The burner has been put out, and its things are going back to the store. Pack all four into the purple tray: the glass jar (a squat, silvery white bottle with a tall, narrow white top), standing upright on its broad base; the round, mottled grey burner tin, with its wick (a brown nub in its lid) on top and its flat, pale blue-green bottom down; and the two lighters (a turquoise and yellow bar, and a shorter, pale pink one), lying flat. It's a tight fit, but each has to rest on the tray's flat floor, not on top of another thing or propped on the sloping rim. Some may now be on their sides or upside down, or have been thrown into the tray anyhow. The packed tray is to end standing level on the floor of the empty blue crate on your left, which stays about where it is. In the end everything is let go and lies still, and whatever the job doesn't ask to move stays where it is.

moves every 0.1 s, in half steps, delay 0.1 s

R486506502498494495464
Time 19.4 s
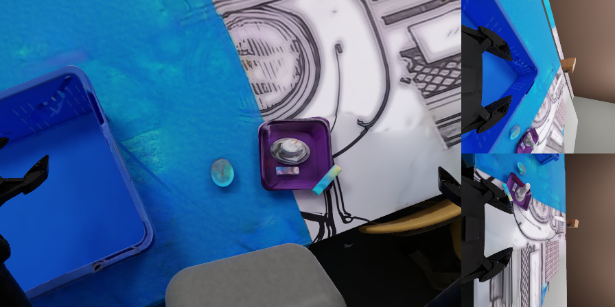C576 R618720305473558577594500533093e578713205 L396721313533557576592499461093e420711202

R469510506493488490465
R449516510491482485470e532488464
R438520511489478482486e543484458
R411534508481468474500
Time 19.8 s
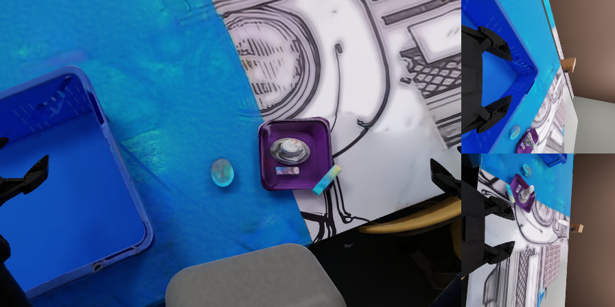C576 R610723306471565570590493543058e582711202 L396721313533557576592499461093e420711202

R391540516479460469500
R376542520479454469500e577470509
R373542519477454468500e590462534
R374544517476452465500
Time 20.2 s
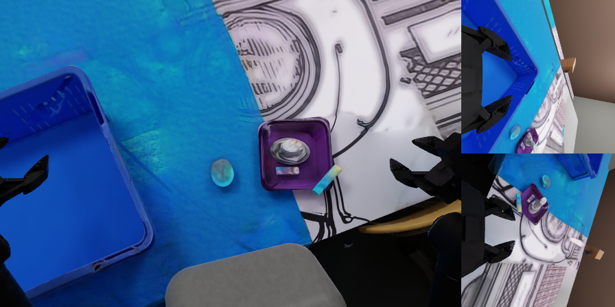C576 R588732310471582550571483568058e594706205 L396721313533557576592499461093e420711202

R370542520477452463500
R374542520477454463500
R374540521478452466500e522456649
R381538525478454466500e496456654
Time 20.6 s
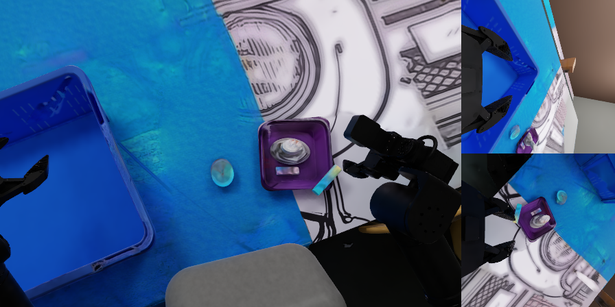C576 R562741314480594527541483590058e601700226 L396721313533557576592499461093e420711202

R390534524481456465500
R409526522486464472500
R426522517488472477500
R449516514490480482500e467466573
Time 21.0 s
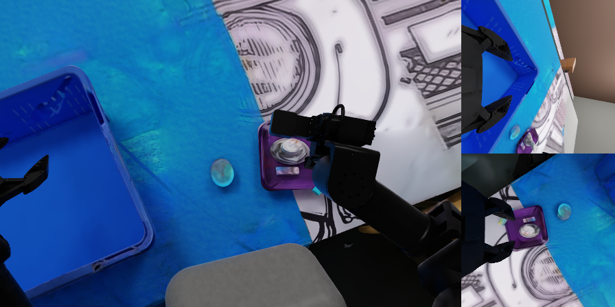C576 R544747317495599512513488598058e595694249 L396721313533557576592499461093e420711202

R457510511493484486500
R481504509497492492500
R493502501
hold
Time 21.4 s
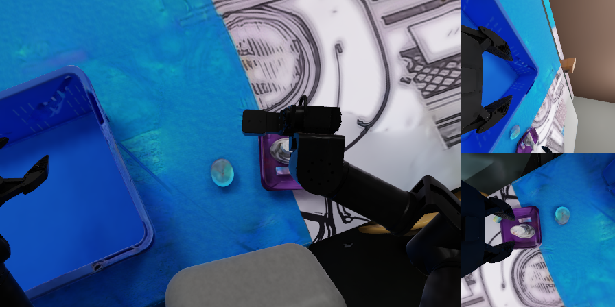C576 R538748319500600509506491599058e591691257 L396721313533557576592499461093e420711202

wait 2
R504514500500496500500
R508528502500492500500
R508548502500494500500
R505562502e504502495
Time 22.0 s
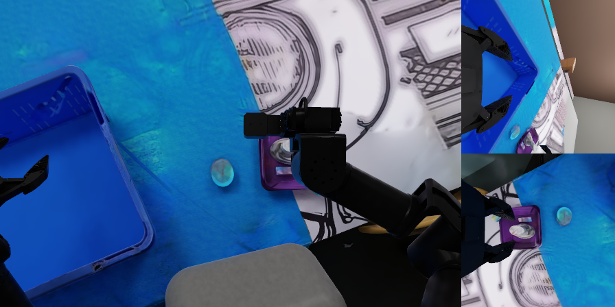C576 R539753320500600510501490600058e591692255 L396721313533557576592499461093e420711202

R503556499e504496502
R505538502
R503518503501498498460
R497508497498498499460
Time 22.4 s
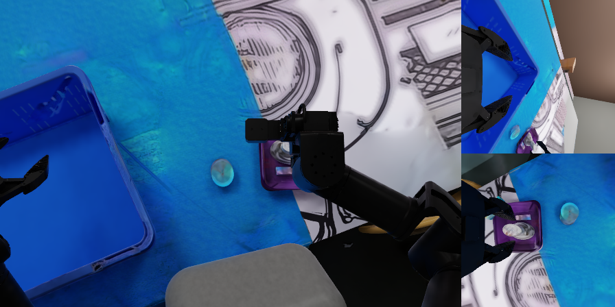C576 R540762320500600509501491600050e592692255 L396721313533557576592499461093e420711202

R496502498500500500460
R498500499500500500467
R496500498500500500467e502494505
R496500498500500500467
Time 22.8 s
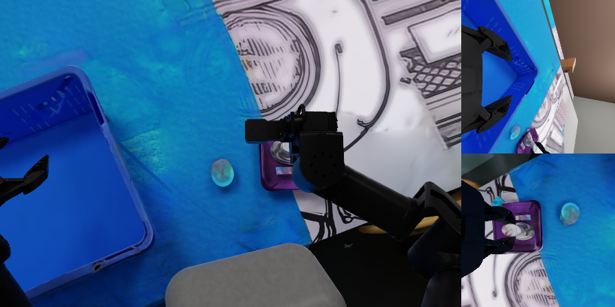C576 R539762320500600509501491600034e592692255 L396721313533557576592499461093e420711202

R498500499
hold
hold
R499494502
R499486502
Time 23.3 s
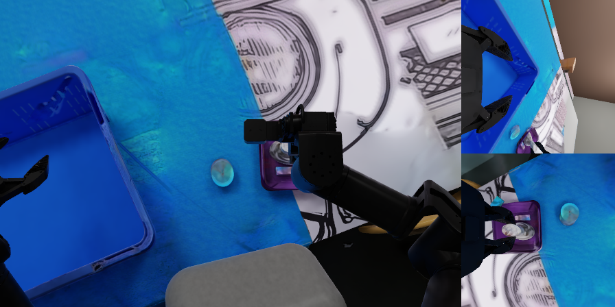C576 R539762319500600509501491600034e591691256 L396721313533557576592499461093e420711202

R491482511500496500490
R481482522502494501490
R479488521502494501490e490480526
R483492519e492478527
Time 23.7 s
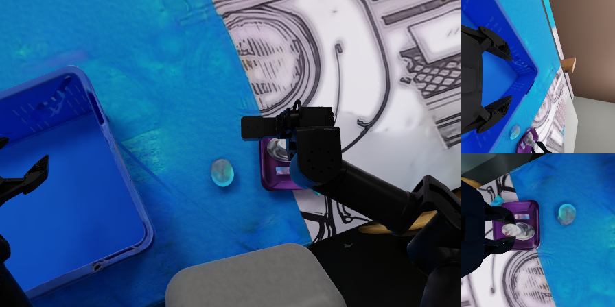C576 R536760321499600508497492600034e591690258 L396721313533557576592499461093e420711202

R493492515
R498494508
R498498504
R498498504
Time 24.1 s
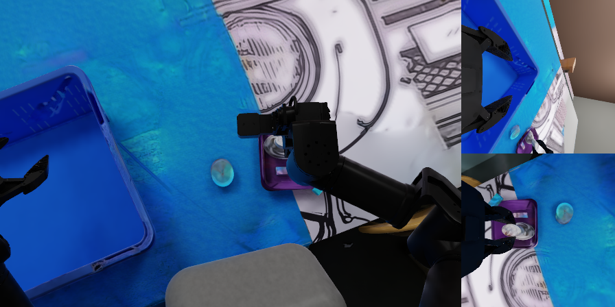C576 R535759323500600509497491600034e590688260 L396721313533557576592499461093e420711202

R498498504
R498498504
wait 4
R504504502501494498490
R508508502501490498490
R509516500
R507520499
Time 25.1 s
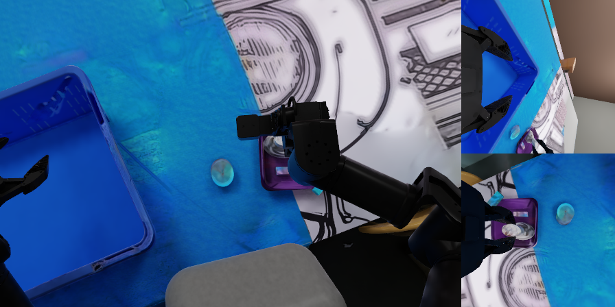C576 R536760324500600510493490599034e590688260 L396721313533557576592499461093e420711202

R501514498500500500514
R498504499500500500510
R498502499500500500508
hold
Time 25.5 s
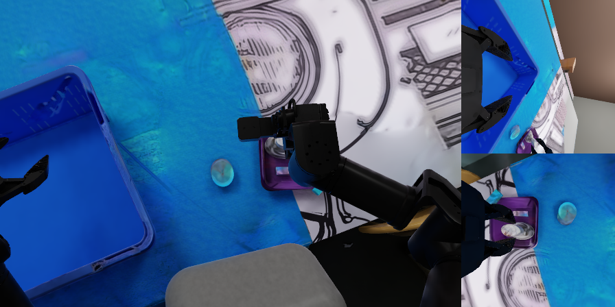C576 R536762324500599510493490599041e590688260 L396721313533557576592499461093e420711202

Re505492504
Re505492504
hold
hold
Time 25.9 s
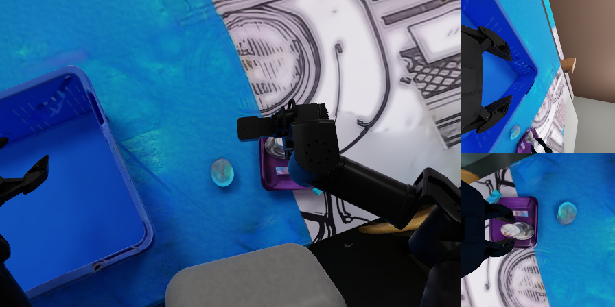C576 R536762324500599510493490599042e591688260 L396721313533557576592499461093e420711202

hold
hold
hold
hold
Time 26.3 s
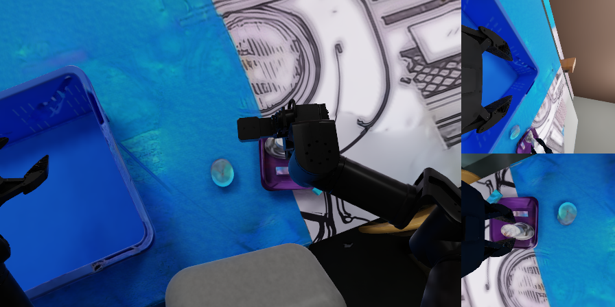C576 R536762323500600510493490599042e591688260 L396721313533557576592499461093e420711202

hold
R501484498
R502470496
R499446497
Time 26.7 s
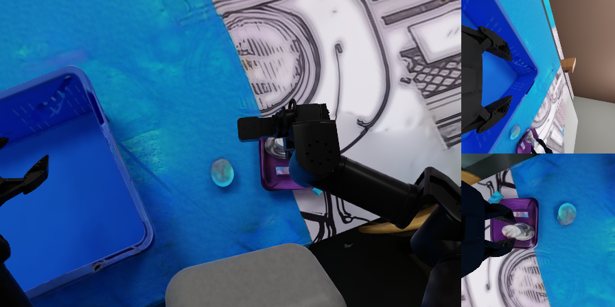C576 R536760323500600510493490599042e592687261 L396721313533557576592499461093e420711202

R500430496
R508440486502488496500
R520462476503480493500
R536490455501466487500e557458491
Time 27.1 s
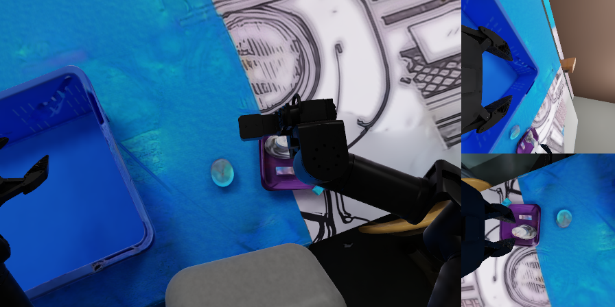C576 R538748320502599510486490598042e598680261 L396721313533557576592499461093e420711202

R547504440501454483500e568454481
R565518426502444477500
R568528419501438474500
R562532423499446478500
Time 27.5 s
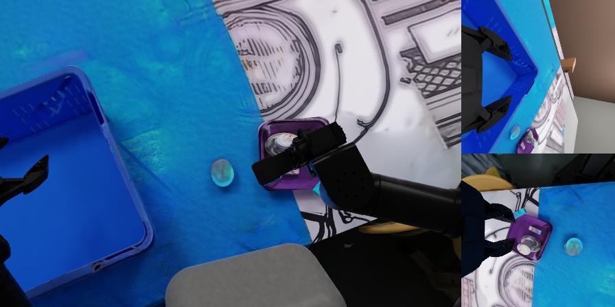C576 R549751306512598515447494585042e610673255 L396721313533557576592499461093e420711202

R551530436501454483500
R536524455501468487500
R524520467500480491500
R509510484499490497500
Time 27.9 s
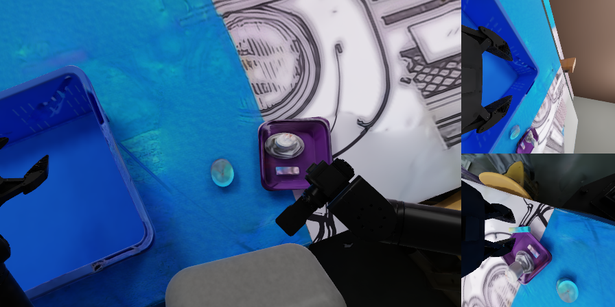C576 R557756296518597519428499569042e618670249 L396721313533557576592499461093e420711202

R505504494
hold
hold
hold
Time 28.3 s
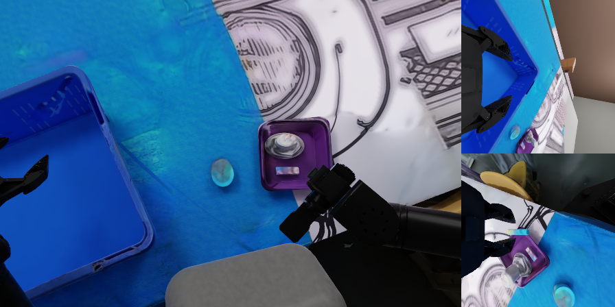C576 R558757295518597519427500568042e619669248 L396721313533557576592499461093e420711202

R500512504
R502526505500498500500
R506546507499496497500
R507562508
R508554506498498499500
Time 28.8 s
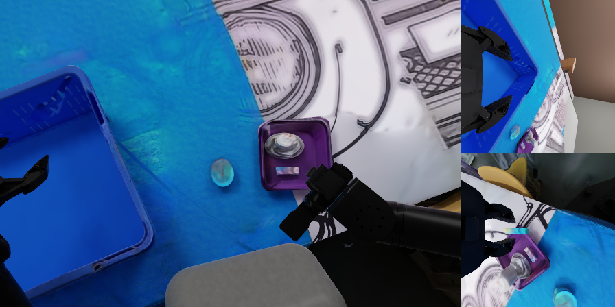C576 R558764298517596520426500567042e618671248 L396721313533557576592499461093e420711202

R507540503
R504522500500498500460
R502510496500498500460
R502504496498500499468
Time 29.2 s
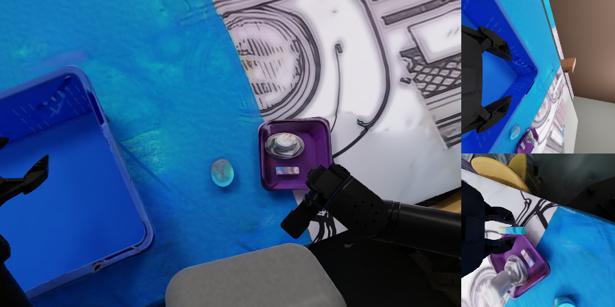C576 R559769298517597520425500566026e617673248 L396721313533557576592499461093e420711202

R501502498498500499482
R501502498500500500481
R501502498500500500481
hold
R501490498
R501476498
R498472505500496500490
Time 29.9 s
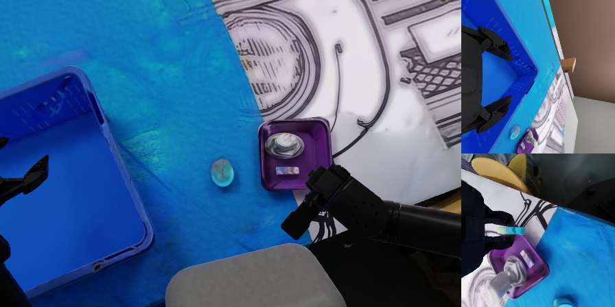C576 R559768297517597519425501566019e617672248 L396721313533557576592499461093e420711202

R496472514501492498490
R494480523500482496490
R491486533500472496490
R488492550500460491490
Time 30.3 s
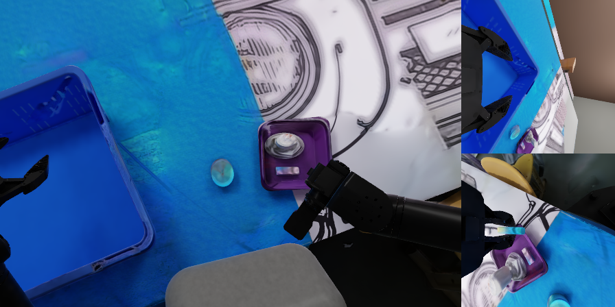C576 R558765300517597520418503558019e617670250 L396721313533557576592499461093e420711202

R486494560499450488490
R484498568499446488490
R485500570497444488490
R487504562499452488490
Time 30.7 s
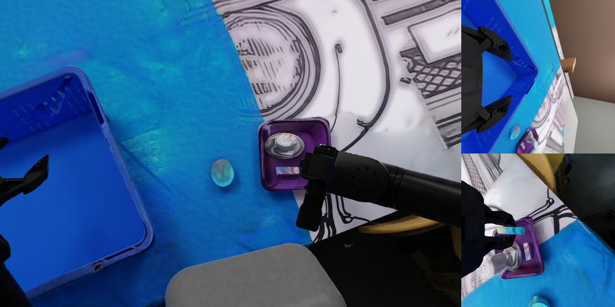C576 R555765310516596523403511523019e613666258 L396721313533557576592499461093e420711202

R490504555501460489490e468496532
R495506535499472493490e477502520
R494502528501484498490
R497498516503492499490
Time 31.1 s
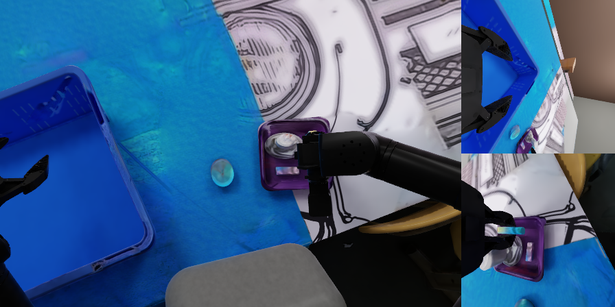C576 R553767318515595526401517497019e607665264 L396721313533557576592499461093e420711202

R498498508
hold
R497498503
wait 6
R501514503496500498490
R500530504495502498490
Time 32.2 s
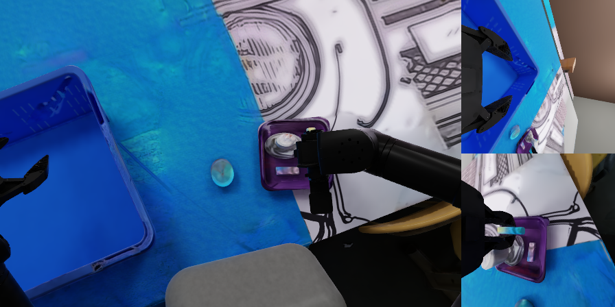C576 R552767320515595527402517494019e605665265 L396721313533557576592499461093e420711202

R500546500
R501556494
R503546493
R502530495
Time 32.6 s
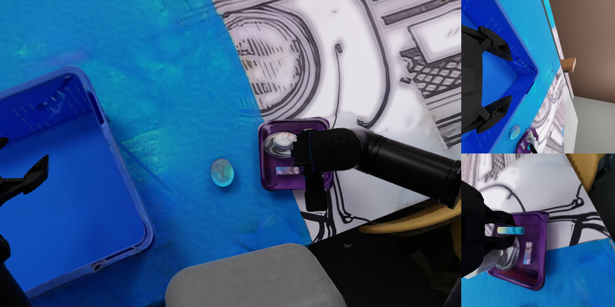C576 R552776320516595525402518495019e602668267 L396721313533557576592499461093e420711202

R502514496498500499514
R502506496498500499510
R501502498500500500508
hold
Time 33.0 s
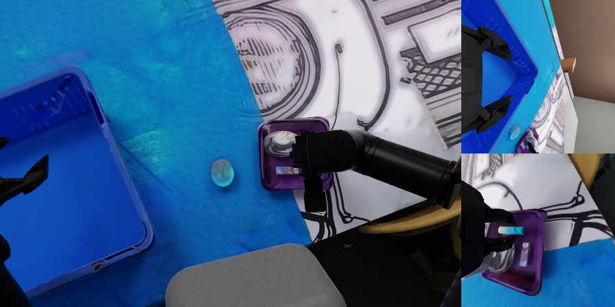C576 R552777321517595525402518495027e601669267 L396721313533557576592499461093e420711202

R502502496
R502502496
hold
hold
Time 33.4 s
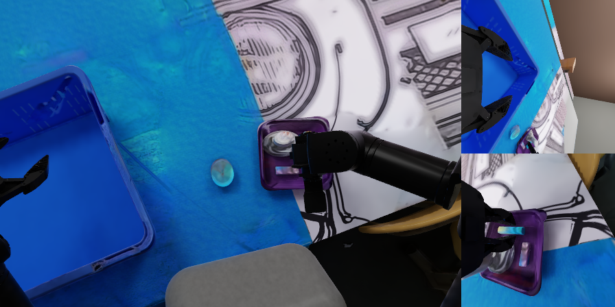C576 R552778320516595525402518495027e601669267 L396721313533557576592499461093e420711202

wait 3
R497490497
R496480494
R493462492
R492448494
R486456496498500504500
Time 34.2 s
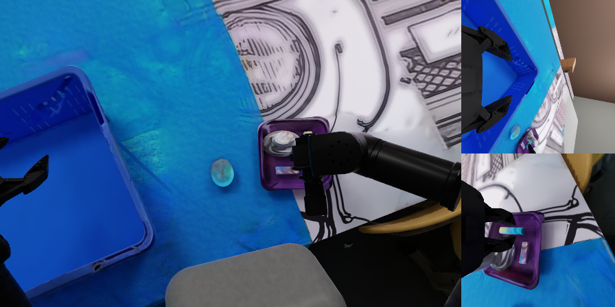C576 R552772318517596524402519495027e603667266 L396721313533557576592499461093e420711202

R486470496496500505500
R475476487488502508540
R462478476481502513540
R452482476477504516539
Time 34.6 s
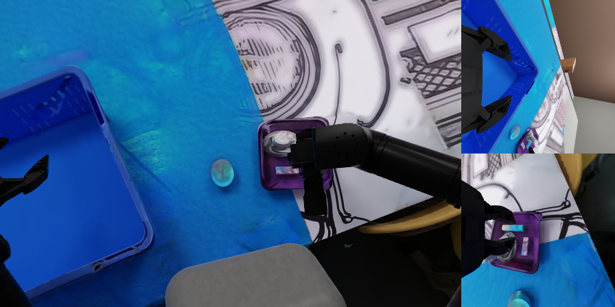C576 R547767313511598515401512494055e603665267 L396721313533557576592499461093e420711202

R449488472476504518521
R458494481483502514510
R474496490487502509500
R486498498493502506500
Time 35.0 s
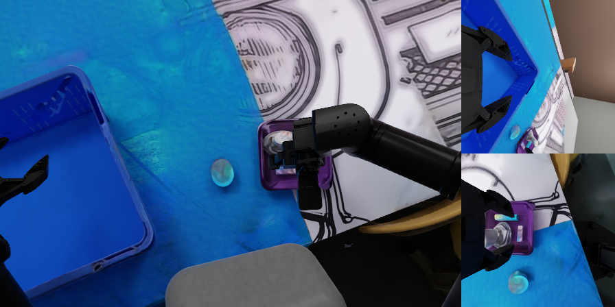C576 R538766308501600500400501495076e601665269 L396721313533557576592499461093e420711202

R494498504e499510497
R497496503e500510496
hold
hold
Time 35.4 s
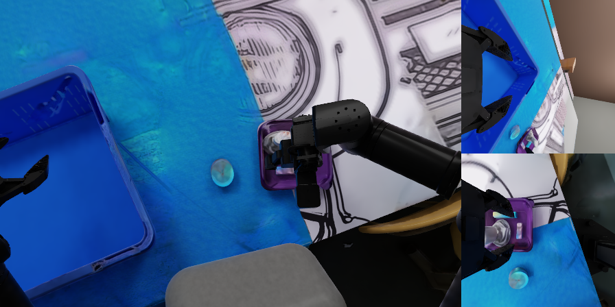C576 R537766308500600500400500496076e600666269 L396721313533557576592499461093e420711202

hold
hold
R503512503
R501526507500504500500
R498548504
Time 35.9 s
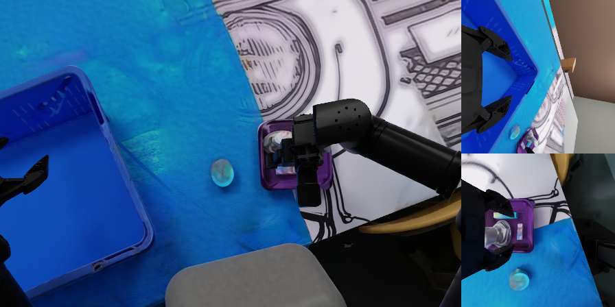C576 R538768309500600500400500497076e599667269 L396721313533557576592499461093e420711202

R496564498
R500558496
R499544493
R500522496500500500460
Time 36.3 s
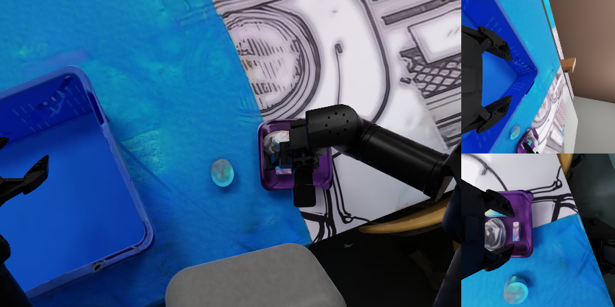C576 R538778310500600500400500498076e596671269 L396721313533557576592499461093e420711202

R498508495500500500460
R496502498500500500460
R498502499500500500460
R499502497500500500460
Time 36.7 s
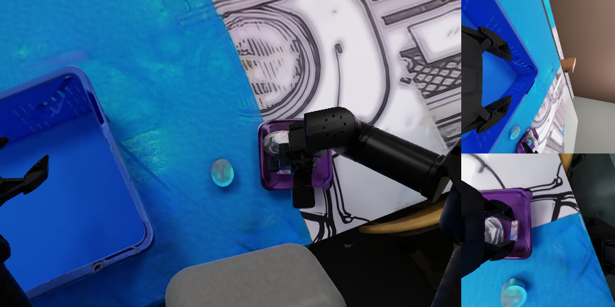C576 R538779310500600500400500498052e596672269 L396721313533557576592499461093e420711202

R499502497500500500460
hold
R503490497
R508480497500496500490
R530480501500486500490
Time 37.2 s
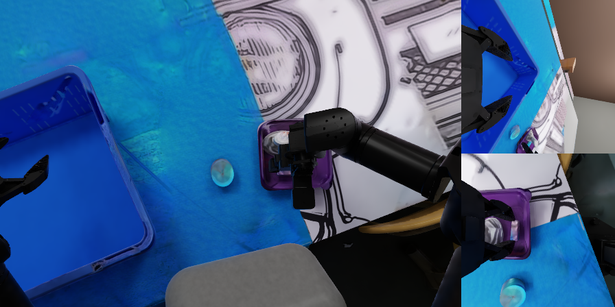C576 R539778308500600500400500496052e597671269 L396721313533557576592499461093e420711202

R549482503502478501490
R554490503503482499490
R543492502501484498490
R520494500500490500490
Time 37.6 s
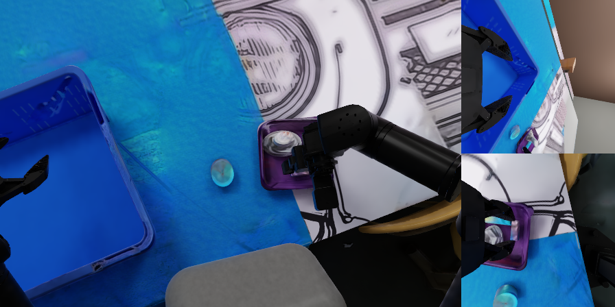C576 R547776308500600500402500482052e601667268 L396721313533557576592499461093e420711202

R508496506
R503498503
hold
hold
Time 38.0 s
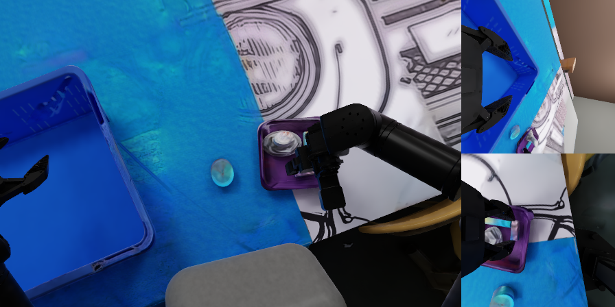C576 R549775308500600501402500481052e601667268 L396721313533557576592499461093e420711202

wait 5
R497508501503500499490
R494516499503498497490
R492520494
R494518495
R498512499500500500514
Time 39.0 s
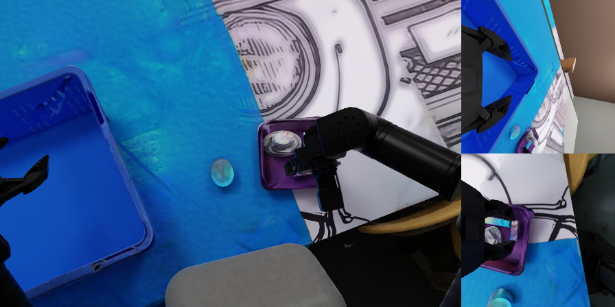C576 R548778309501600502402502480052e600668268 L396721313533557576592499461093e420711202

R496506498500500500510
R495502498500500500508
R496502498
R496500498
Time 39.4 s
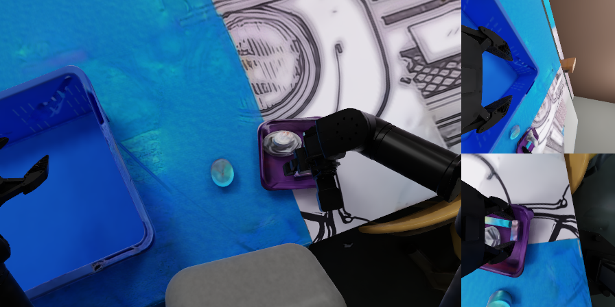C576 R548779309502600502402502480061e600668268 L396721313533557576592499461093e420711202

R496500498
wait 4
R500488500 L510502498500506504485
R500474500 L521502498501512507485
R499448502501502507500 L541506497501522516488
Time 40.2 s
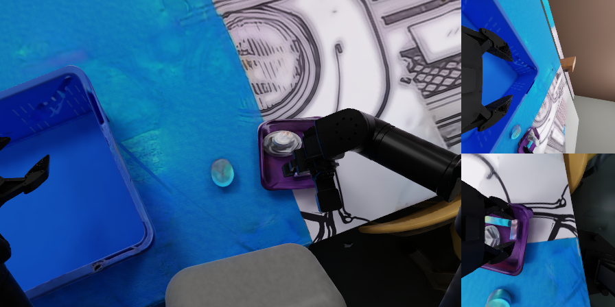C576 R548777308502600502402502480061e602667267 L398721313534557575590502457083e419710201

R497428501500504515500 L555508494501532522495
R494432499498506528525 L575514490502544529500e464476459
R487444499498510539525 L587516487504550535500e457470460
R488448492496514547519 L595520484502554538500
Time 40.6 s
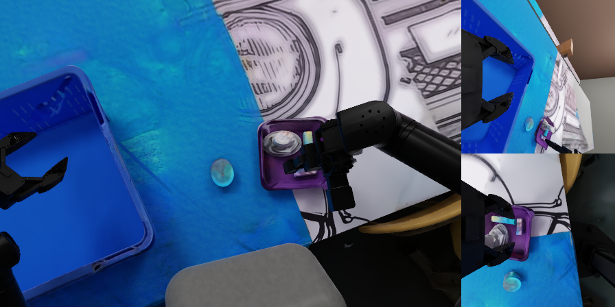C576 R546766307486599500402486484072e609663263 L409722312541562567576518437078e415707196

R485446489495516555507 L599518486502556538500
R487444485495518559500e553500432 L599516486502556538500
R487444485494518561500e546506433 L599518486502556538500
R488444483493518563500 L601518487502558538500
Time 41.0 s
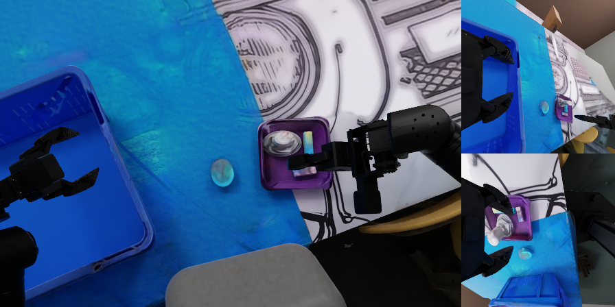C576 R540752303441581501419441497086e620661251 L431726309545574550533538413078e404700196

R490446484494518561500 L601516485502558538500
R492448483493518558500 L599514486503558537500
R489448482492518560500 L599514486503558537500
R490448484492518560500 L588520490502550534500
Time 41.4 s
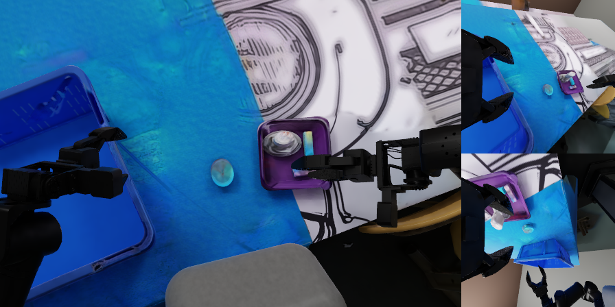C576 R536739300411545507455411508086e625663242 L450729307539585534485542411078e395695207

R490450482492518560500 L582526489504546530500
R488452483492518560500 L582550489503548532500
R489456482493516558500 L587570487502552534500
R488464483494512548500e489542482 L596580487501554536500
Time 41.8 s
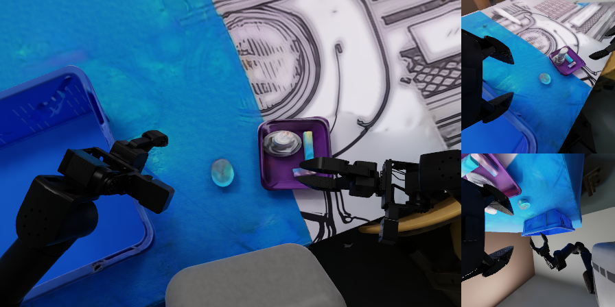C576 R533728298402507517495401515086e625668238 L464736306529592526451538421078e393694222

R491474485494510537500e489538482 L601584487501556536500
R495476491496508529500 L603582486501556536500e572524588
R494484493497506521500 L598580488503554537500e577518586
R496492498499504511500 L582568489504548530500
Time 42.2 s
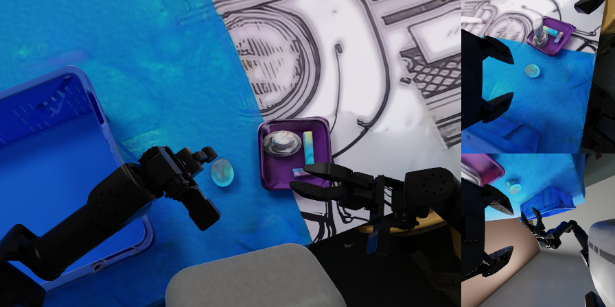C576 R531722295405481524523404518086e622675235 L485755304510598520414518452078e407699240

L569556490502540525500
R502496501 L544538496501526518500
R503496503 L532526497501516512500
R501496503 L513514500501508507500
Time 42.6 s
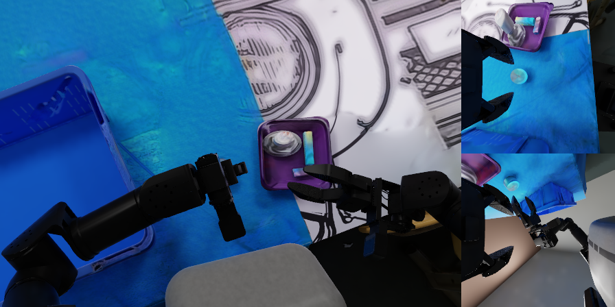C576 R531722295405480524525405518086e622676235 L495763303500598520404506471078e417701249

L508504497e503494512
Le498492510
hold
hold
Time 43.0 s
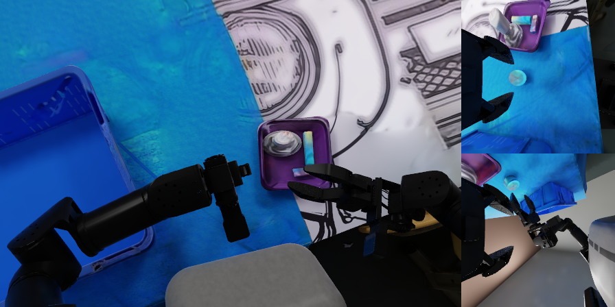C576 R531722295405480525525405518086e622676235 L496764302500598520404505473078e419701251

hold
L498512508500504500500
L497524516500508500500
L494546522499506502500
L496562523499506502500
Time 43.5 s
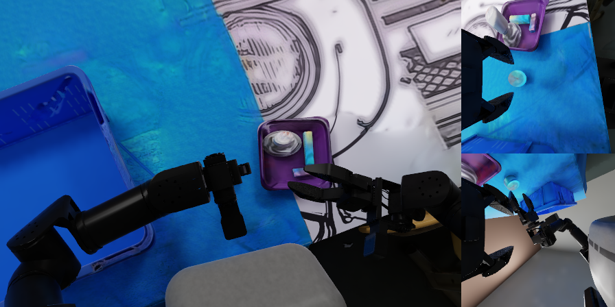C576 R531722295405480525525405518085e622676235 L496769305501598520403506477078e419700252

L498554514
L496542509
L500522504500500500460
L500508500500500500460
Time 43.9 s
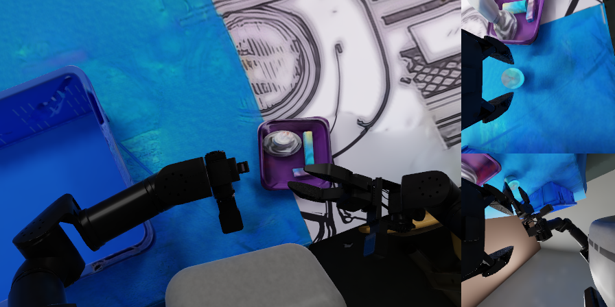C576 R531722295405480525525405518085e622676235 L495777307501598520403505478070e421700253

L503500499500500500460
L501500498500500500460
L501500498500500500460
L501500498500500500460
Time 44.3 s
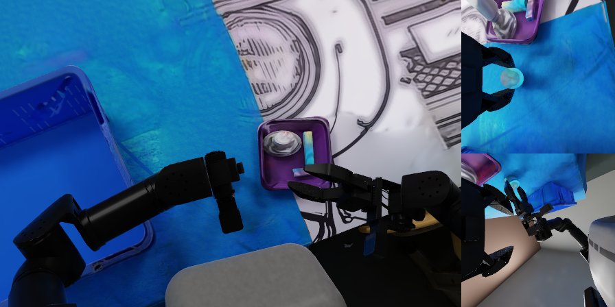C576 R531722295405480525525405518085e622676235 L495777307501598520403505478054e421700253

L500486500
L500474500
L501462503493492492490
L501456503487486485490
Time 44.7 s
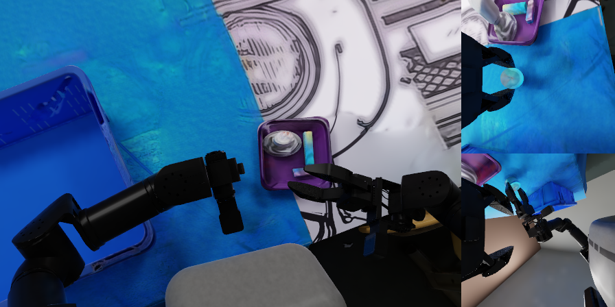C576 R531722295405480525525405518085e622676235 L496773306503599516403506477054e420700253

L498452508482480476490
L498452504476478471490
L496446505470472464490
L496442505465466460490
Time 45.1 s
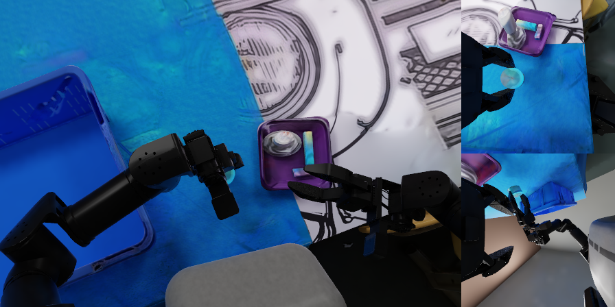C576 R531722295405480525525405518085e622676235 L497763305522597500411520459054e415698252

L492440507464464459490
L493438506464464459490
L493438506464464459490
L494440504462466458490
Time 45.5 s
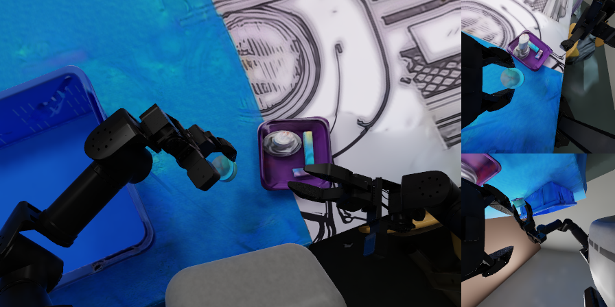C576 R531722295405480525525405518085e622676235 L498750304553583483433529432054e410698247

L494440504462466458490
L493440506461464460490
L494440504461464460490
L495440502462464458490
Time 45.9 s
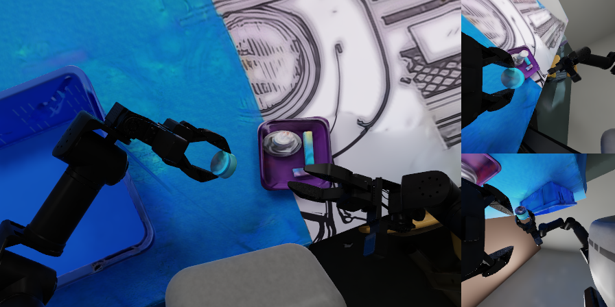C576 R531722295405480525525405518085e622676235 L498737304580556479461522411054e408700240

R488498503 L496440500462466458490
R475496506 L497438501462466458490
R448488513 L497440501464466459490
R428484518 L496442498465468460490
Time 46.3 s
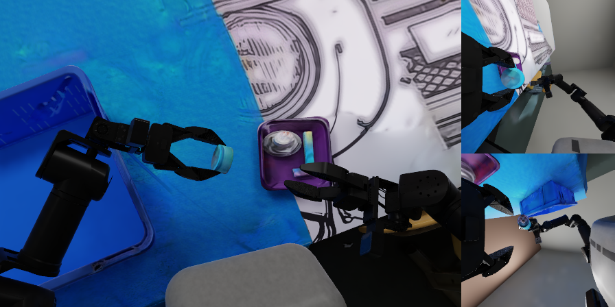C576 R526721297405481525524405518085e621677236 L498724304597524490489503401054e408704229

R419478518 L496454498473476468490
R419480518 L498464499478480477490
R439484514 L497470501482484481490
R459488508 L498474499486488483490
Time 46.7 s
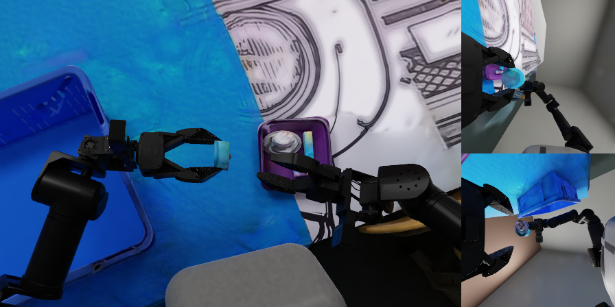C576 R511717300405480524525405518085e618680239 L497716304600504502503486401054e410706220

R480496504 L497486501493492490490
R491498500 L500494500
hold
hold
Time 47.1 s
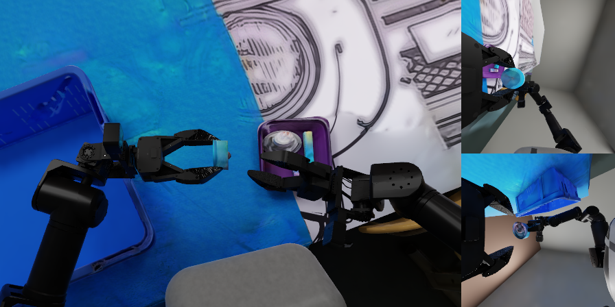C576 R509717301405480525525405518085e616681240 L497714304600500506505483402054e411707217

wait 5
R489498504
R480496506
R465488510
R453484512
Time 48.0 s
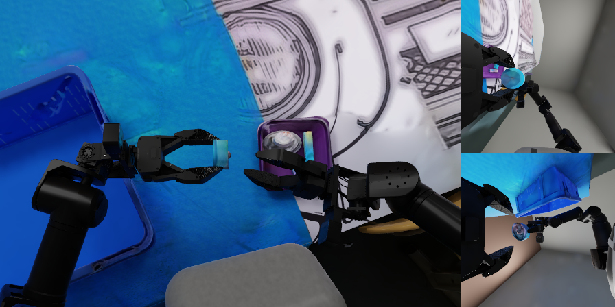C576 R505717302405481525524405518085e615682241 L497714304600500506506483402054e411707217

R449482512
R450482512
R460484510
R470488508
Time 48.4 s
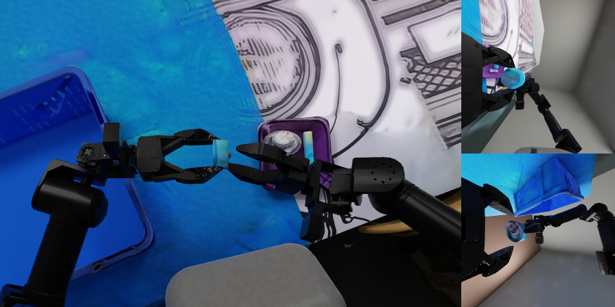C576 R495714305405480525525405518085e612684243 L497714304600500506506483402054e411707217

R485494504500500500460
R495496502500500500460
R500496500500500500460
R502498501500500500460
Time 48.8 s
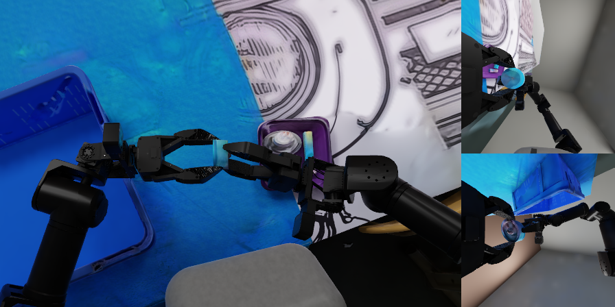C576 R493713305405480525525405518059e610685244 L497714304600500506506483402054e411707217

R500498500500500500460
R500498500500500500460
R500500500500500500460 L500500500500500500523
L500500500500500500523
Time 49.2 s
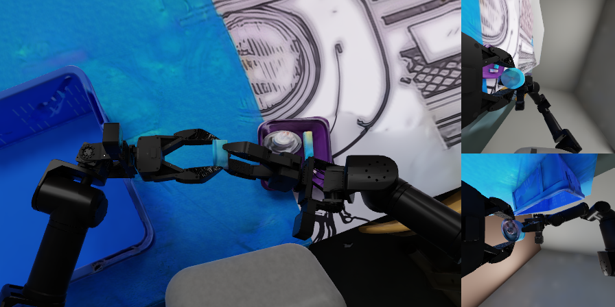C576 R493713305405480525525405518059e610685244 L497714304600500506506483402055e411707217

L500500500500500500520
L500500500500500500509
hold
hold
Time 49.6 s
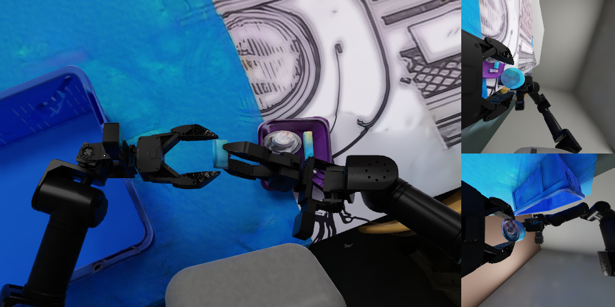C576 R493713305405480525525405518059e611685244 L497714304600500506506483402076e410707217

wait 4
R512502497 L487500499
R525504494 L475500497
R544516491502498492490 L456506500503504503500
R555524490504496486490 L446510502506506507500
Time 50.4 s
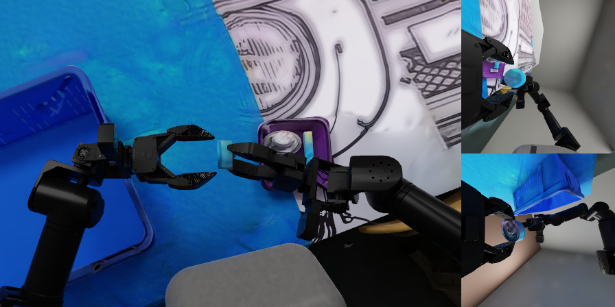C576 R498714304405481524523404518059e613682243 L493714303600500504504484401076e409706218

R548530500508496473490 L458516510516510514460
R537532506509494465490 L476522509523516517460
R533532509512490455490 L492526512530524520460
R539540511514490445490 L498534514535528525468
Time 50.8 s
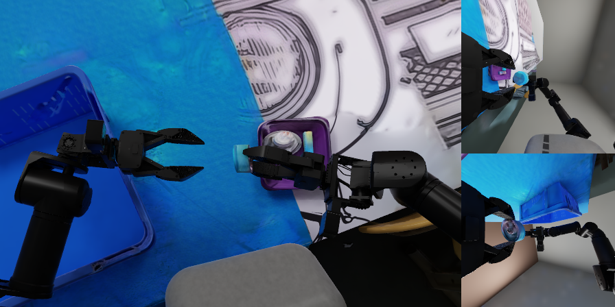C576 R506723304402506519496401513059e618675243 L487718304599512493493500400038e407704225

R542538515518488442490 L500536520540532529480
R542540515518486442490 L500538520543534531489
R542540515516488441490e507476510 L499534522545534532500
R542542515516488441490e501484512 L500536520543534531500
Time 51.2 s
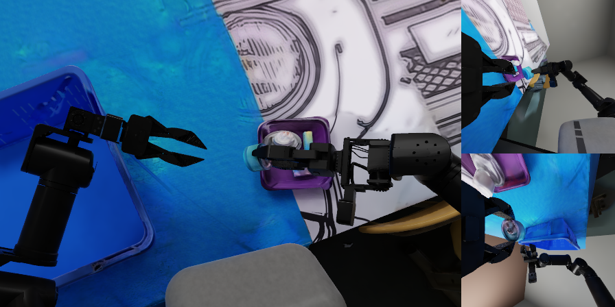C576 R516733307413547513453412500059e621668245 L487726308590538478466526410018e408701239

R539538516518486442490 L502534521541534530500e499464570
R538538517518486442490 L502534519540534529500e495460564
R534540513517486444490 L496532514534528527500
R535546509514486445490 L498526510527522519500
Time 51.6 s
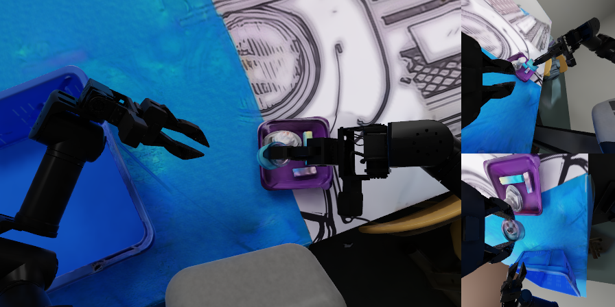C576 R526743311440578514420442485059e620666249 L487733311574562473441540430018e409695250

R528560506513488453490 L497518507518516513500
R523576508512490459490 L499512506513512510500e487474523
R515582500506492472490 L500506504508506506500e479474517
R507578499504496482490e472540509 L493506501
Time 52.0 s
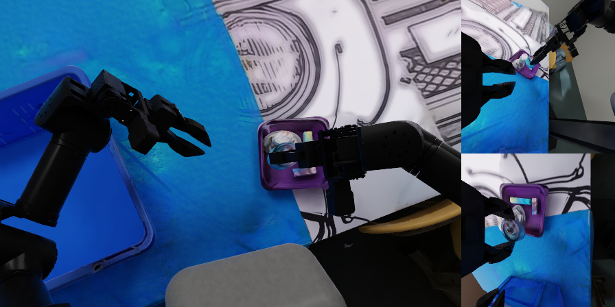C576 R531757313464591518408469475059e615668254 L487735313567570474432543440018e409693255

R506560496501498489490e479534502 L496504498
R499540493498500495490
R502518501 Le489488504
R500506500 Le489488504
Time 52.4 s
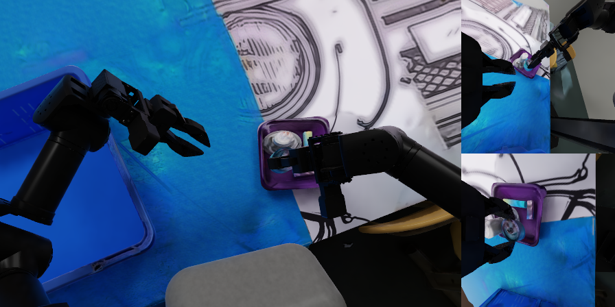C576 R532766313469593519407474474059e611672256 L487735312567570474432543441018e408691255

R499502497 L496502500
hold
hold
hold
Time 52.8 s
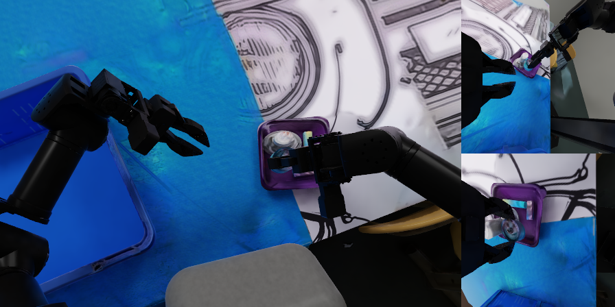C576 R533766313469593519407475475059e611673256 L487736312566570474432543441018e407690256

hold
hold
hold
hold
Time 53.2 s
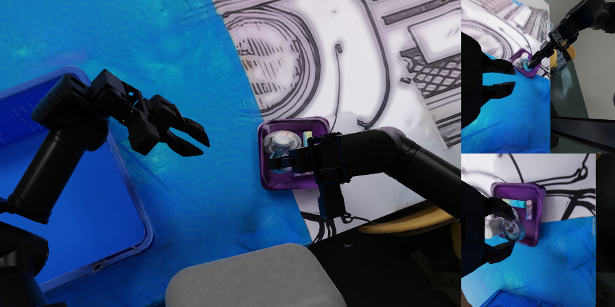C576 R532766313469593519407474475059e611673255 L487736312566570474432543441018e407690256

R502516501502500501490
R503532499504500502490
R504548495
R503556497
R503542499
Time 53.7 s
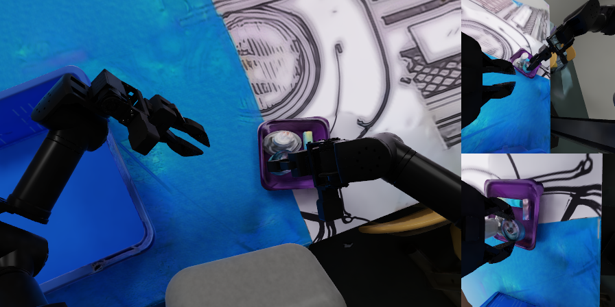C576 R532774313468593520407474474059e610675255 L487736312566570474432543441018e407690256

R503528499
R501512503500500500514
R502506501500500500509
R502502501500500500508
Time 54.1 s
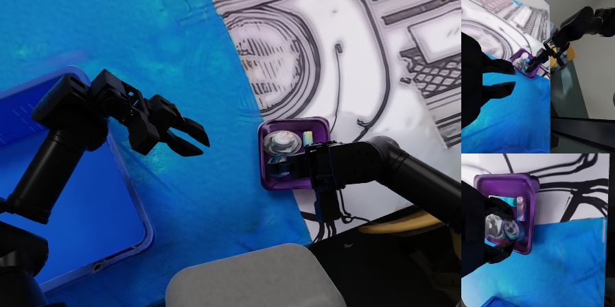C576 R532778313469593520407474474065e609677255 L487736313566570474432543441018e407690256

hold
hold
hold
R507488499 L508508502503502503500
R511474494 L516516503508506506500
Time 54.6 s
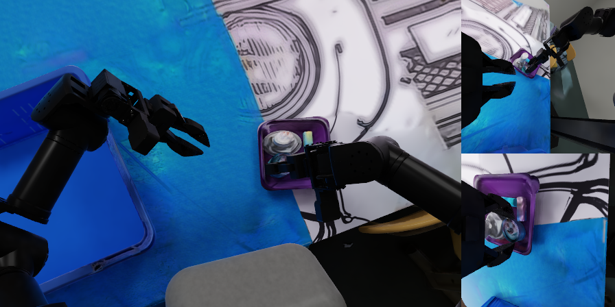C576 R532777312468593519407474474067e610676254 L487736313565571475431542441018e408690257

R530446492500506500500 L538530504515514511500
R544428491498510504500 L551542508522518514500
R573418494492522507525 L573554509531526519500
R597414494490534508525 L581566511537530526500
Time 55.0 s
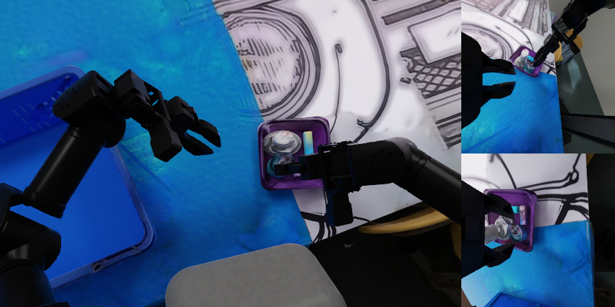C576 R541765309467593518406470483072e618669248 L495746315553582480420542457018e416691261

R614414497487540509519 L592566511537532526500
R613414494486542511508 L592566511537534526500
R616414496487542509500 L577556509532528521500
R617416494487542509500 L566546504525524518500
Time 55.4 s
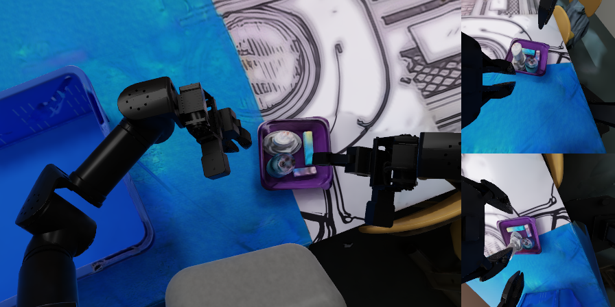C576 R564748307465592518409462515092e629657235 L512759319534594495407533486018e429692267

R615416493487540509500 L542534504517516512500
R616418496485542509500 L533522500512512508500
R599430499488536508500 L513512501506506505500
R582442498492528507500 L508502497
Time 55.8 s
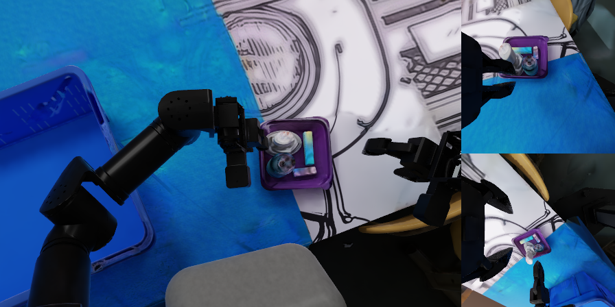C576 R583734304463591517419460542092e634647224 L518765319528596501404528497018e436691269

R558458498494520504500
R544468500495516502500 Le492490507
R519482502499508502500 Le492490507
R510492502
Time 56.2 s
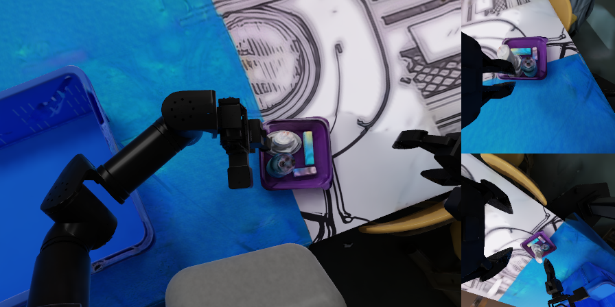C576 R593727304463591518426459554092e635643219 L519765319528596501404528497018e437691270

R502496501
hold
hold
hold
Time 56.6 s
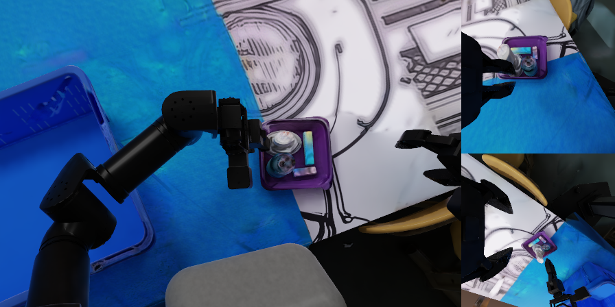C576 R594726304463591518427459554092e635642219 L518765319527596501404527498018e436690270

hold
hold
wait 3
L506512496
L511524494500498500500
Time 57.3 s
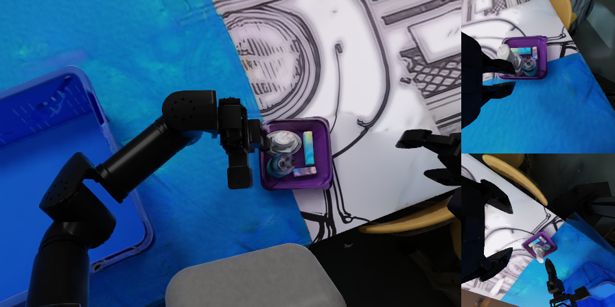C576 R594726304463591519427459554092e635642218 L519765319527596501404527498018e437690270

L519546493
L521562492
L517556492
L510542493
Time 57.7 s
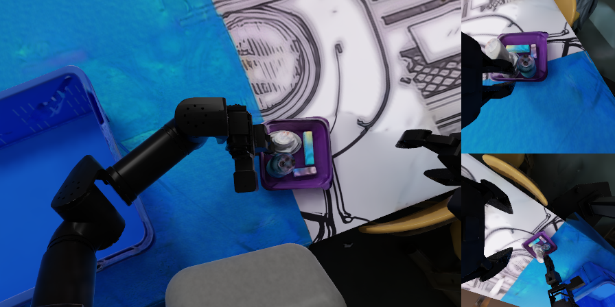C576 R594726304463591519427459554092e635642218 L522774319528596502404528497018e441691270

L505522498497500501482
L501508498500500500482
L502500501500500500489e495492506
Le497492507
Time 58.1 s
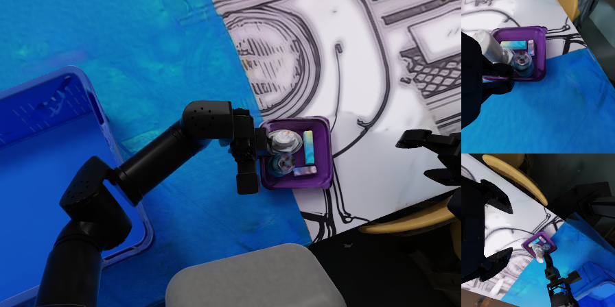C576 R594726304463591519427459554092e635642218 L523778318528596501404528496003e443691270

hold
hold
hold
hold
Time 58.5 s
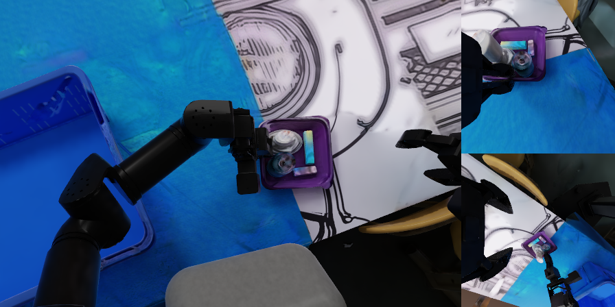C576 R594726304463591519427459554092e635642218 L523778318527596501404527497003e443691270

hold
L498486499
L496472498
L479454502501506498498
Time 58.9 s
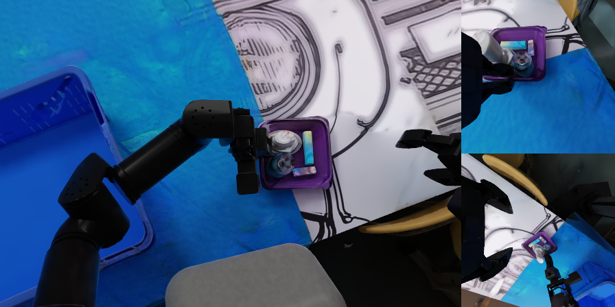C576 R594726304463591519427459554092e635642218 L522777318526596500404526497003e442690271

L460444501501510498498
L429436507503514499498
L416432506502518496498
L402430508503520499498
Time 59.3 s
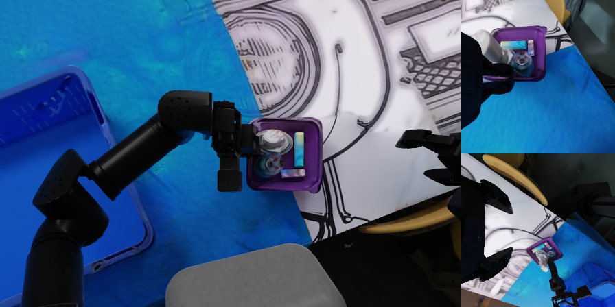C576 R594726304463591519427459554092e635642218 L510765317527596497404527507003e430687271

L400428507503520499498
L400426507503520499498
L398426506503520499498
L398426506503520499498
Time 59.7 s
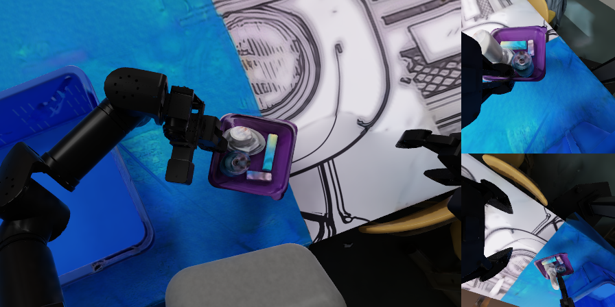C576 R594726304463591519427459554092e635642218 L489751316527596493407528522003e416678272

L398426506502520501498
L398426506502520501498
L398430506502520501498
L396430505502518501498
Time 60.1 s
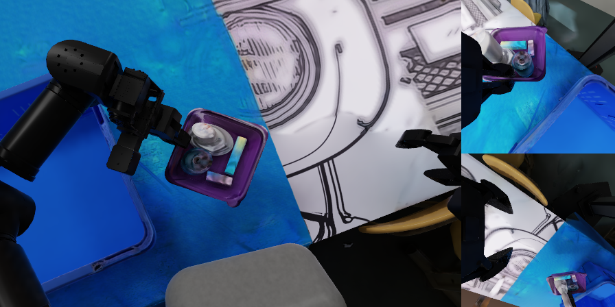C576 R594726304463591519427459554092e635642218 L469736316525596489411528537003e406666272

L397428504502518501498
L402434503502518501498
L399434504503518503498
L386452499501524503498e462372478
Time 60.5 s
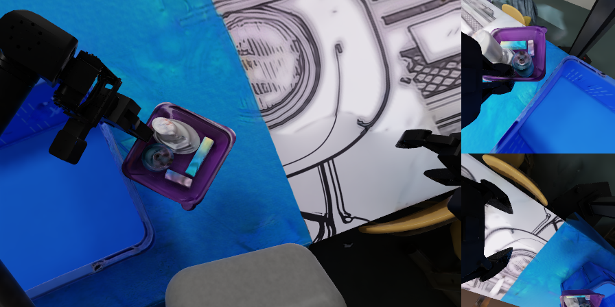C576 R594726304463591519427459554092e635642218 L453726316525596486417528547003e399650272

L365464498499526502498e456398462
L344474495499530502498e447418447
L325476493500536500498e440428435
L310484488498540499498e437440427
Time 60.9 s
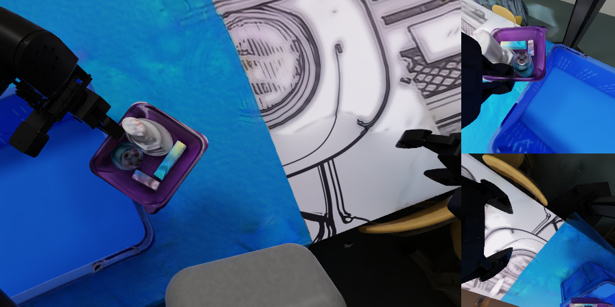C576 R594726304463591519427459554092e635642218 L436724317522596486422527556003e393637268

L301490479496546500498e436456423
L301502469493548501498e442474425
L310516459489546504498e451492434
L347548459489534504498e467514456
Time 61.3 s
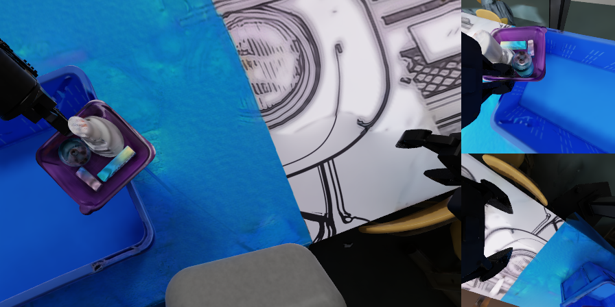C576 R594726304463591519427459554092e635642218 L405724318518597481440526576003e386633260

L397576475495516502498
L448594489498508499498
L462610491497504501498
L476618491497504501498
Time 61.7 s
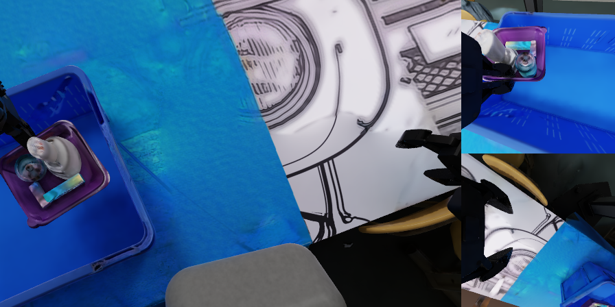C576 R594726304463591519427459554092e635642218 L390743315515596478446527580003e384639257

L476618495498504499498
L477604494498504499498
L478592494
L486566496497502501498
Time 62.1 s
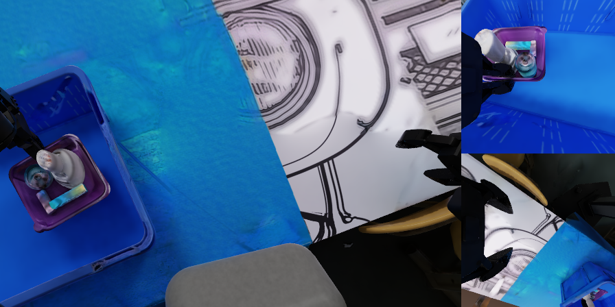C576 R594726304463591519427459554092e635642218 L386762314515596477449527582003e388648262

L491544496
L496520500
L500506500
hold
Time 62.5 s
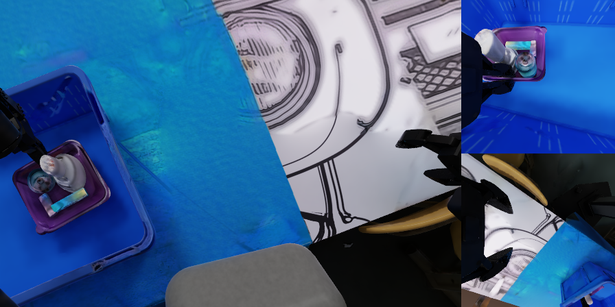C576 R594726304463591519427459554092e635642218 L384770314514596476449528582003e392654265

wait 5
L502510501
L502520501
L498530499
L496534498
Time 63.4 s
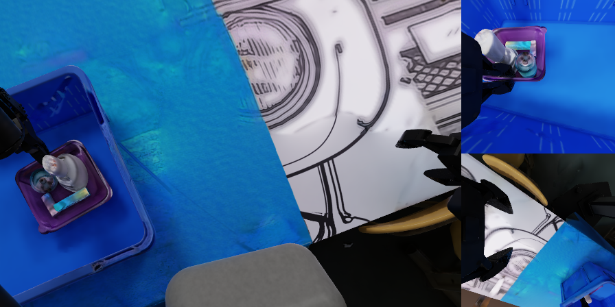C576 R594726304463591519427459554092e635642218 L385773314515596476450528582003e394657266

L496530498
L498522499
L498510499502500501516
L498504499502500501516
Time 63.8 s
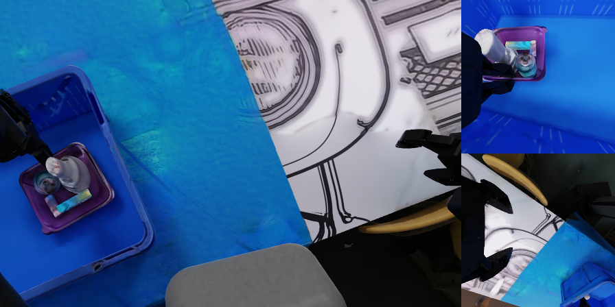C576 R594726304463591519427459554092e635642218 L385777314514596477449527582005e396660267

L498500499500500500513
L498500499500500500505
hold
hold
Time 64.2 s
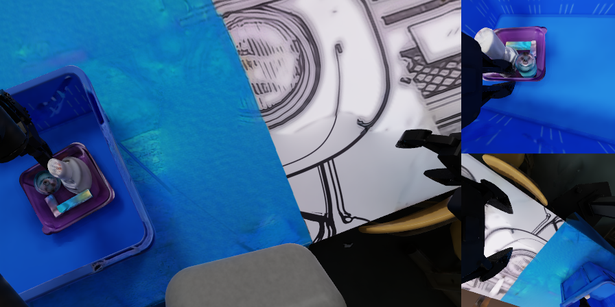C576 R594726304463591519427459554092e635642218 L385777314514596477449527582017e395660267

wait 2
L497488503
L495474506
L490444513
L488422517
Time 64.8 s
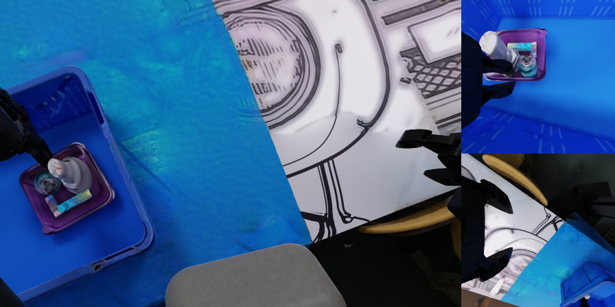C576 R594726304463591519427459554092e635642218 L384772315514596476450528582017e393656266

L490400517500500500540
L494388513500500500540
L498394510502500501540
L500404504503500499525
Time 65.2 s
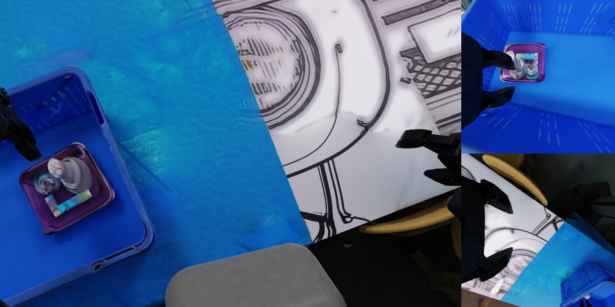C576 R594726304463591519427459554092e635642218 L382751317514596476449528582056e388645263

L502430501501500498514
L499452502502500501506
L500478500
L500492500
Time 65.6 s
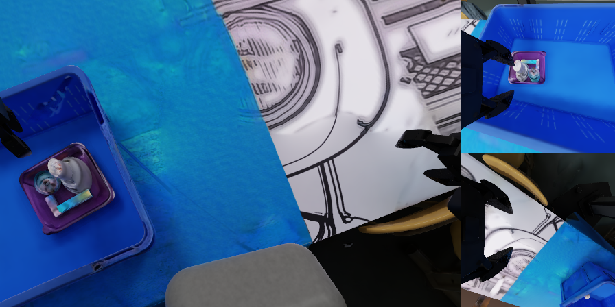C576 R594726304463591519427459554092e635642218 L383740318514596477450527582070e385639259

hold
hold
hold
hold
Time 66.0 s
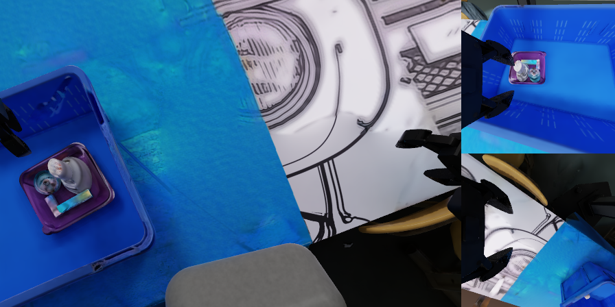C576 R594726304463591519427459554092e635642218 L383740318514596477450527582070e385639259

hold
hold
hold
hold
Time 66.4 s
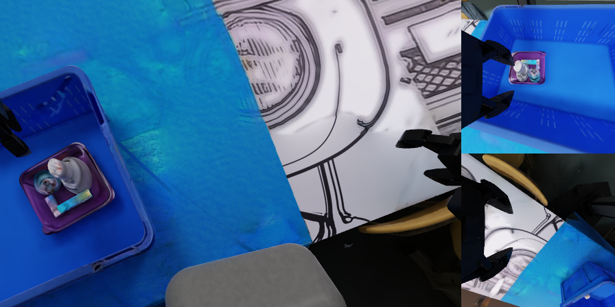C576 R594726304463591519427459554092e635642218 L383740318514596477449527582070e385639259

hold
hold
hold
hold
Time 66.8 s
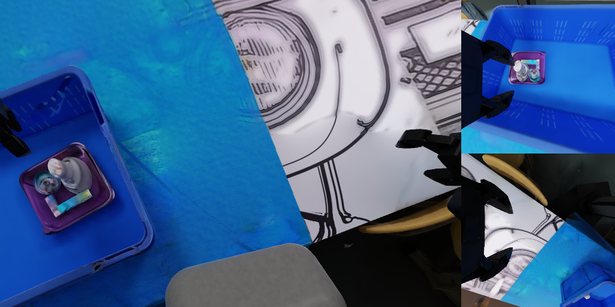C576 R594726304463591519427459554092e635642218 L382740318514596477449527582070e385639259

done
